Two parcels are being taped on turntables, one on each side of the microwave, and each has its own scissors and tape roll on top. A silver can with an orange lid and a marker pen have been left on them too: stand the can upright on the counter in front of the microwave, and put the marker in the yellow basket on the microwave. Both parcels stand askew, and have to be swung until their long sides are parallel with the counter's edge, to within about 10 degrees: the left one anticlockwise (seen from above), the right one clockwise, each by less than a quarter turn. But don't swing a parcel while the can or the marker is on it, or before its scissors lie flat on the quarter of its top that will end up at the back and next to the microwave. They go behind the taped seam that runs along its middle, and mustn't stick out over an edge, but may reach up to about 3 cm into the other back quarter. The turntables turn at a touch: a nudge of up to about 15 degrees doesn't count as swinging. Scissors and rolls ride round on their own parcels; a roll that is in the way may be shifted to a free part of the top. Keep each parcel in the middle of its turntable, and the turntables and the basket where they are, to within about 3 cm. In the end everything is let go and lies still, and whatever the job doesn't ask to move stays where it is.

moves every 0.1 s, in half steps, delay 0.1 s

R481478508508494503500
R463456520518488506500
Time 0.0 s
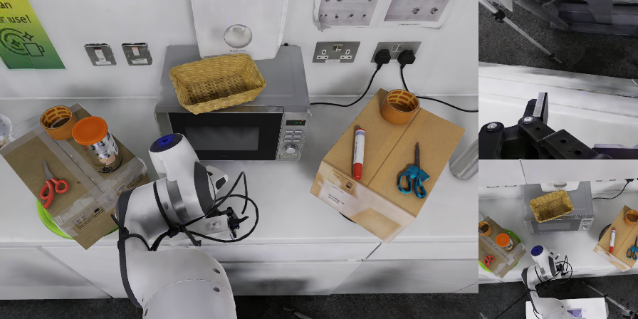C556 R489713327526594477403524489088e498613232

R431416536530476513500
R405380544541468518500
R387356548549464524500
R381348549552462527500
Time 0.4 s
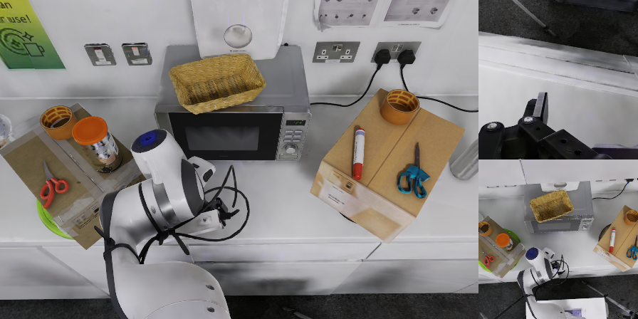C556 R480703333523597492404521482088e500614226

R383348547551462528500
R384352548550462530500
R385354551546464532500
R383356553545464533500
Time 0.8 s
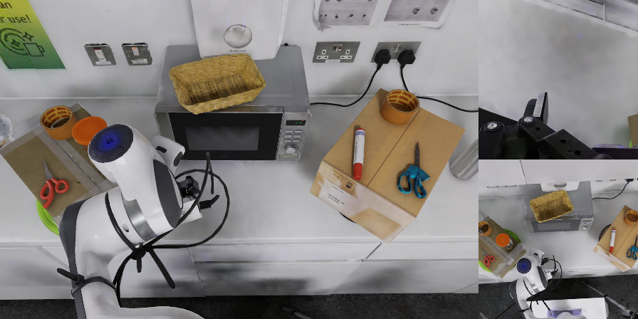C556 R462681341508597522406515470088e503617216

R382356554544466535500
R384356556543466537500
R384356556543466537500
R384356556540466537500
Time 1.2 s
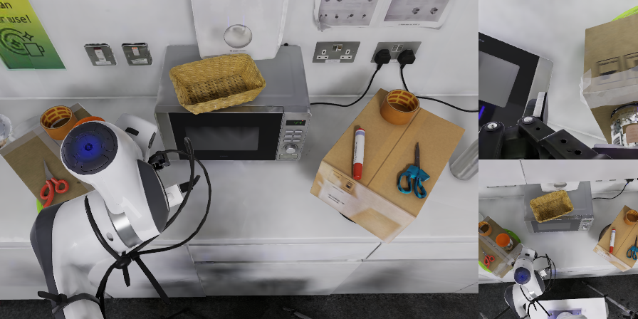C556 R445660349487588545410508457088e507618214

R397374548533472532500
R409392545527476530500
R433424537519482522500
R453448530511484516500
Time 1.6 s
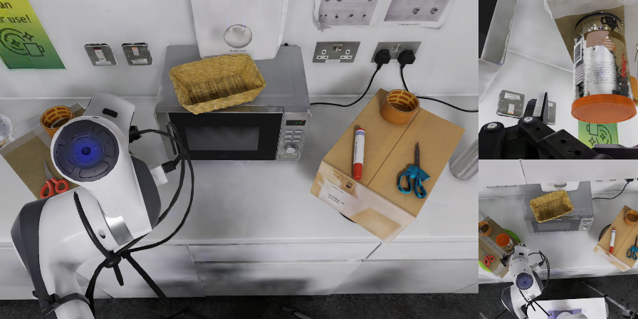C556 R431642355467575558415503448088e509618216

R469470522506490509500
R481480516502492507500
R486486512502494504500
R488488509500494503500
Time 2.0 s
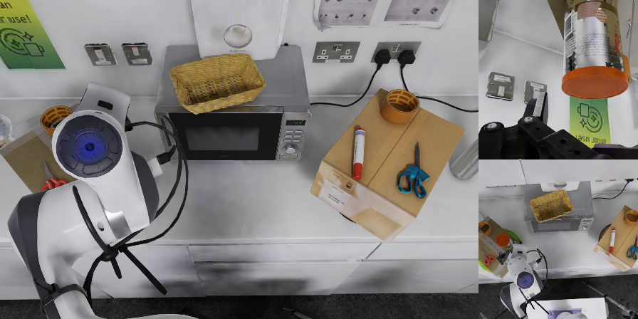C556 R427639357462571559416501445088e510617218

R488488509500494503500
R487488508500494503500
R490490507
R494494505
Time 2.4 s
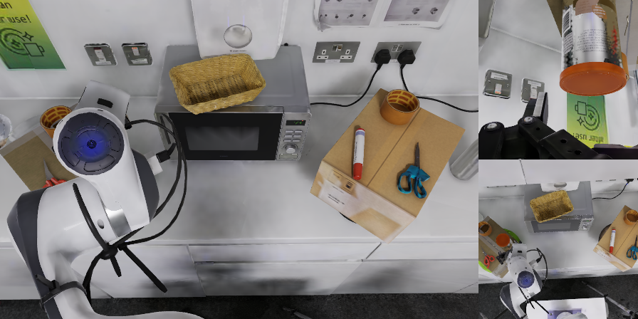C556 R426638358461571559417501444088e510616219

R496496505
R499498502
hold
hold
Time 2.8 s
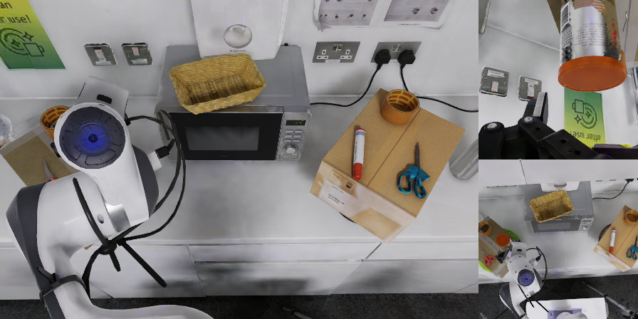C556 R426637359460571558418500443088e509616220

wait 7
R494524508
R486546519
R477570530
R471584538
R468582543
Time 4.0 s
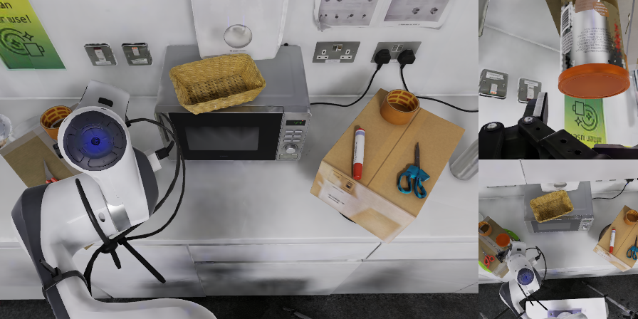C556 R424642361460571558418500443088e509615222

R466574542
R467562541
R467556541
R473544532
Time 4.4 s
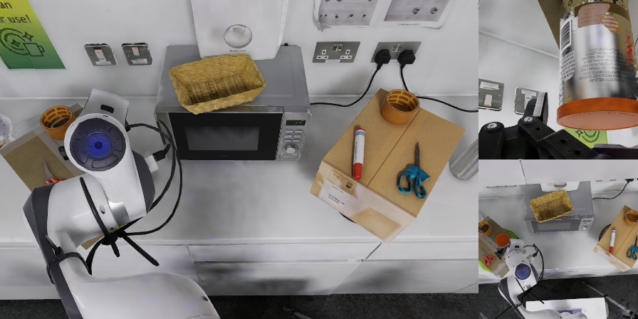C556 R420652367460571558418500443088e506613229

R478534529
R486522519
R492510511
R495504506
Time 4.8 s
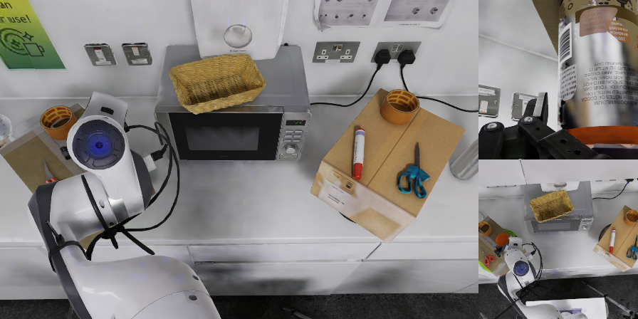C556 R417657371459571558418500443088e503612233

R495500504
R495502504501500498460
R495502504501500498460
R496502505501500498460
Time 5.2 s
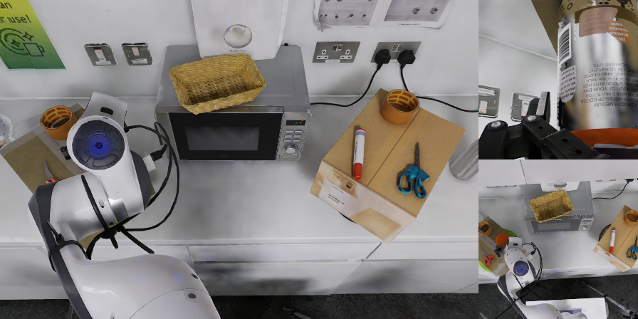C556 R417658371459571558418500443080e503612234

R499500504501500498460
R499480504501500498460
R499456504501500498460
R501458506501500498460
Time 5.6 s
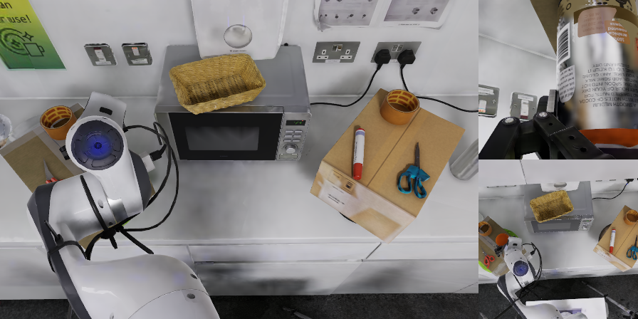C556 R416657371459570558418500443073e503612234

R503470502
R504486501
R506496499
R506498499
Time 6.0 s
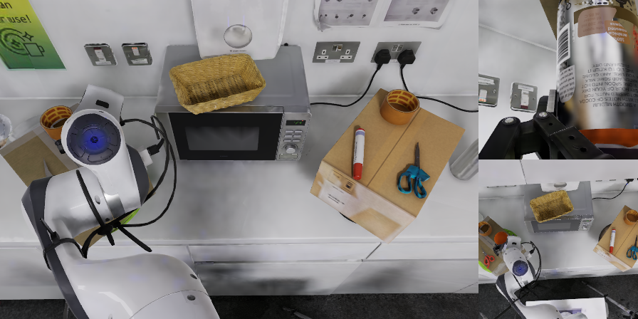C556 R416653372458569559418500443073e503612234

R506498499
R504496498
R503496500
hold
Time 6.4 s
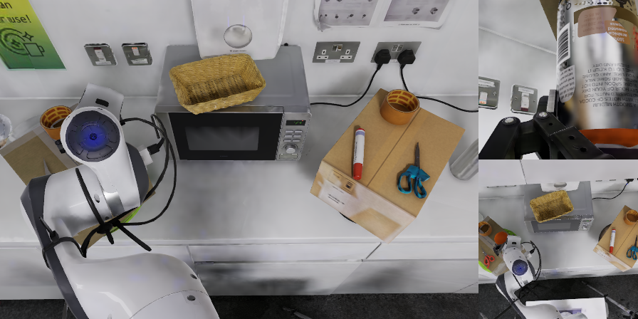C556 R416652371459570558418500443073e503612234

hold
hold
hold
hold
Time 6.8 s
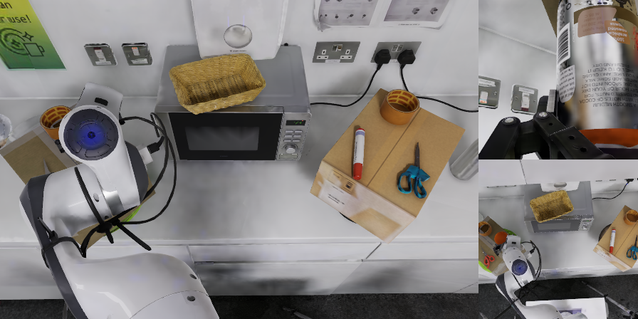C556 R416652371460571558418501442073e503612234

hold
R533492502499506502490
R567482507499510502490
R612478511499514502490
R646478509500518500490
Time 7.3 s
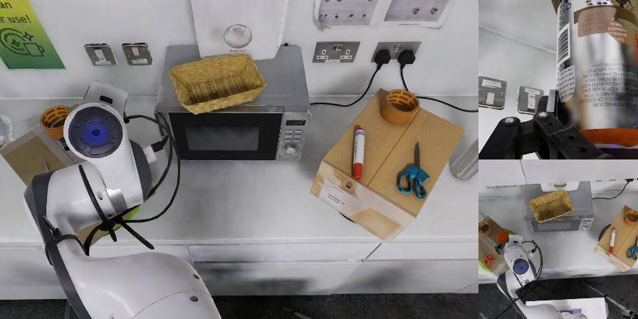C556 R421651373461571559417500445073e503612233

R664496505500518500490
R668520498500518500490
R661550495502516501490
R653572492502514501490
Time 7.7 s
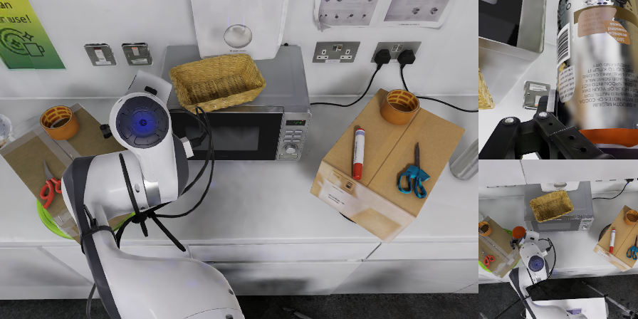C556 R444650378468572562411500454073e506613228

R640592492503514500490
R631604495504512501490
R620614497506512502490
R612622496506512502490
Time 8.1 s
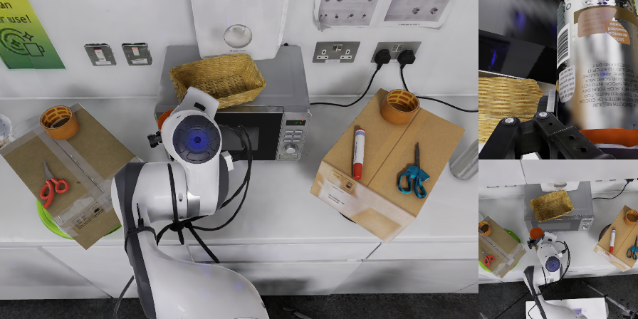C556 R466662379474573563408501461073e509614225

R605628496506510505490
R598632496506510505490
R588638498506510505490
R579642501504510505490
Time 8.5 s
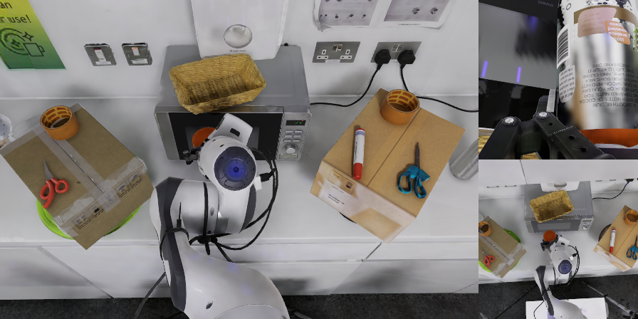C556 R483680380479573565405502467073e512614226

R562646514504508505490
R550646527505506504490
R528636529503504502490
R511626526
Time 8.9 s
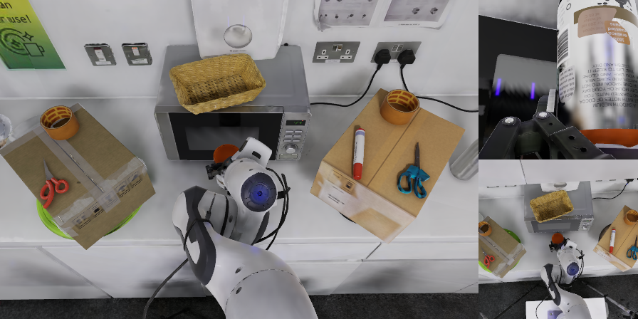C556 R494701382479572567404500471073e517613237

R501594516
R498564506
R500534500
R502518497
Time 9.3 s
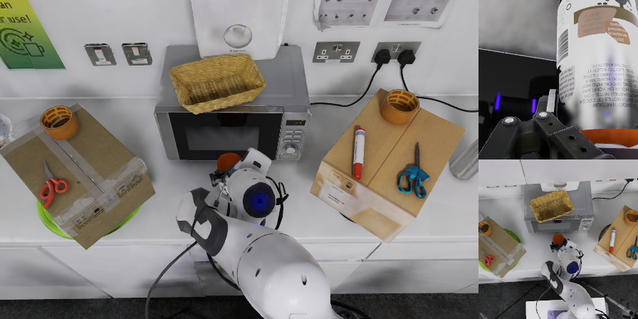C556 R494714385480572566404500471073e522613251

R504510495
R502508494
R500506493504502501515
R499506494504502501515
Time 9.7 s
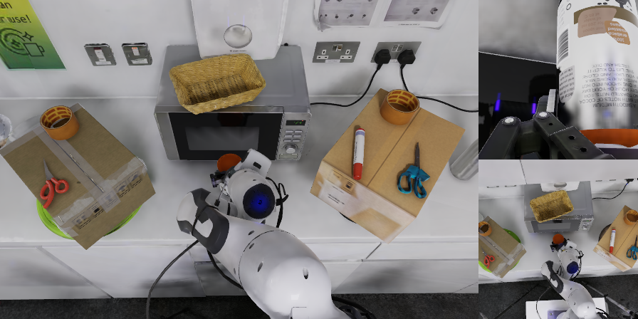C556 R495715386480572567404500471073e523614253

R499506492502502501515
R498508489502502501509
R500508490
R499506492
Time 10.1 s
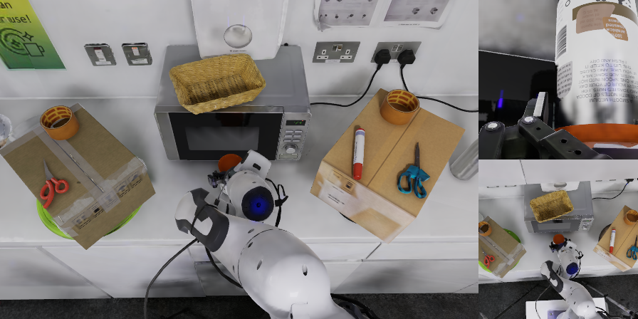C556 R495715386481571568404501472088e523614254

R498502493
R498498496
hold
hold
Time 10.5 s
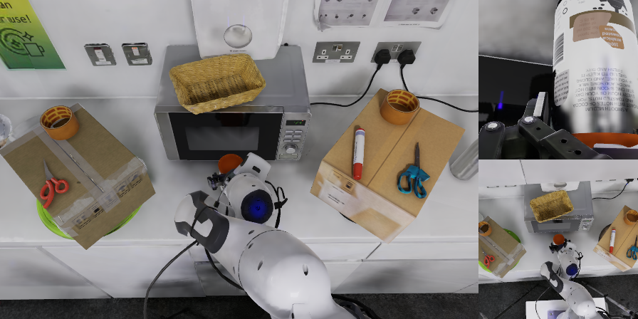C556 R495716385481571568404501472088e523614254

hold
hold
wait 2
R505472486
R510442473
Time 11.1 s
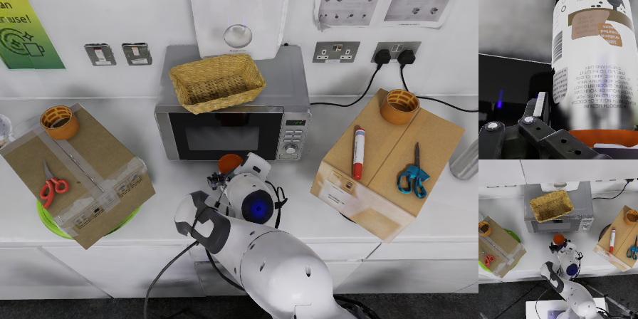C556 R494715385481570569404500472088e523614252

R515406454
R519380437
R538366426490504503460e442522310
R555360419486508502460
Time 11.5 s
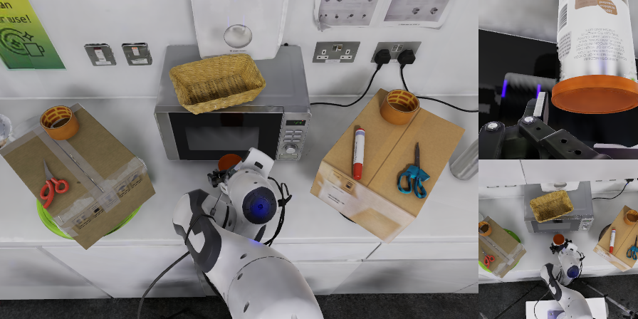C556 R496703381481570569404502472086e517613238

R587366433477514498460
R609372451469522495470
R626382472460528493480
R636392489453532493490
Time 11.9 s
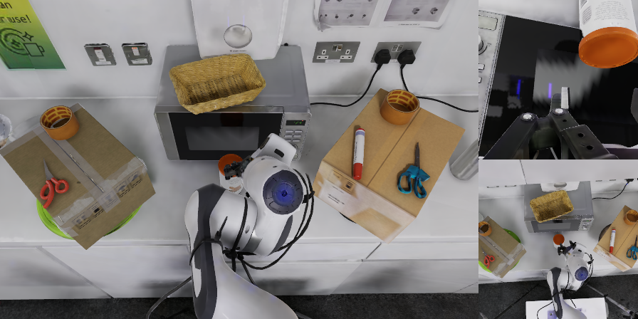C556 R508682371485575564403501476050e508617216

R644406500449536495500
R656416509446538495500
R666430514442540494500
R677440517438542496500
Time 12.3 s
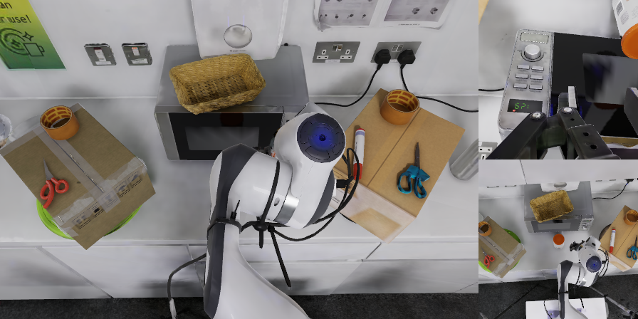C556 R527665367494587550401499489044e503616219

R687452520437544498500
R694462520436546499500
R692476521437544501500
R684484520439544502500
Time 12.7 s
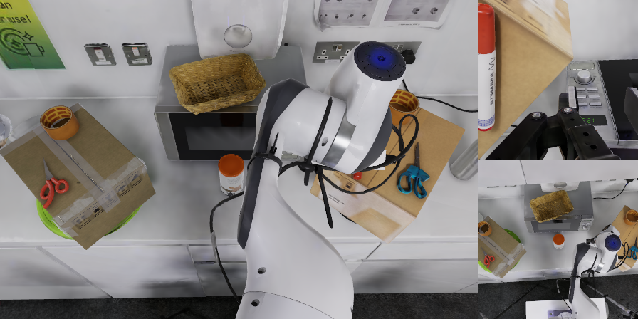C556 R550656365498596527400497504044e505612238

R652494521450538500500
R620498520458532499500
R578500516471524496500
R547498510479518494500
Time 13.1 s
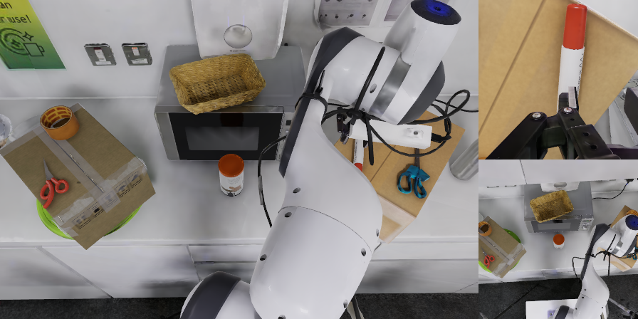C556 R569655367498600508402496517044e511612260

R529496504484514495500
R521496498488514496500
R519496494488514496500
R520500493489514494500
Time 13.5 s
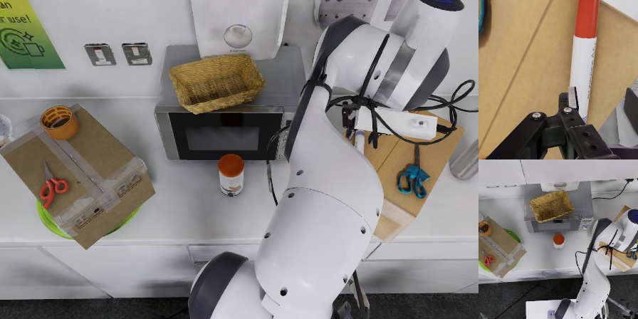C556 R571654368498600504402497519044e513614266

R521504496491512496500
R516504499494508495500
R510504500497504498500
R504500501
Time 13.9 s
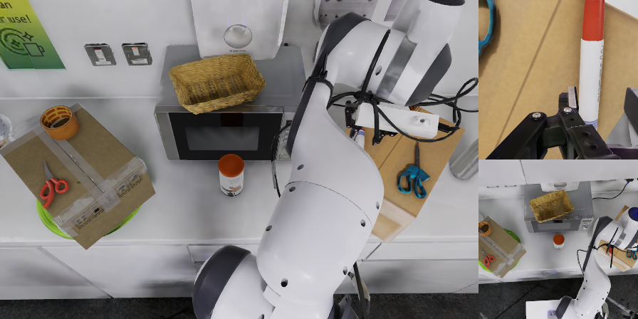C556 R574655368500600500403499524044e514615269

hold
R498496496
R498498496
R498500496
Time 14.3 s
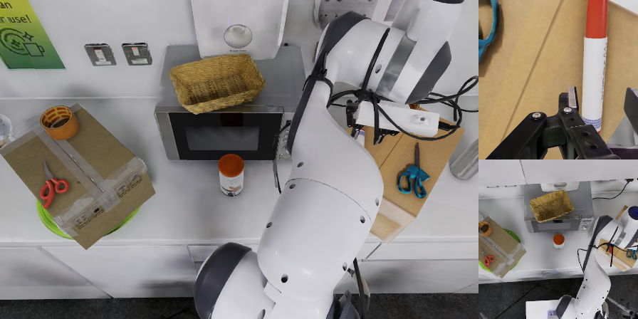C556 R574655368500600500403500525044e514615270

R497500498
R497500498
R495500496
R497500498
R497500498
R496524492
R497550488500496500500
R496564489
R498570493
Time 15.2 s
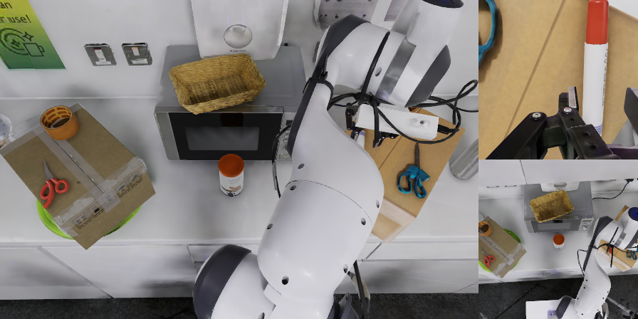C556 R574657367499600499403500525044e514615269

R497558498
R496546499504496498500
R496528502504496498500
R496516502504496498500
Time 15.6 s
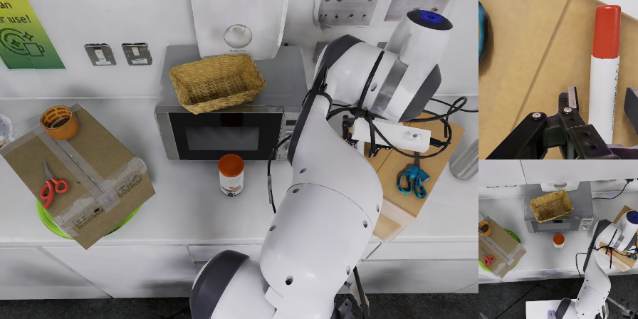C556 R574665366499600498403499525044e513614267

R498508503505496496460
R498506506505496496460
R500506507505496496460
R500506507504496498469
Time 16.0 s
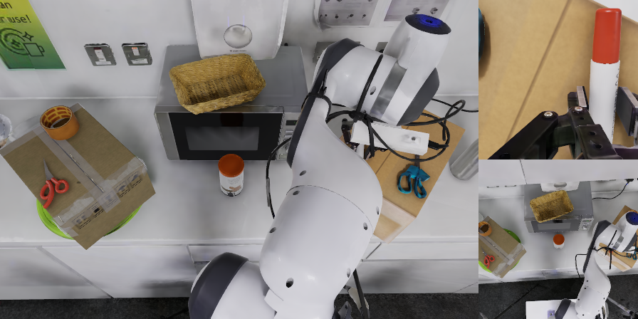C556 R574666366499600498403499524026e513614266

R499486504502496497479
R500468503501498498479
R502458501501498498479
R502450501
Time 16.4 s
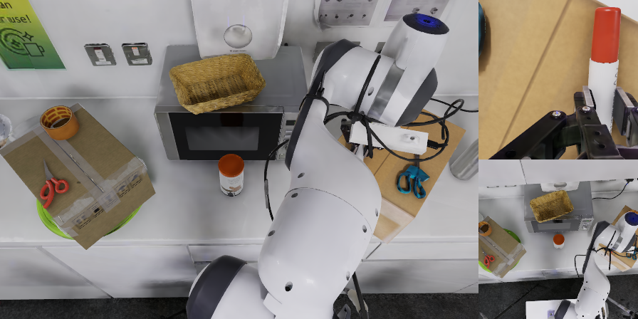C556 R573665366500600500403500524021e512613265

R503460500
R501472498
R501484498
R501490498
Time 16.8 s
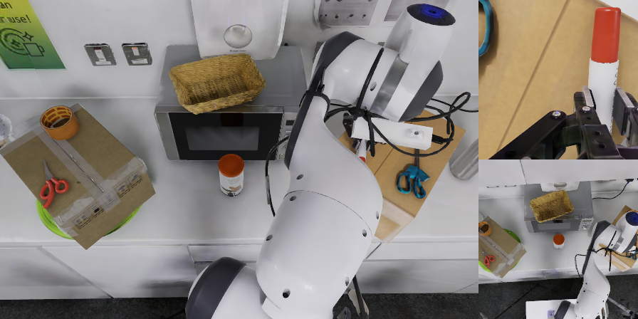C556 R574660366501600502403501523021e512613264

R501492498
R503494502
R505496504
R505500506
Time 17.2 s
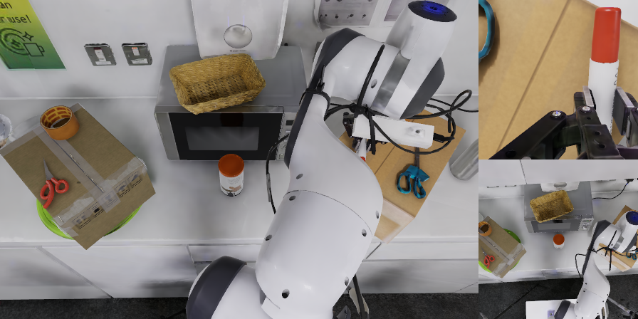C556 R573659366500600501403500523021e512613265

R506502505
R505502504
hold
hold
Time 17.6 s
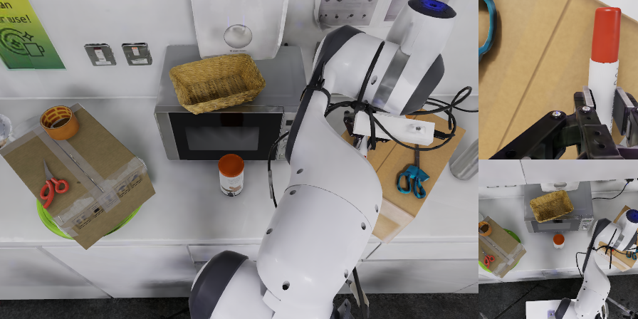C556 R574660367501600499403501523021e513614267

hold
R497498498
R497500498
R497500498
R497500498
R497500498
R497500498
R466492515502510504490
R439484532503520510490
R394472558505534514490
R363464580506544515490
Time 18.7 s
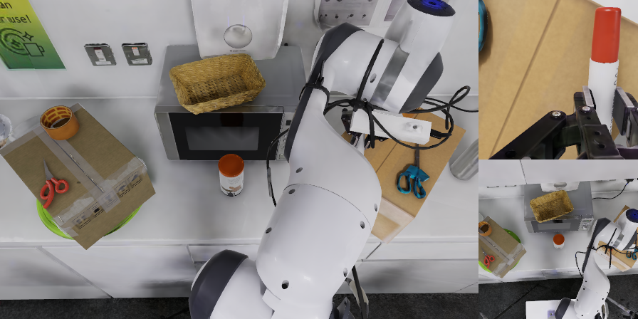C556 R570658368498600500404498527021e513614267

R347462595506552515490
R343466600507556518490
R346472603507558518490
R349476602507558518490
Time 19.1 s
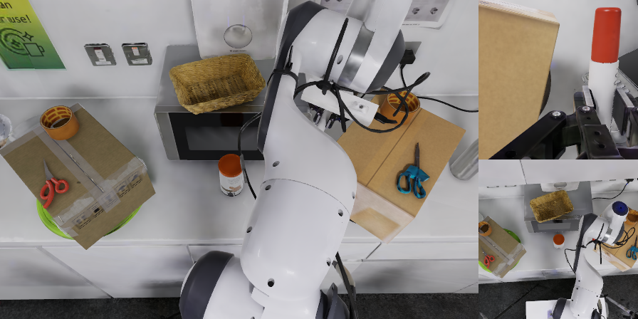C556 R548653380491599506412489547021e510614269

R351482606510558517490
R350484611514560515490
R351490613515560514490
R348494611515560514490
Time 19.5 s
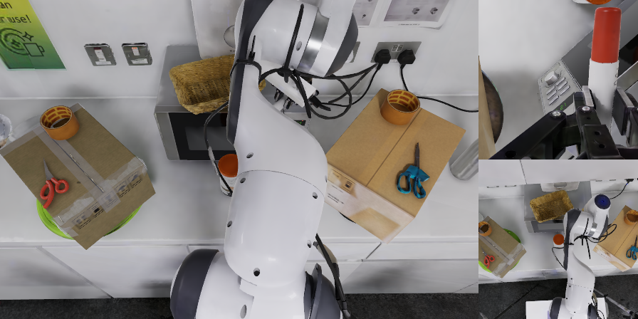C556 R525649393486598514428480567021e507615272

R345498611518560513490
R345502611518560513490
R352514609518558513490
R361526606517556510490
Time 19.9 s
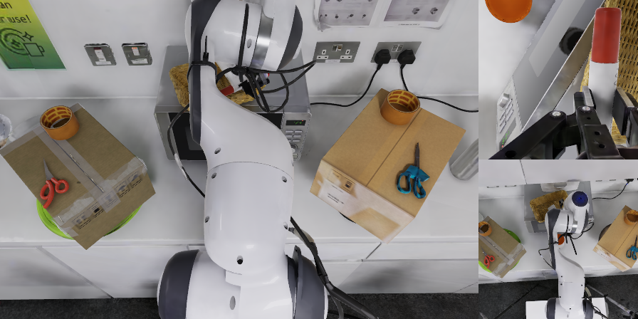C556 R501648408484595526450470581021e503616275

R404554593512544504490
R437578581509534502490
R474594565506522499490
R494602555504516498490
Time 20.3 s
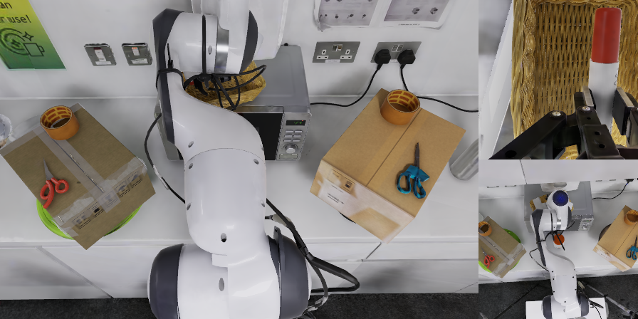C556 R485655420486593533467464587021e499618280

R500582540504512498490
R500562530503510500490
R500534517503508500490
R497516510503508500490
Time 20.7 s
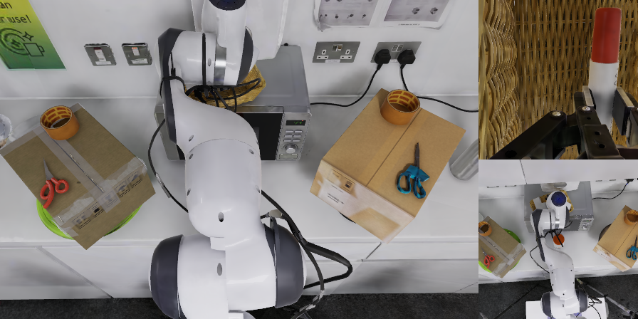C556 R485667426487593534469464588021e499620284

R498508506503506500515
R498506506503506500515
R498506506503506500515
R498506506503506500507
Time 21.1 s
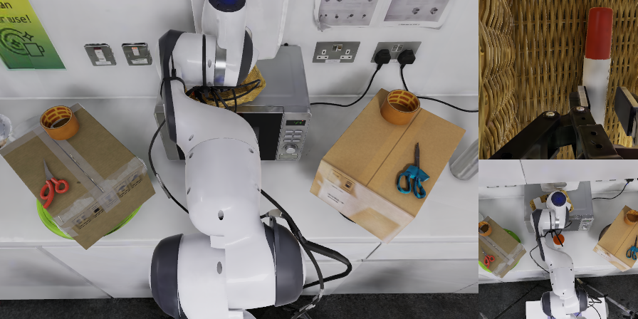C556 R485667426487593534469464588032e499620284

R498508503503506500500
R497508500
R496506499
R497502498
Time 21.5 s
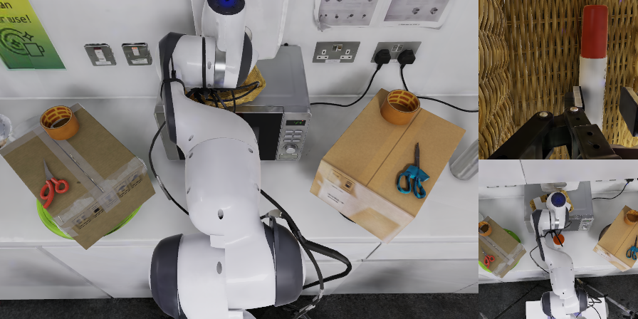C556 R485668427488593535471463588036e499620284

R498498496
R501496496
R501496496
R501496496
R501498496
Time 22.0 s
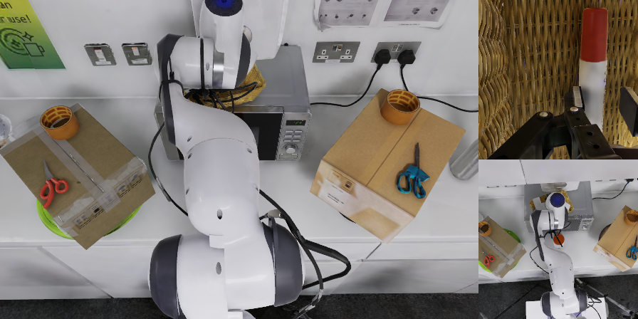C556 R484668427488593535472463588036e498620284

hold
hold
hold
hold
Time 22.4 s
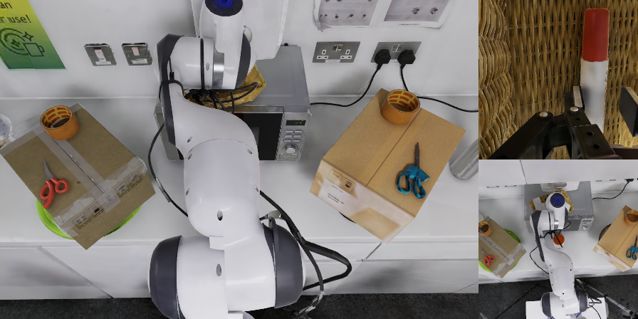C556 R484668427488593535472463588036e499619284

hold
R501464496
R501428488
R508392456
R515370426497498498500
R563398405492488497500
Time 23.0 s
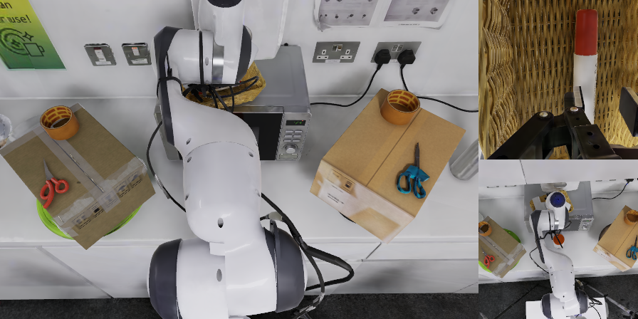C556 R485660424488592537471462588036e499618281

R608434398488478493500
R648476401487468490500
R664506407484462491500
R662520409486460492500
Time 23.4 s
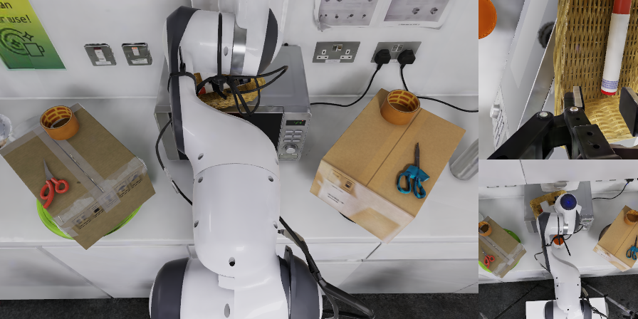C556 R501648410491594532463467587036e502615272

R651522411485456494500
R646518411486456495500
R643512412488454496500
R643510412491454496500
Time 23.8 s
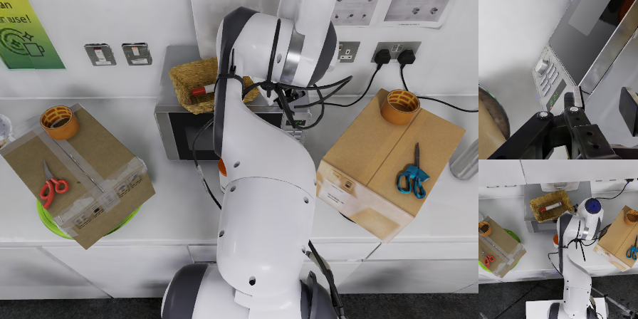C556 R528651397494597523446477581036e506613267

R644508413492454494500
R646510414493454492500
R647510413492454491500
R651510415493454490500
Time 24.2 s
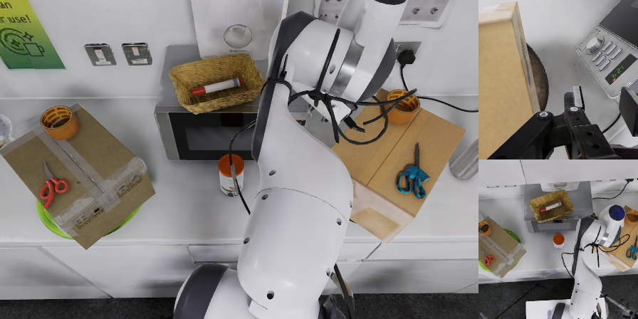C556 R552652384495598518431483570036e510613264

R653510415492454487500
R657508417494454485500
R658510418494454485500
R656510424494456485500
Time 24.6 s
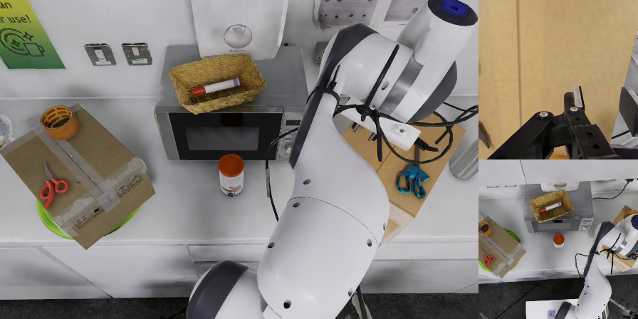C556 R577654370499599515418490556036e513613263

R655510429494456485500
R628508448495464486500
R605502469497470488500
R574496491498476489500
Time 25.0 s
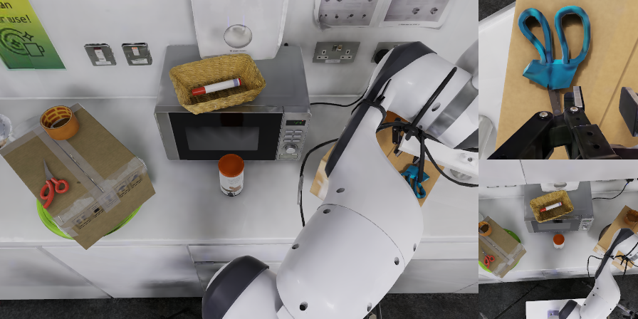C556 R597656357501599513409496541036e516613262

R555494503499480492500
R538492513500486493500
R528492516499490494500
R521490518501492496500
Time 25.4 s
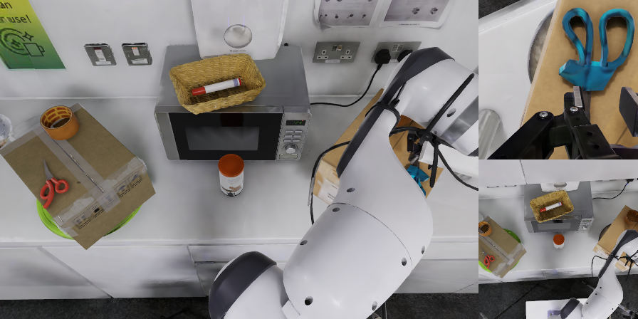C556 R603657354503599513407498536036e517614264

R520490517501492496500
R518490516501492496500
R518490516500492497500
R516492515500494497500
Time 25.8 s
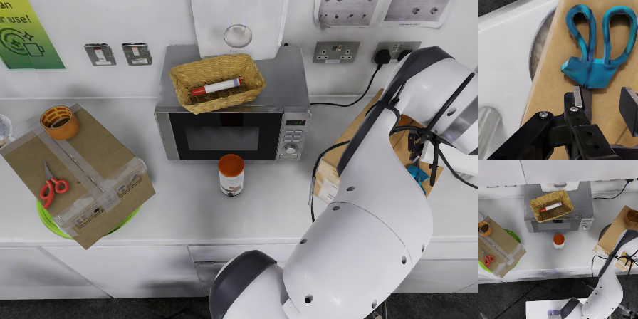C556 R604656354504599513406499534036e517614264

R512496511
R504498508
R498498503
R493498500
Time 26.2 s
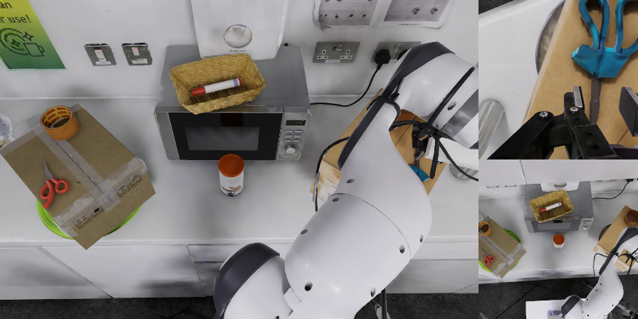C556 R607656356506599512405502532036e518615267

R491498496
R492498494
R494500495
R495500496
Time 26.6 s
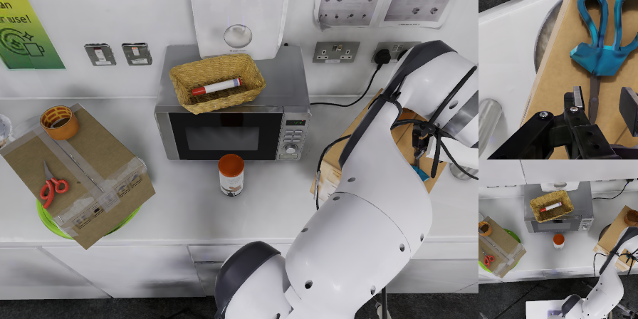C556 R607656357505599513405501532036e519615267

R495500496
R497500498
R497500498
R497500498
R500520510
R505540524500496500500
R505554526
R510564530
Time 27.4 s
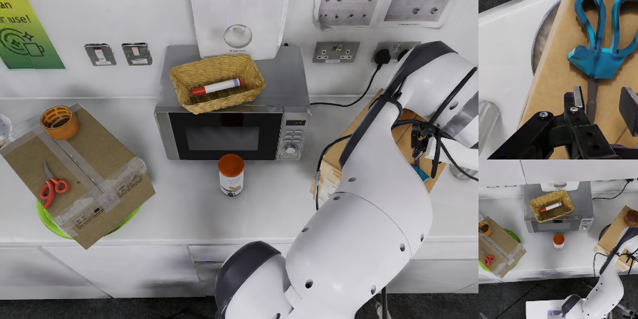C556 R606657357504599512405500531036e519615268

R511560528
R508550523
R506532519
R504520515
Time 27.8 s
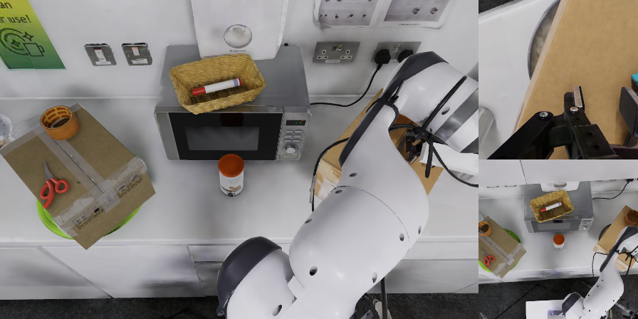C556 R607665359503599511405499531036e519616269

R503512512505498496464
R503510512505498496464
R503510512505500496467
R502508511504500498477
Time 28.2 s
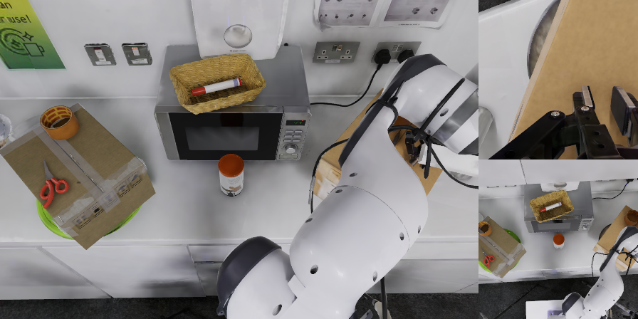C556 R607666359503599512405500530018e519616270

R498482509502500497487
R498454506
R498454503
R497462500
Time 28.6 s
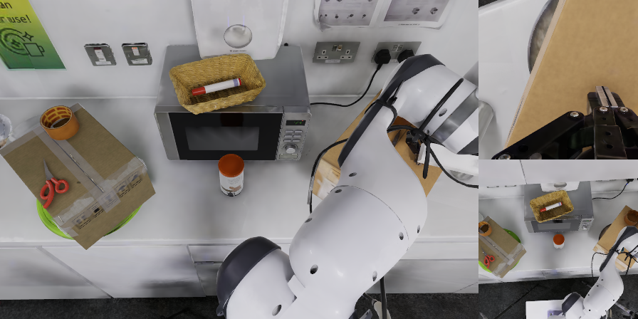C556 R608664361505599514405500530000e519616269

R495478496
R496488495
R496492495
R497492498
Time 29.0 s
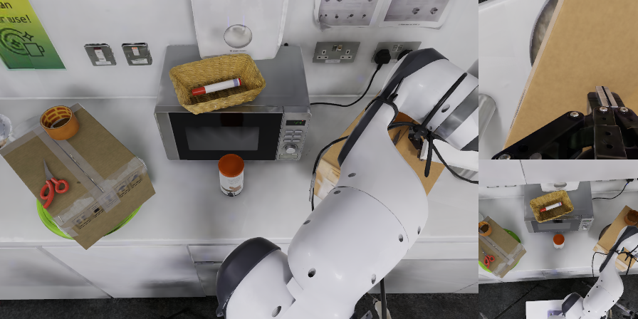C556 R607661361505599514405501530000e519616269

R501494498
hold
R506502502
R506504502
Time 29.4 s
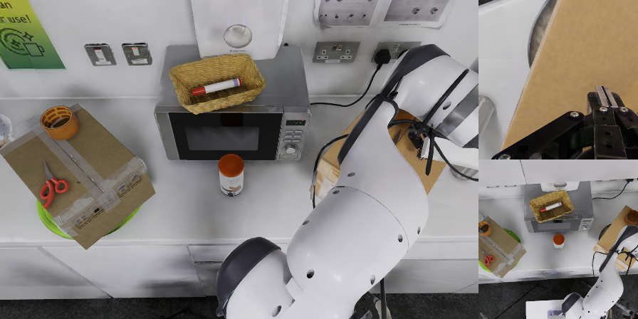C556 R607660360505599513404500530000e519616269

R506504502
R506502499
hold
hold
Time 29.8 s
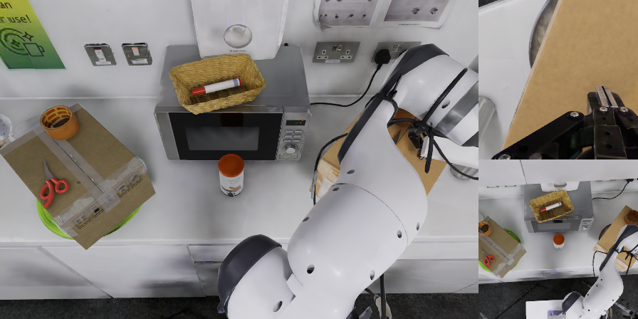C556 R607661361505599513405501530000e519616270

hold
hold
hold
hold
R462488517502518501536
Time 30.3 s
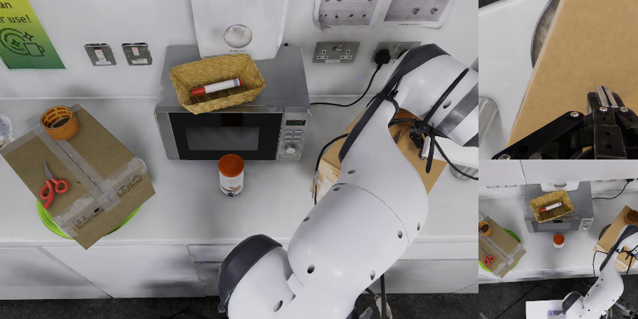C556 R608660361505599513405501531000e519616270

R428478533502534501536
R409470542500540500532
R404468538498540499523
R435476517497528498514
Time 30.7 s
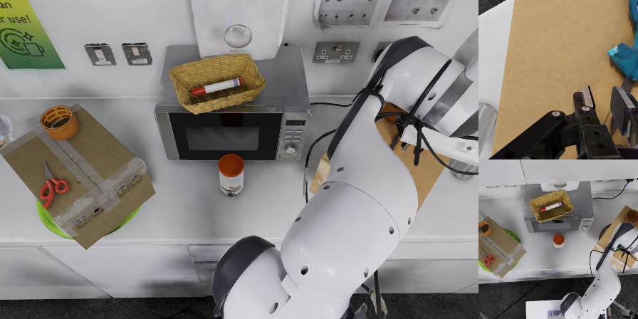C556 R599658366505599513411498545026e518616270

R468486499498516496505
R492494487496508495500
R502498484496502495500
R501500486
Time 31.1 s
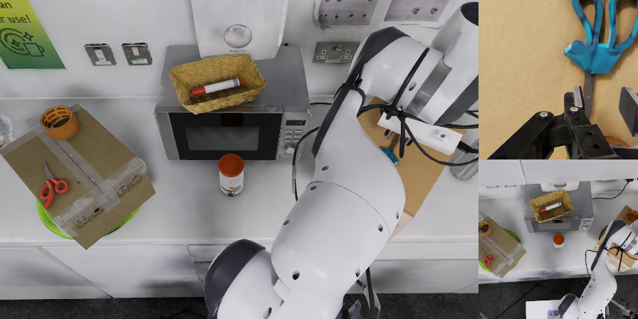C556 R593656369506599513415498553036e516615269

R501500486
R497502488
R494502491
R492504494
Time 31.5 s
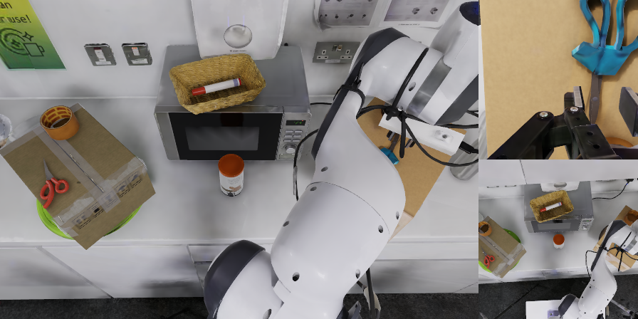C556 R594655368508599511415500553036e516615269

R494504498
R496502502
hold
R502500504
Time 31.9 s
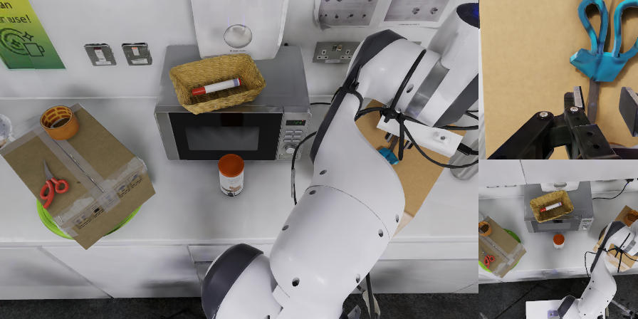C556 R593656367507599511415501553036e516615268

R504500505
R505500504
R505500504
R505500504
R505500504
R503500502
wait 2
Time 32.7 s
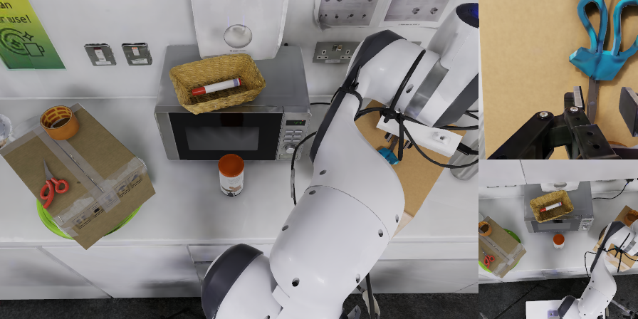C556 R593656367508599511415501553036e516615268

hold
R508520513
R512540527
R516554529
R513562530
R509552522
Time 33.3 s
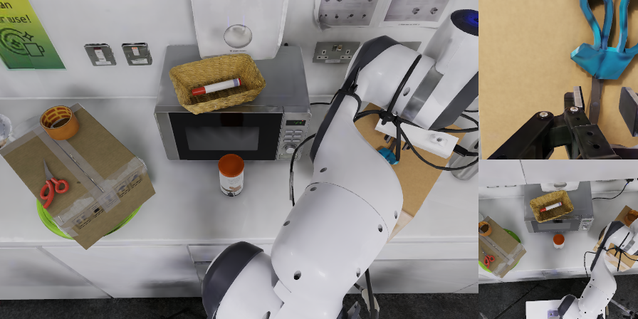C556 R595660369509599511415501553036e516615269

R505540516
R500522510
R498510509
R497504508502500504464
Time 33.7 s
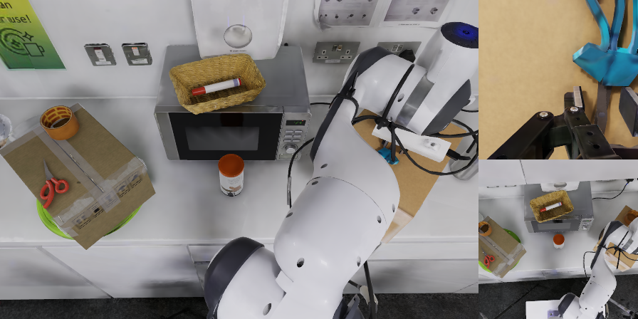C556 R596666371509599510415502553036e516615271

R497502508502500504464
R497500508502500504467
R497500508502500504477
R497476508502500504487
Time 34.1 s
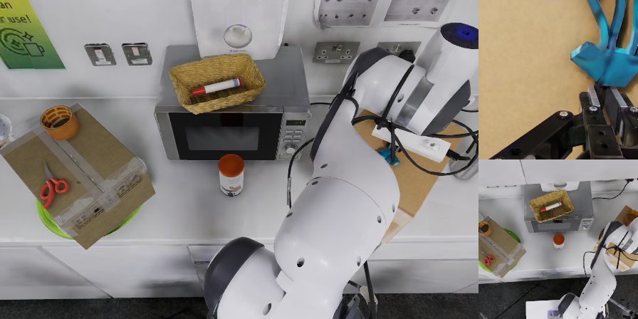C556 R596667371509599510415502553012e516615271

R498450506502500504489
R500452503500500503489
R502462501499500502489
R503480500
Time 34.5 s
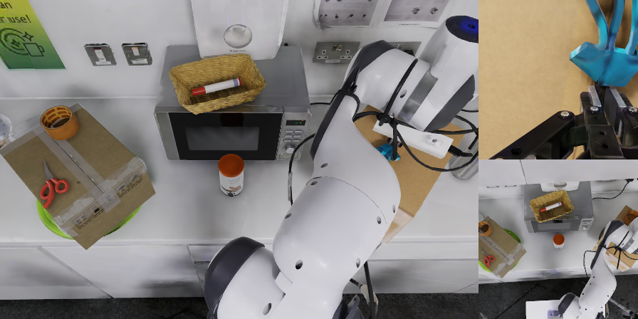C556 R595662372509599513415501553011e516615271

R503490500
R501494498
R501494498
R503494500
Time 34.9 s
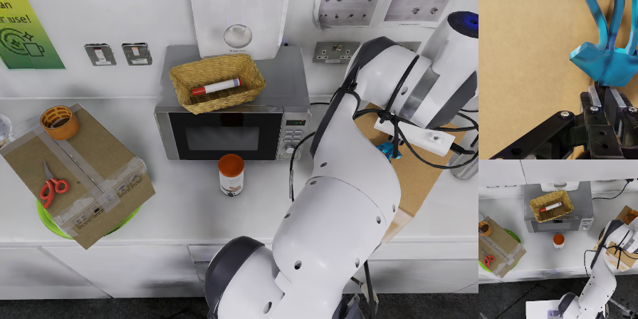C556 R595661372509599512415501553011e516616271

R503494500
R503496500
hold
hold
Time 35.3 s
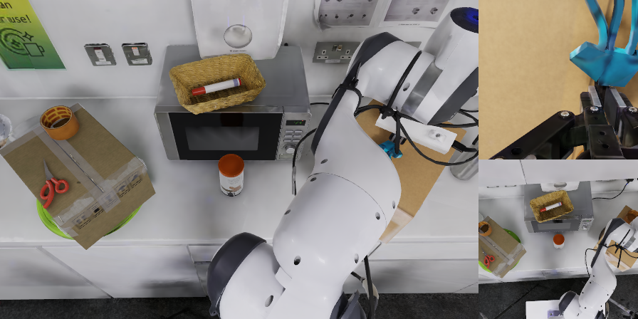C556 R595660372508599511416501554011e517616273

hold
hold
R472502507502490501490
R447502518502482501490
R413504530500474500490
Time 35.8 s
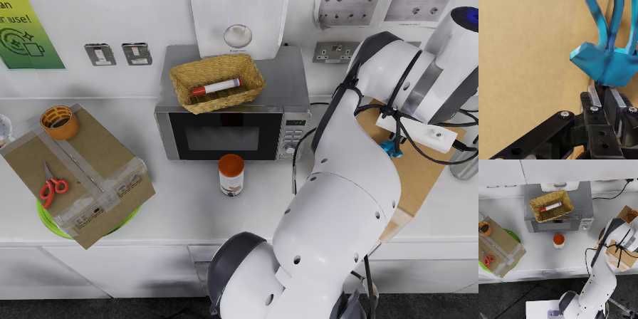C556 R595660373508599511415501552011e517616273

R388504536500470500490
R398518526500474500490
R420532510500480500490
R455536494501488498490
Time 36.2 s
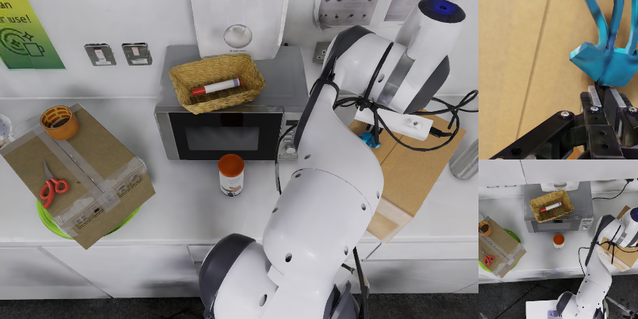C556 R582661380505599512409500541011e515616273

R480536487502492497490
R491524486504496495490
R492514487504496495490
R491508488504496495490
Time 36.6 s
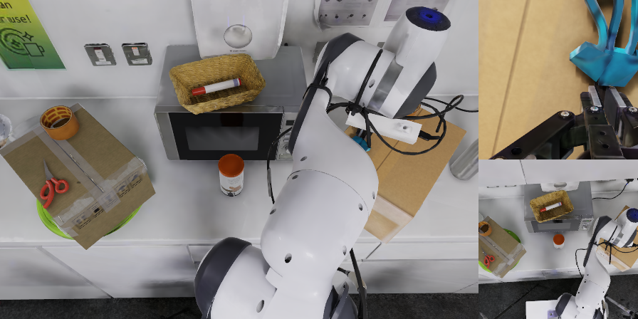C556 R579666380503599511408499539011e514615272

R493504490505496494490
R493504492505498494525
R493504492505498494525
R489476484501498496524
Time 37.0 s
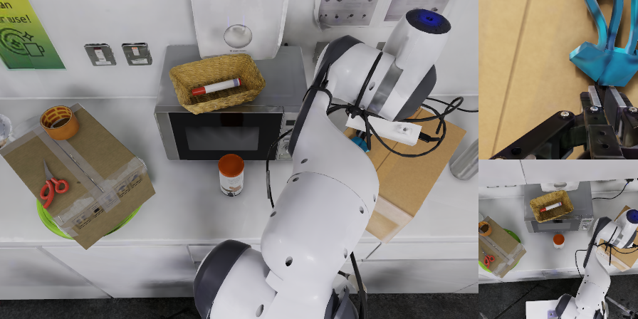C556 R579665380504599513407499538016e514615270

R487452478500498497515
R486438472498500499506
R486434465
R492454471494502501500
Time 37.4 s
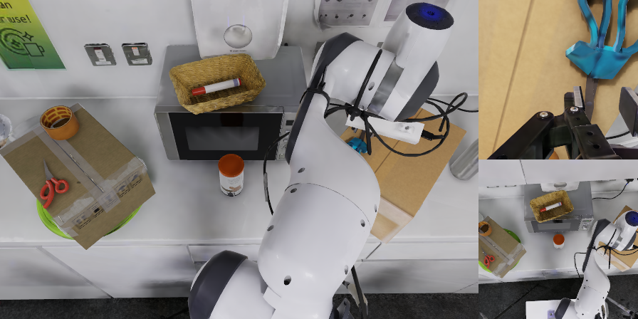C556 R577659378505599515407499536036e513614266

R496478482493502500500
R499496492493504500500
R500508497490504500500
R500510500492504501500
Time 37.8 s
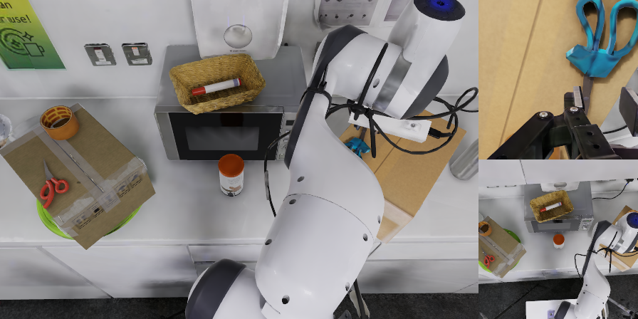C556 R576653375505598516407499536036e512613264

R501508498492504501500
R503506502493504500500
R505504504496504499500
R505500506
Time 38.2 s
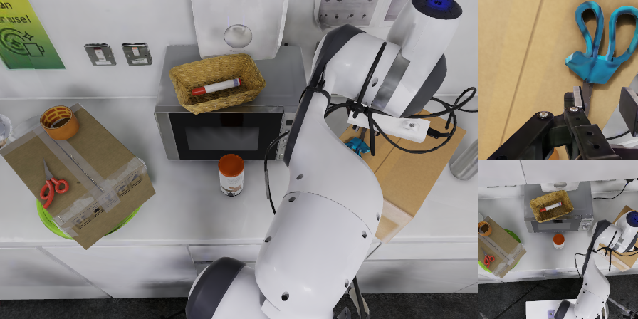C556 R576654374505599514407500536036e512613265

R504498505
hold
hold
hold
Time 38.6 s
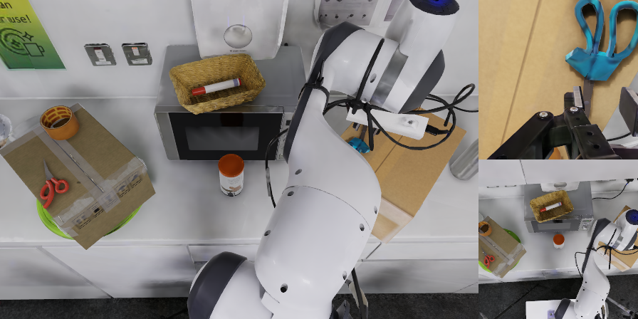C556 R576654375505599513407500537036e513614266

R501500496
R501502496
hold
hold
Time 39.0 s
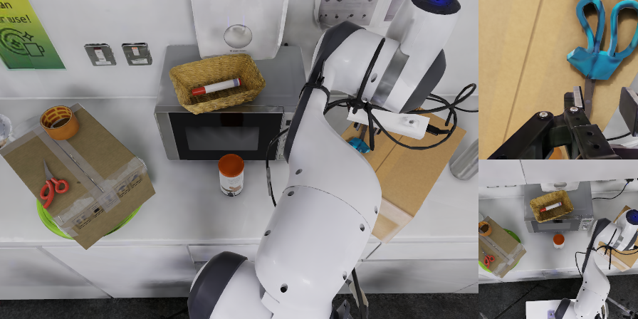C556 R576654375506599513407501537036e513614266

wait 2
R508512466495500504464
R520522433489500504464
R534536393482498507467
R543544365478496509477
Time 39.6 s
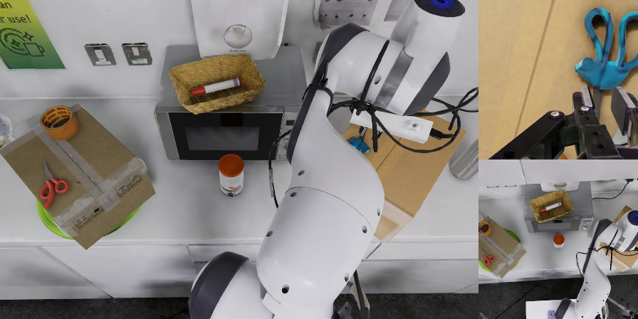C556 R578656371505600509408501539018e513614265

R530554385484494508487
R517564418490494507500
R501560456496492505500
R492554481500492503500
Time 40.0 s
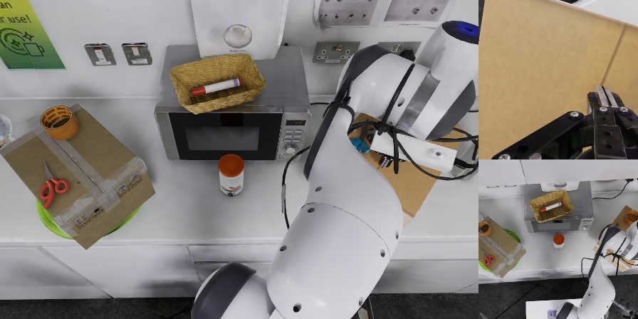C556 R584663355500600499408501540000e514613261

R495536496503492500500
R497522500504492498500
R495508504505496496500
R500500500500500500500
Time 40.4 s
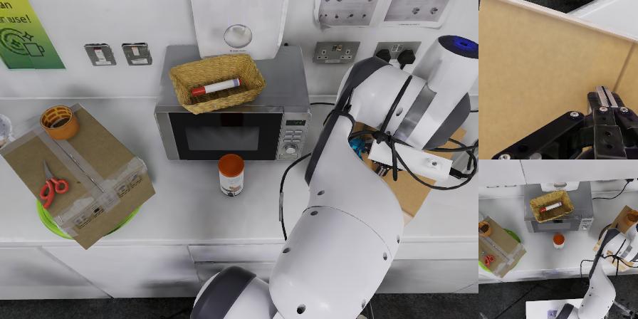C556 R584668353499600497408500540000e513613260

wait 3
R500502500
R500504500
R500508500
R500510500
R499510502500502500500
R495510504500506500500
R490510507500514500500
R483510512500520500500
R474510521500530500500
R468510529500536500500
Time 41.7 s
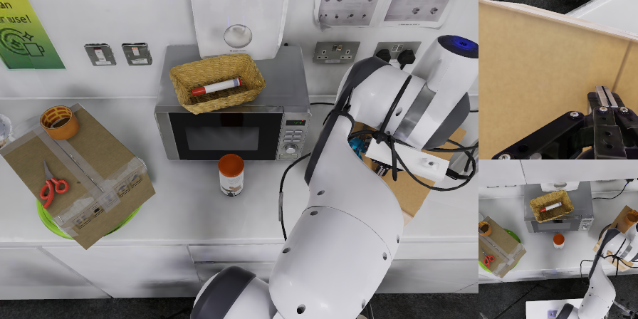C556 R583668353499600497411500546000e513613260

R461510539500546500500
R458510546502552501500
R461510553502558501500
R463510560502562501500
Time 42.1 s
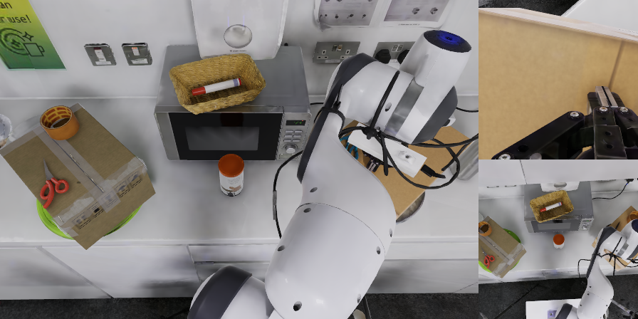C556 R579668357499600497424501565000e513613261

R468510566502562501500
R471510568502562504500
R479510569502556504500
R484510565502552504500
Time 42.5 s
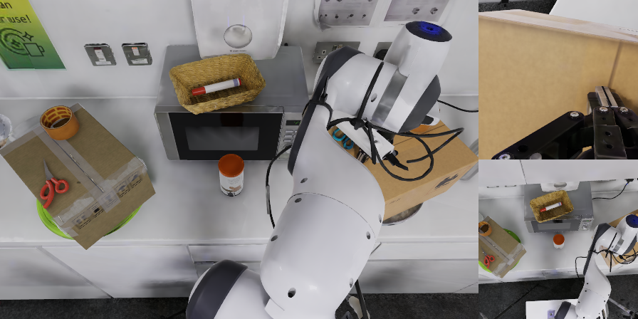C556 R574668363499600498448502585000e513613264

R490510557502544504500
R493510550502538504500
R497510538502528504500
R497510530499520504500
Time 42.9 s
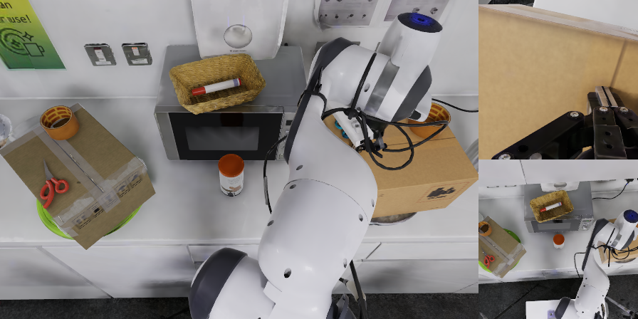C556 R573668370499600499467501594000e513614268

R499510522499512504500
R497510518499506504500
R496510515501504506500
R496510512501504506500
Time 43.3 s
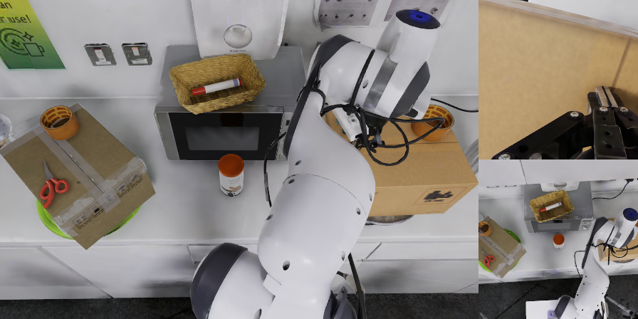C556 R573668372500600499472501596000e513615270

R496510512501502506500
R496510512
R496510509
R497510508
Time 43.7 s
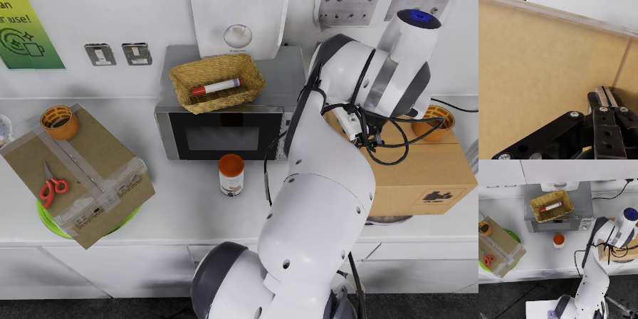C556 R573668372499600499473500596000e513615270

R496510505
R498510503
R497510500
R498510499
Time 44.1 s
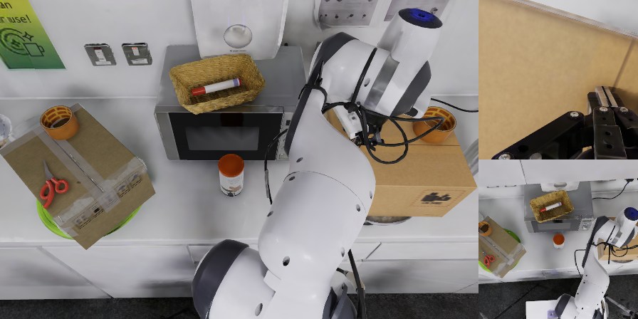C556 R573668373498600500473499596000e513615271

R497510498
R497510498
R497510498
R497510498
R497510498
R497510498
R497474498
R497438498
R468410496499492502500
R440388497501482498500
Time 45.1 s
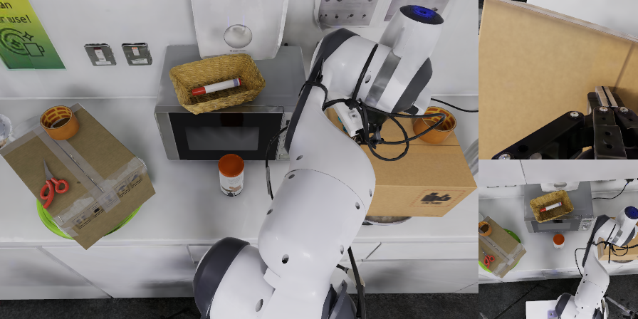C556 R572665373497600498474501596000e513615272

R390416493504466498540
R351450489504454498540
R328480477504446495536
R323498463502442494527
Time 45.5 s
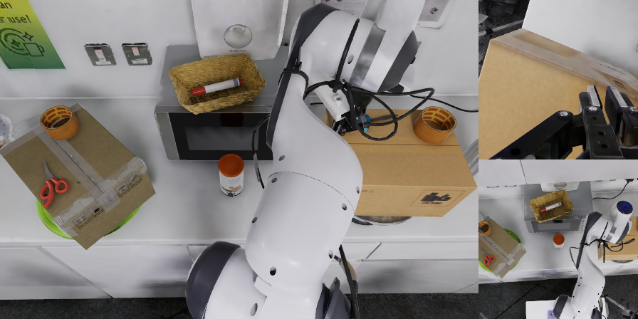C556 R556655374495600498461500592017e511615270

R325506454503440492518
R329508452505440494509
R332510455508440493500
R337512458510440493500
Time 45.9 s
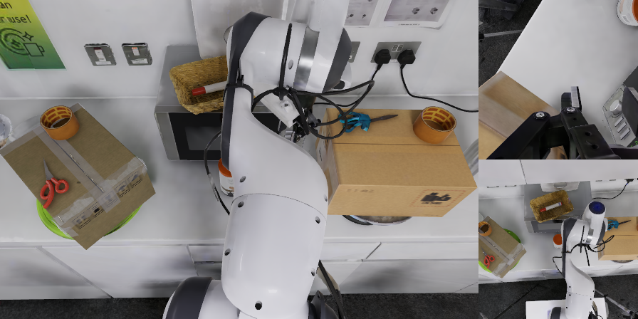C556 R527656371495600494438501579040e507612262

R337514461512440491500
R339514462513440492500
R339514465513440492500
R339512468512440494500
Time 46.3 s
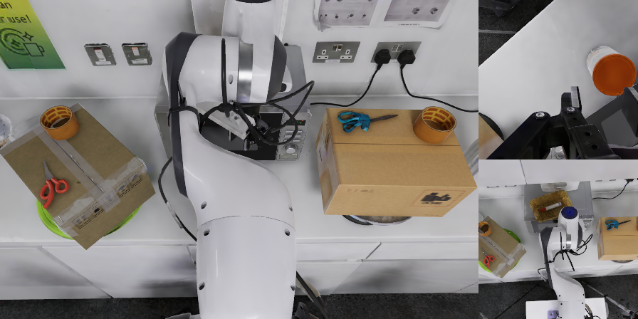C556 R499659367496600494419500559040e504611255

R340512471512440494500
R338512474511440496500
R335512477512440497500
R333510480511440498500
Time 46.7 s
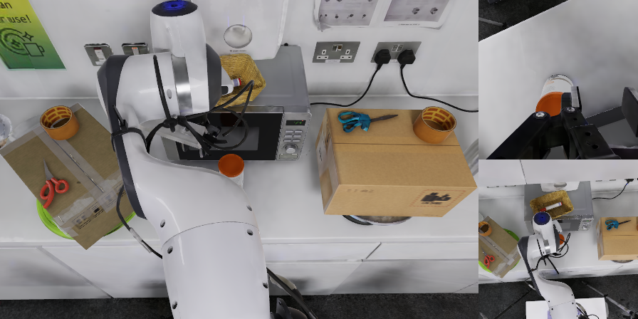C556 R473661363499600494406501535040e501611253

R330510483510442500500
R325510487509442502500
R322508492509442502500
R319504495508440503500
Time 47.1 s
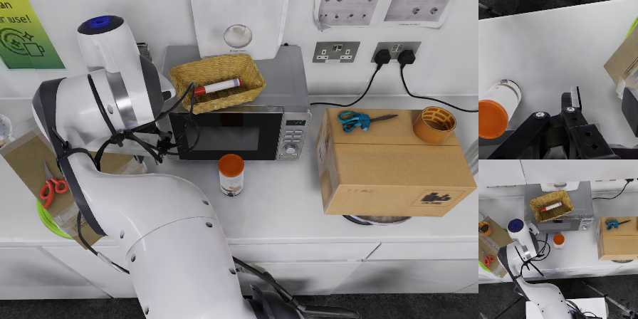C556 R447665358501600495400501508040e497611255

R317502498508440503500
R314500499509440504500
R313498500509440504500
R313496500510440503500
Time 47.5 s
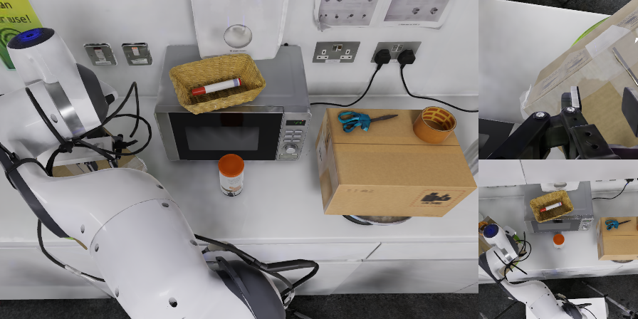C556 R420668355501600495402500481040e490613263

R331494506509446502500
R348492509510450500500
R392488514510462500500
R429484515510472497500
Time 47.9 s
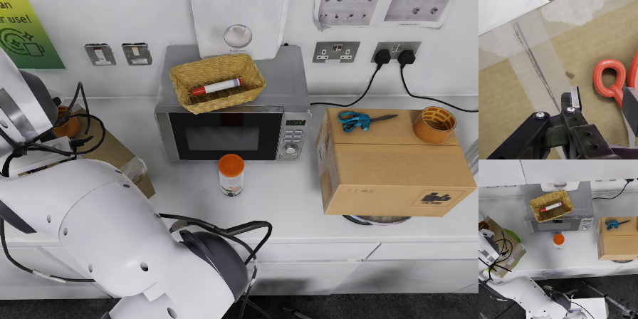C556 R395671352499600496409497459040e481618272

R458478513510478497500
R470474510510482497500
R480472507511484498500
R486472505511488498500
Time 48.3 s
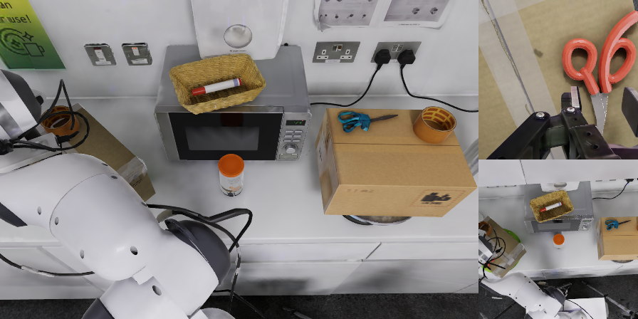C556 R388672354499600495412497452040e476621277

R492474504510490497500
R498476503510490497500
R498476503510490497500
R498478503510492497500
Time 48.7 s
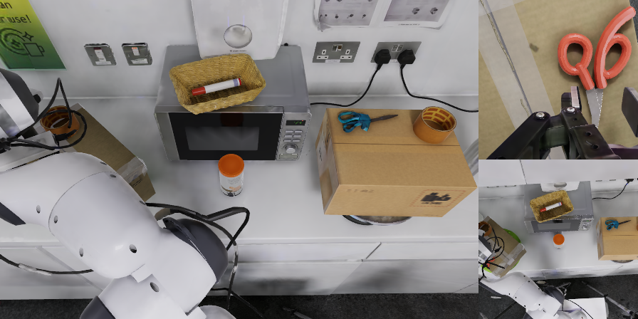C556 R387671354499600496413497451040e475622278

R497480500510494497500
R498486499507496498500
R501492498
R504498498
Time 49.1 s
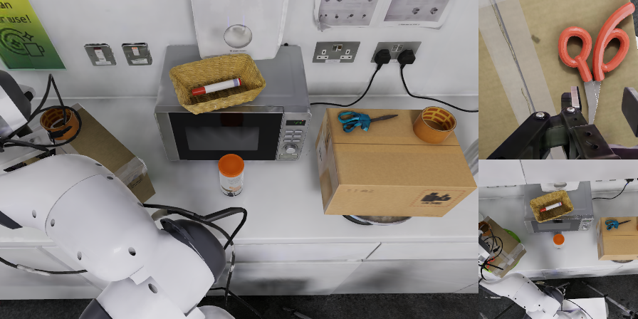C556 R386669354500600500415500448040e475622278

R506500499
R506500499
R506500499
R506500499
R506500499
R506500499
R504500498
R504500498
hold
R502502497
R501504498
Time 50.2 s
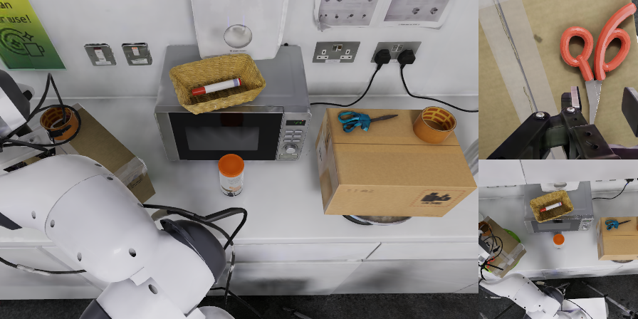C556 R386668354500600500415500448040e475622277

hold
hold
R492522511
R483542522
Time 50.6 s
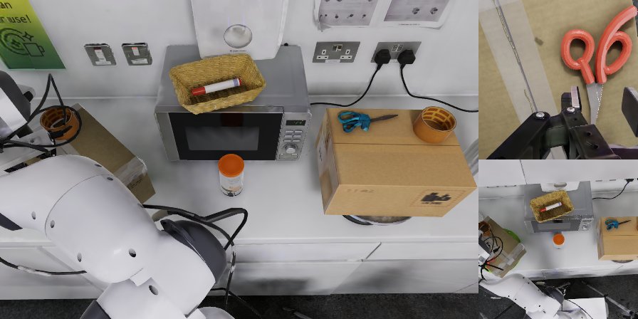C556 R387669354501600500415501448040e475622277

R480556523
R476564525
R477558520
R481546516
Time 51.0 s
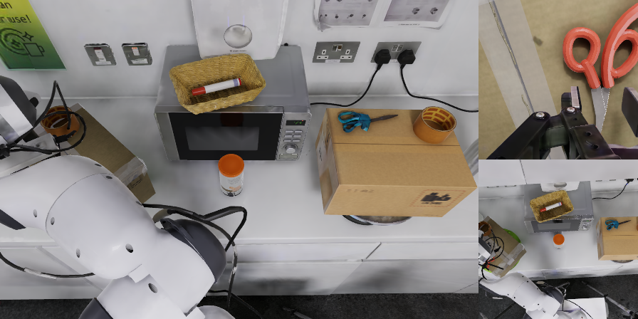C556 R386675355502600499415501448040e475622278

R485530514
R486516512
R486508512502502504460
R487506510502502504460
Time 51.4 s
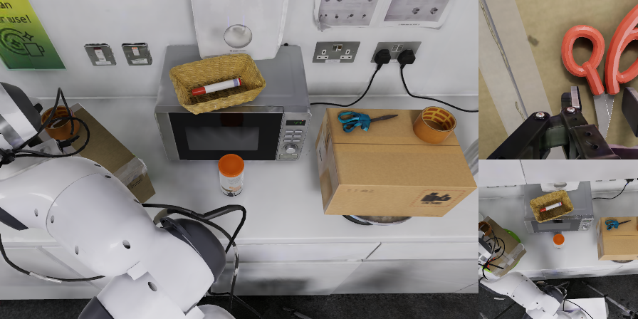C556 R386680356502600499415501448038e474622278

R487506510502502504464
R491508508500502503473
R492482507499502502479
R494458505500502500479
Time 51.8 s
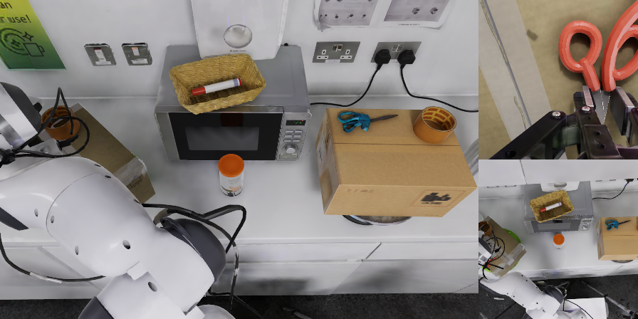C556 R385679357501600500415501448021e474622278

R492458504500502500479
R494462501
R494476498
R495484496
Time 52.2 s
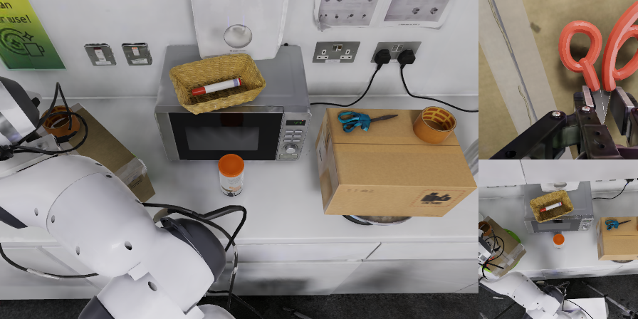C556 R385676358499600501414500448021e474622278

R495488496
R495488496
R494488498
R494490498
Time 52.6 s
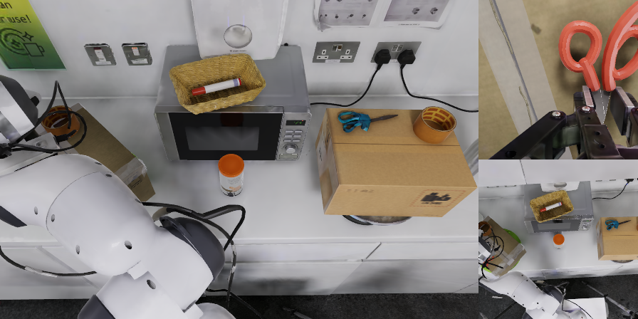C556 R385675357500600500414500448021e474623279

R497492500
R499496502
hold
hold
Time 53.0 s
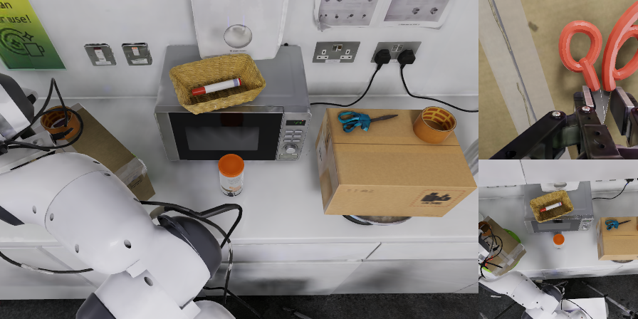C556 R384674357501600500414500448021e473624280

hold
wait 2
R531500515500498500490
R559502534
R594502555499496502490
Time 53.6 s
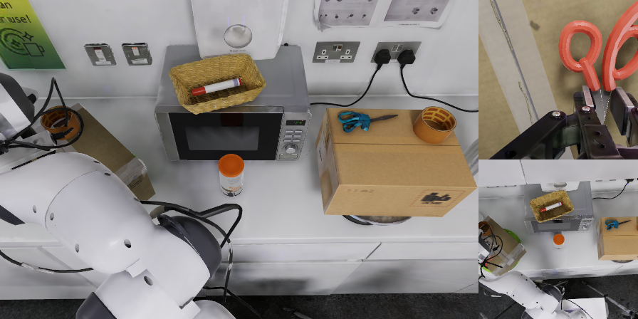C556 R385674358501600500414501449021e473624280

R620502567499492502490
R633502566499490502490
R633500562499490504490
R613514546498490506490
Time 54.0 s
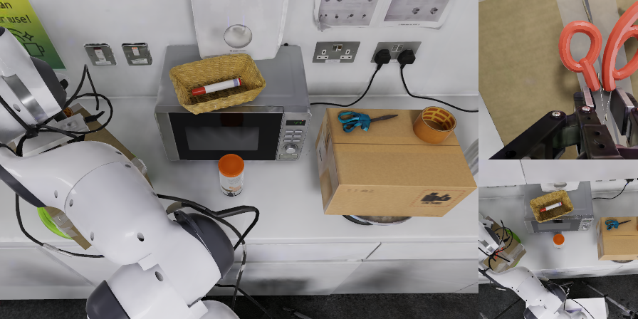C556 R401674371503600500414503449021e477623282

R592526534500490507490
R552534514498492509490
R524536498498492509490
R505526486498492509490
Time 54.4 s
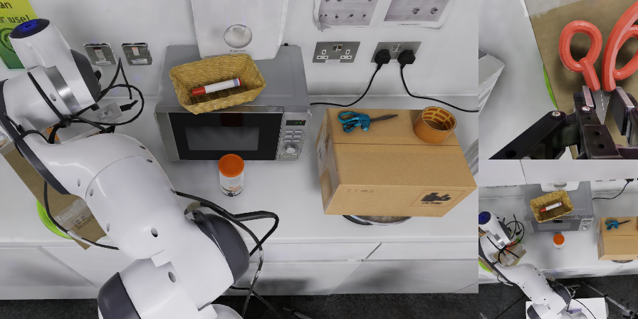C556 R415677378504600500415504448021e481622281

R499516484500494510490
R499506484500494510490
R499506484500494510490
R499506484498494509519
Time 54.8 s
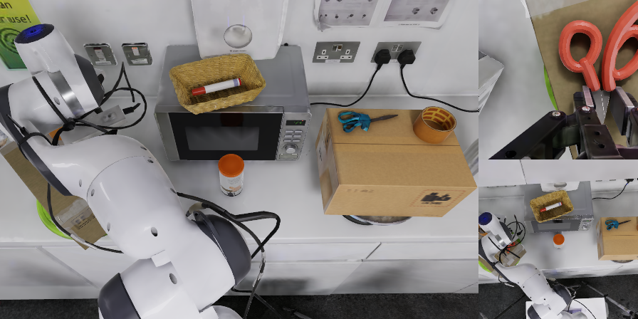C556 R415679378504600500415504448021e482621281

R501506486498494509519
R505478484500496507519
R511450486499498504510
R515432484
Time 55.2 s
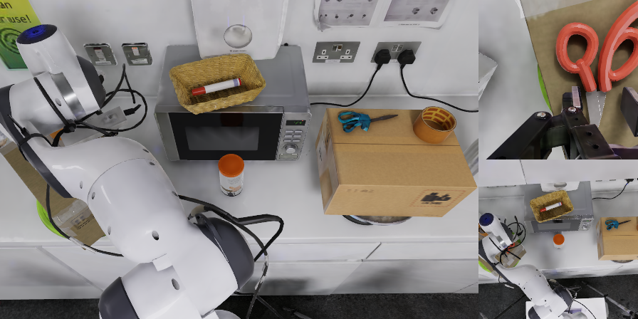C556 R414678377501600501416501446039e483620279

R516426479
R512448484
R507472490494498498500
R504494498494498498500
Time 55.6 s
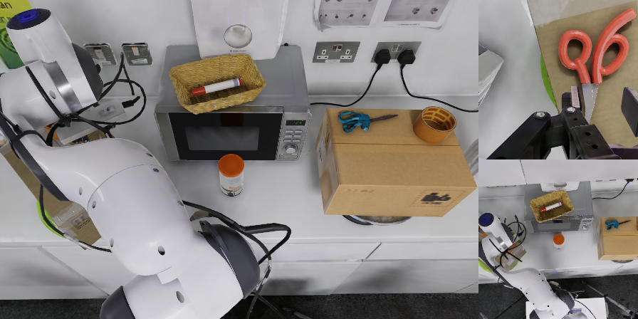C556 R416668375499600503416501446039e484618276

R503504500492500497500
R502506501492500497500
R502506501492500497500
R499504504
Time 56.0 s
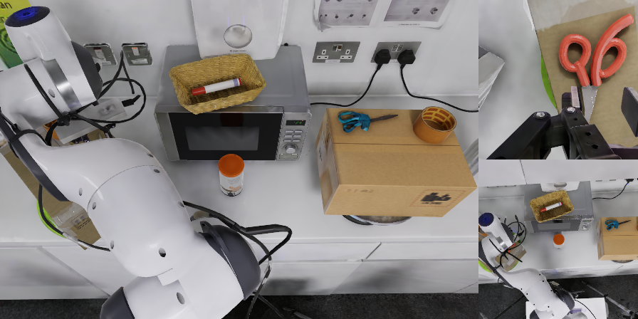C556 R417667374500600502416501446039e484618276

R497502508
R495502506
R498500503
hold
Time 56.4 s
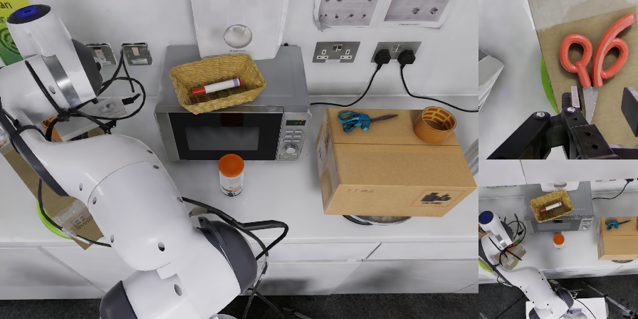C556 R417668374500600499416500446039e484619278

hold
hold
hold
hold
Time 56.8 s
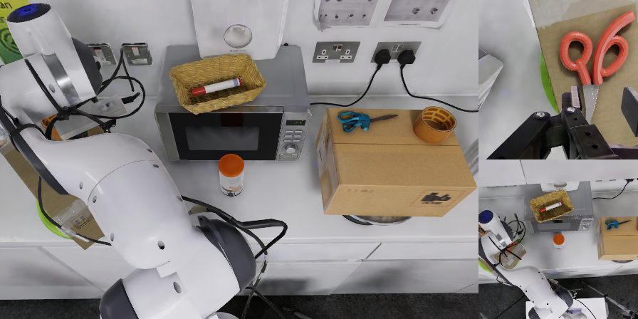C556 R416668375500600499416500446039e483620278

hold
R493520512512504507500
R484542528523510512500
R485560531525512514500
R492572521520512510500
R502560507512512507500
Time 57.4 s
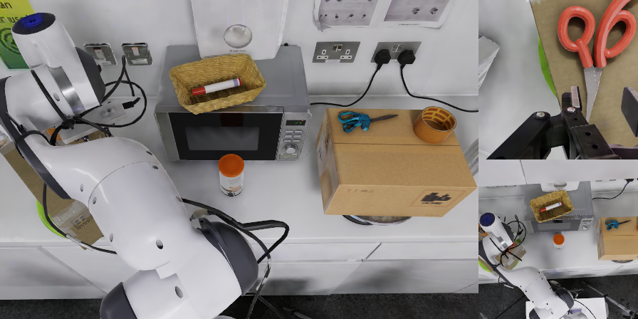C556 R413672380495600507415500447039e484619277

R507546500509510504500
R510526497508508503500
R509512494506508502500
R508504493506506502500
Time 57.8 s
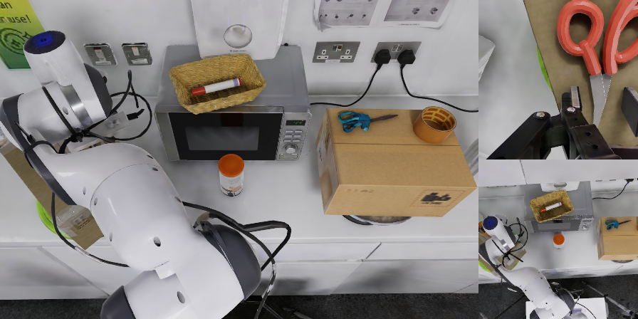C556 R413679381494599509415500448039e485618276

R506502495506506502500
R505504496506506502460
R505506496506506502460
R506506495503506502464
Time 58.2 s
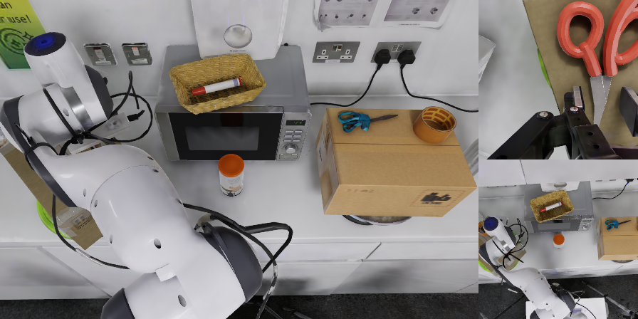C556 R413679381494599511414500449031e485618275

R506504495502504501474
R510496487500502500484
R513490482500500500485
R516496482500500500485
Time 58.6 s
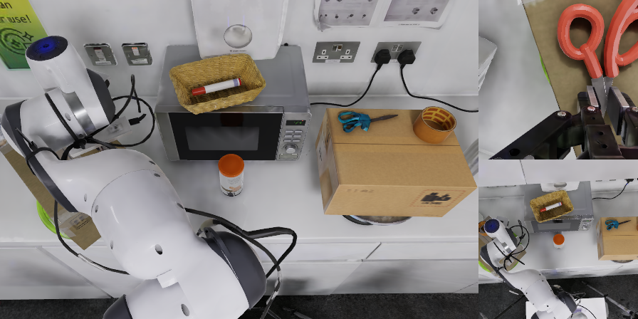C556 R414679380493599512413500450015e487617272

R516502482500500500485
R510504487
R505504494
hold
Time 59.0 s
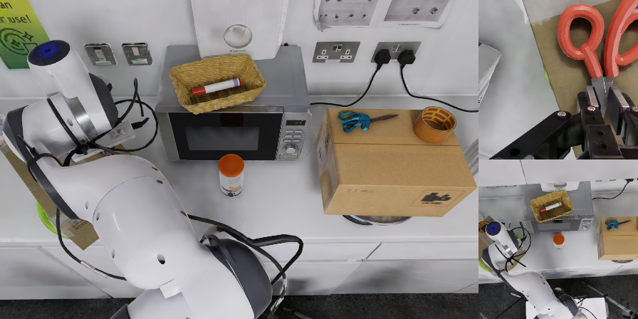C556 R416679377494599513413501451015e488615269

hold
R498502503497500500525
R498502503497500500525
R500472497497500500525
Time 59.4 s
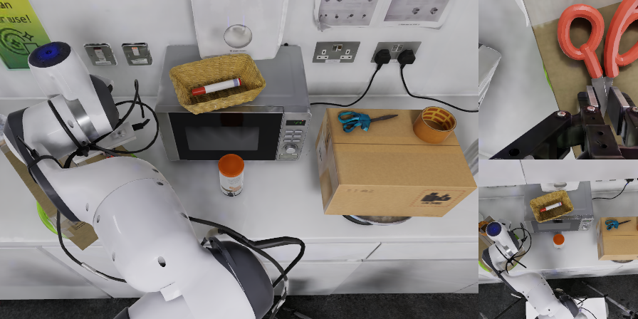C556 R417679377494599513413501451020e488615269

R502444491497498500515
R506426482498498499506
R512414474
R510434477
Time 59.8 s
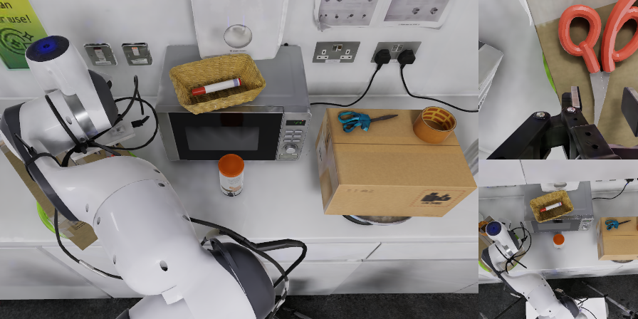C556 R417674376493599513413500451039e489615268

R506456485
R502478491
R500490497
R498492499
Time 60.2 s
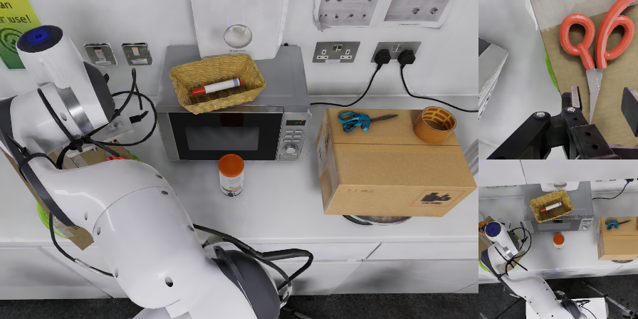C556 R418668373493599514413501451039e490614265

R497492500
R496492502
R495494504
R494498505
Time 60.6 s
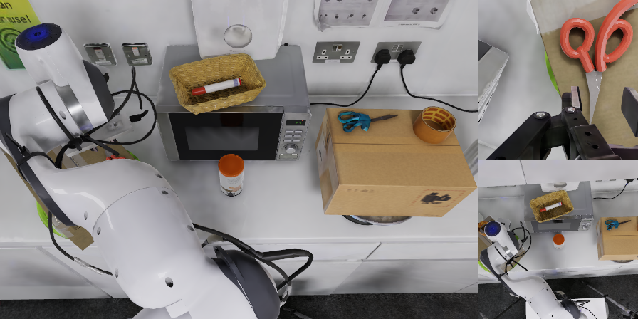C556 R419668373494599512413501451039e490614266

R494500505
R495502504
hold
hold
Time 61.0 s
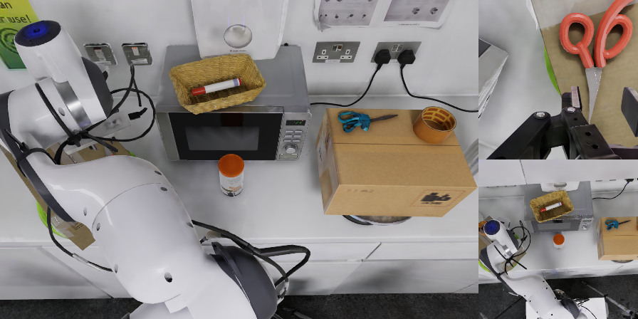C556 R418668374494599512413500451039e489614267

hold
R502498497
R502498497
R502498497
R502498497
R504500498
R502500497
R489508467496500499460
R478518436491500496460
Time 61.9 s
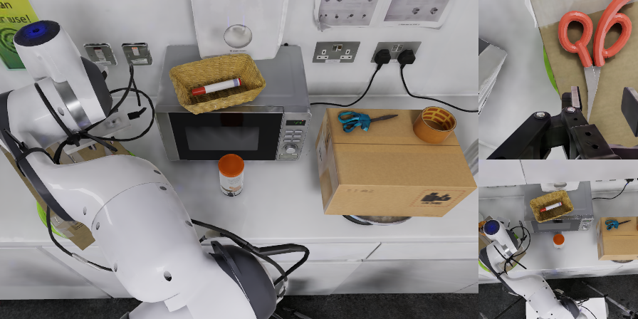C556 R418668373494599512413500450038e489614267

R462530397484500491464
R452540370481504488474
R461550389484506491484
R475556416490508493493
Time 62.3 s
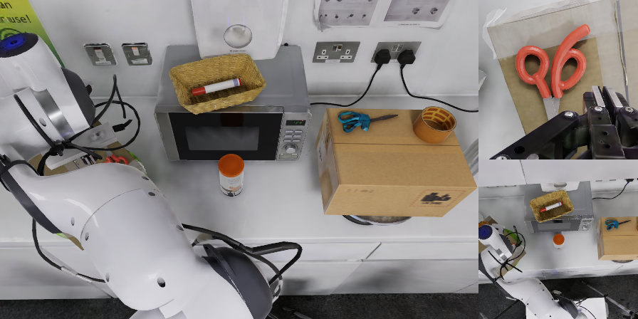C556 R411671360498600503415500448003e488614265

R496552455495508496500
R507544480497508498500
R508534493500508500500
R506526499503508502500
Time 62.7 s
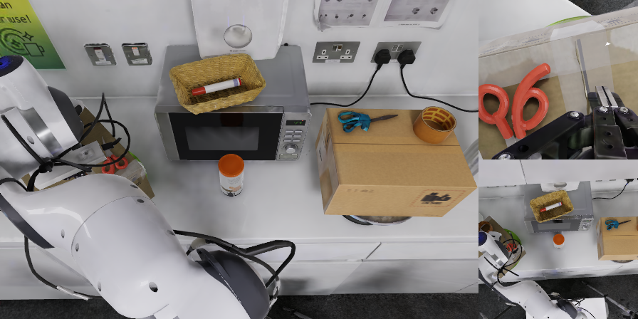C556 R409677352501600498415500447000e488614264

R503522502505508504500
R502522504505508504500
R503518502505508504500
R503514502505508504500
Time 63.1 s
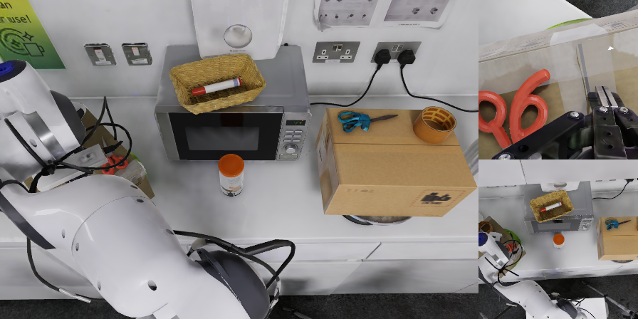C556 R409680352502600498415500447000e488614264

R505514504505506504500
R506514505503504502500
R510514510503496502500
R516514515503488502500
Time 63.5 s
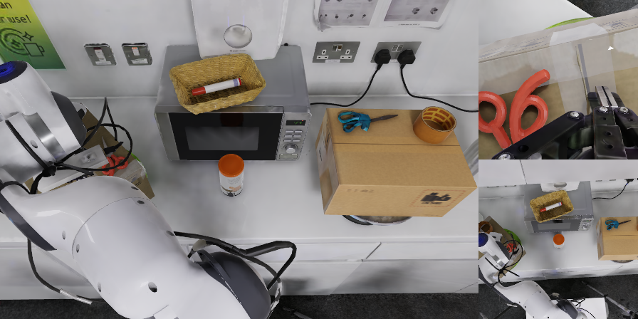C556 R409680352501600499415500447000e488614263

R523514522503474502500
R527514530502466501500
R531514538502456501500
R532514544502448501500
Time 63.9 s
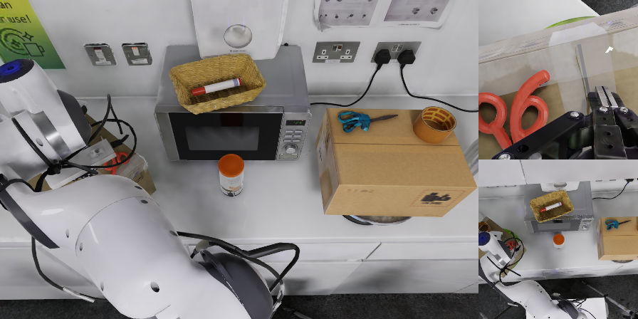C556 R412680354501600499422500438000e489614263

R530514550502444501500
R527514555502442501500
R519514559500440500500
R513514562500440500500
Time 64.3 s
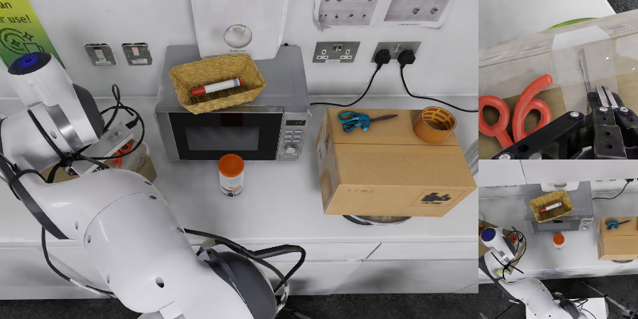C556 R417680360500600500442500419000e489614264

R508514563500444500500
R503514560498450499500
R498514553500458497500
R495512546500464497500
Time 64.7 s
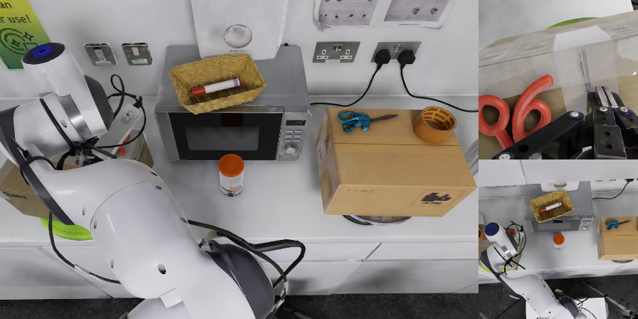C556 R419680366499600500465500406000e489615268

R493512537500474497500
R493514530500480497500
R492514521498486496500
R492514517498492496500
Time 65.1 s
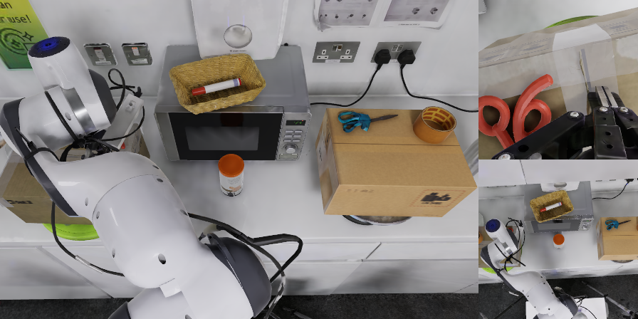C556 R419680370498600500477500403000e488616270

R492514514498494496500
R492514514
R492514514
R493514512
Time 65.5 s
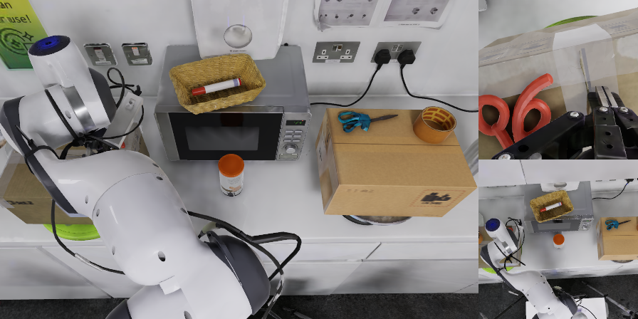C556 R419680371499600500479500402000e487616271

R493512510
R492512507
R494512505
R495512504
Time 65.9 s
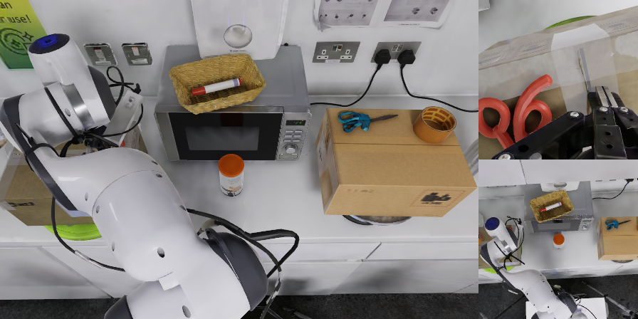C556 R419680372499600500479500402000e487617273

R493512502
R493512502
R493512502
R493512502
R493512502
R493512502
R493512502
R493512502
R493478502
R493442502
R509408482
R526378462
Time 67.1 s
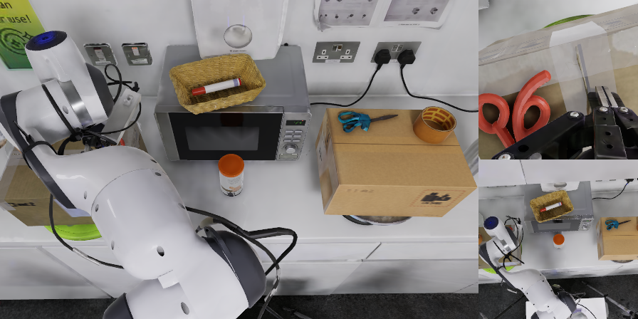C556 R419677371500600499480499402000e486617273

R559394421503500500540
R583418385503500500540
R603444355503502500540
R616464337502502501540
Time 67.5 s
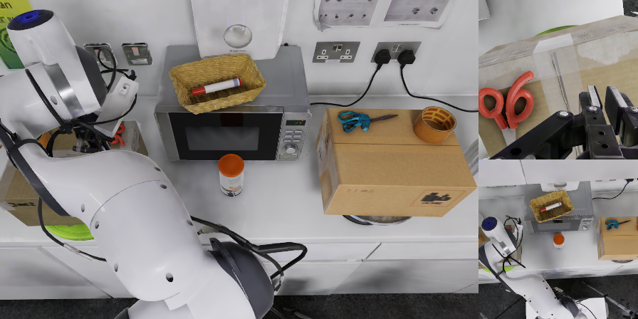C556 R424663363501600499480499402017e490614266

R617476336502502501540
R613484342502502504540
R592494374502502504540
R571500401502502504538
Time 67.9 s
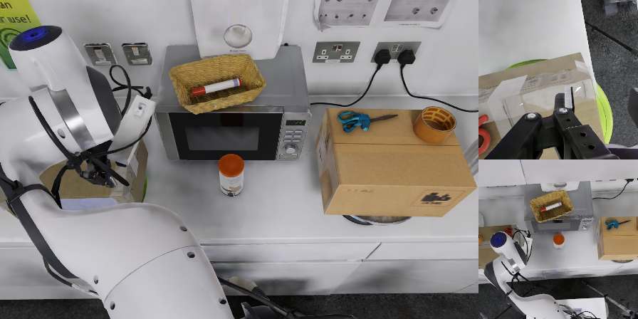C556 R437657343502600499480500402054e499611246

R547508437502502504529
R529510462500502503520
R517510480499500504510
R511508488
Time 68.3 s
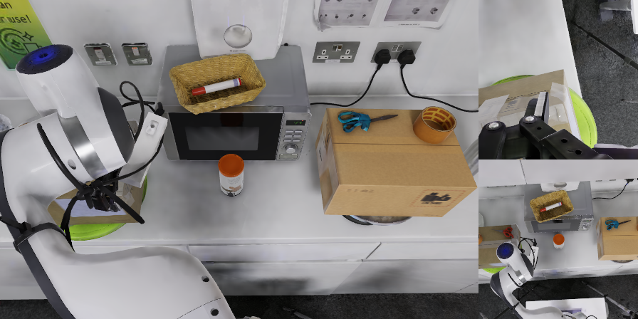C556 R444657334502600500480500402087e505612236

R509506492
R509504492
R508502493
R506500495
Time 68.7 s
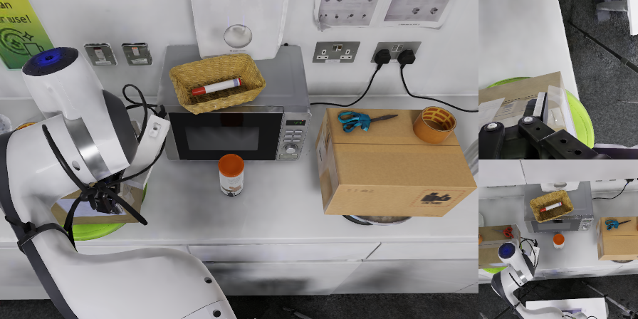C556 R444658333501600499480499402088e505612235

hold
hold
hold
R496502505
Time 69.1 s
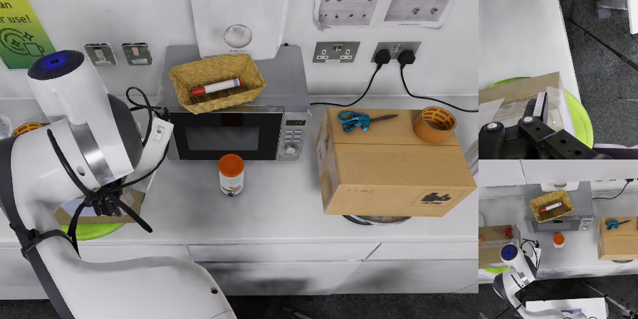C556 R445658332500600500480500402088e506612233

R496500505
R498500503
R498500503
R498500503
R498500503
R498500503
R498500503
R498498503
R498498503
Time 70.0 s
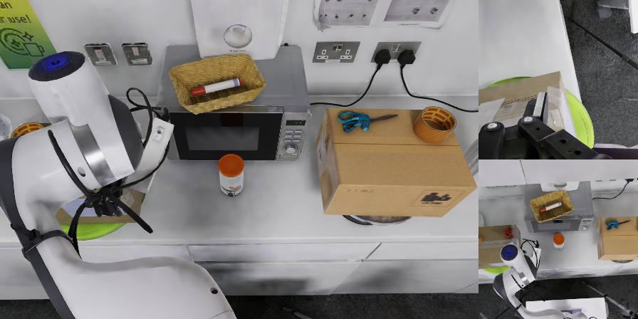C556 R445658333500600500480500402088e506612233

R499496502
R499496502
R499496502
R499496502
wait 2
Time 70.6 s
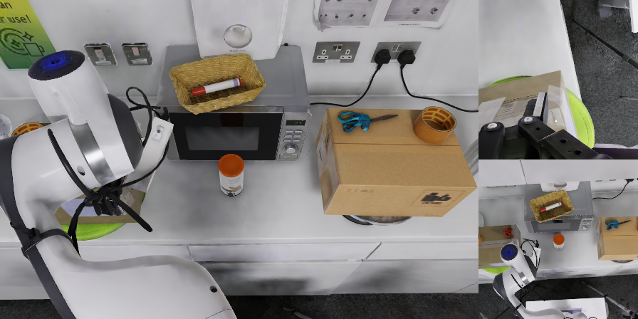C556 R445658333500600500480500402088e506612233

hold
hold
hold
hold
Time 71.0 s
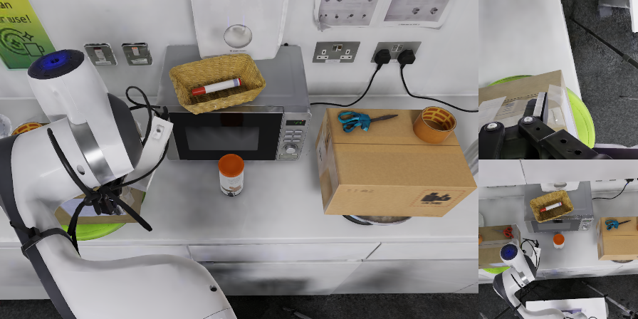C556 R445658333500600500480500402088e506612233

done
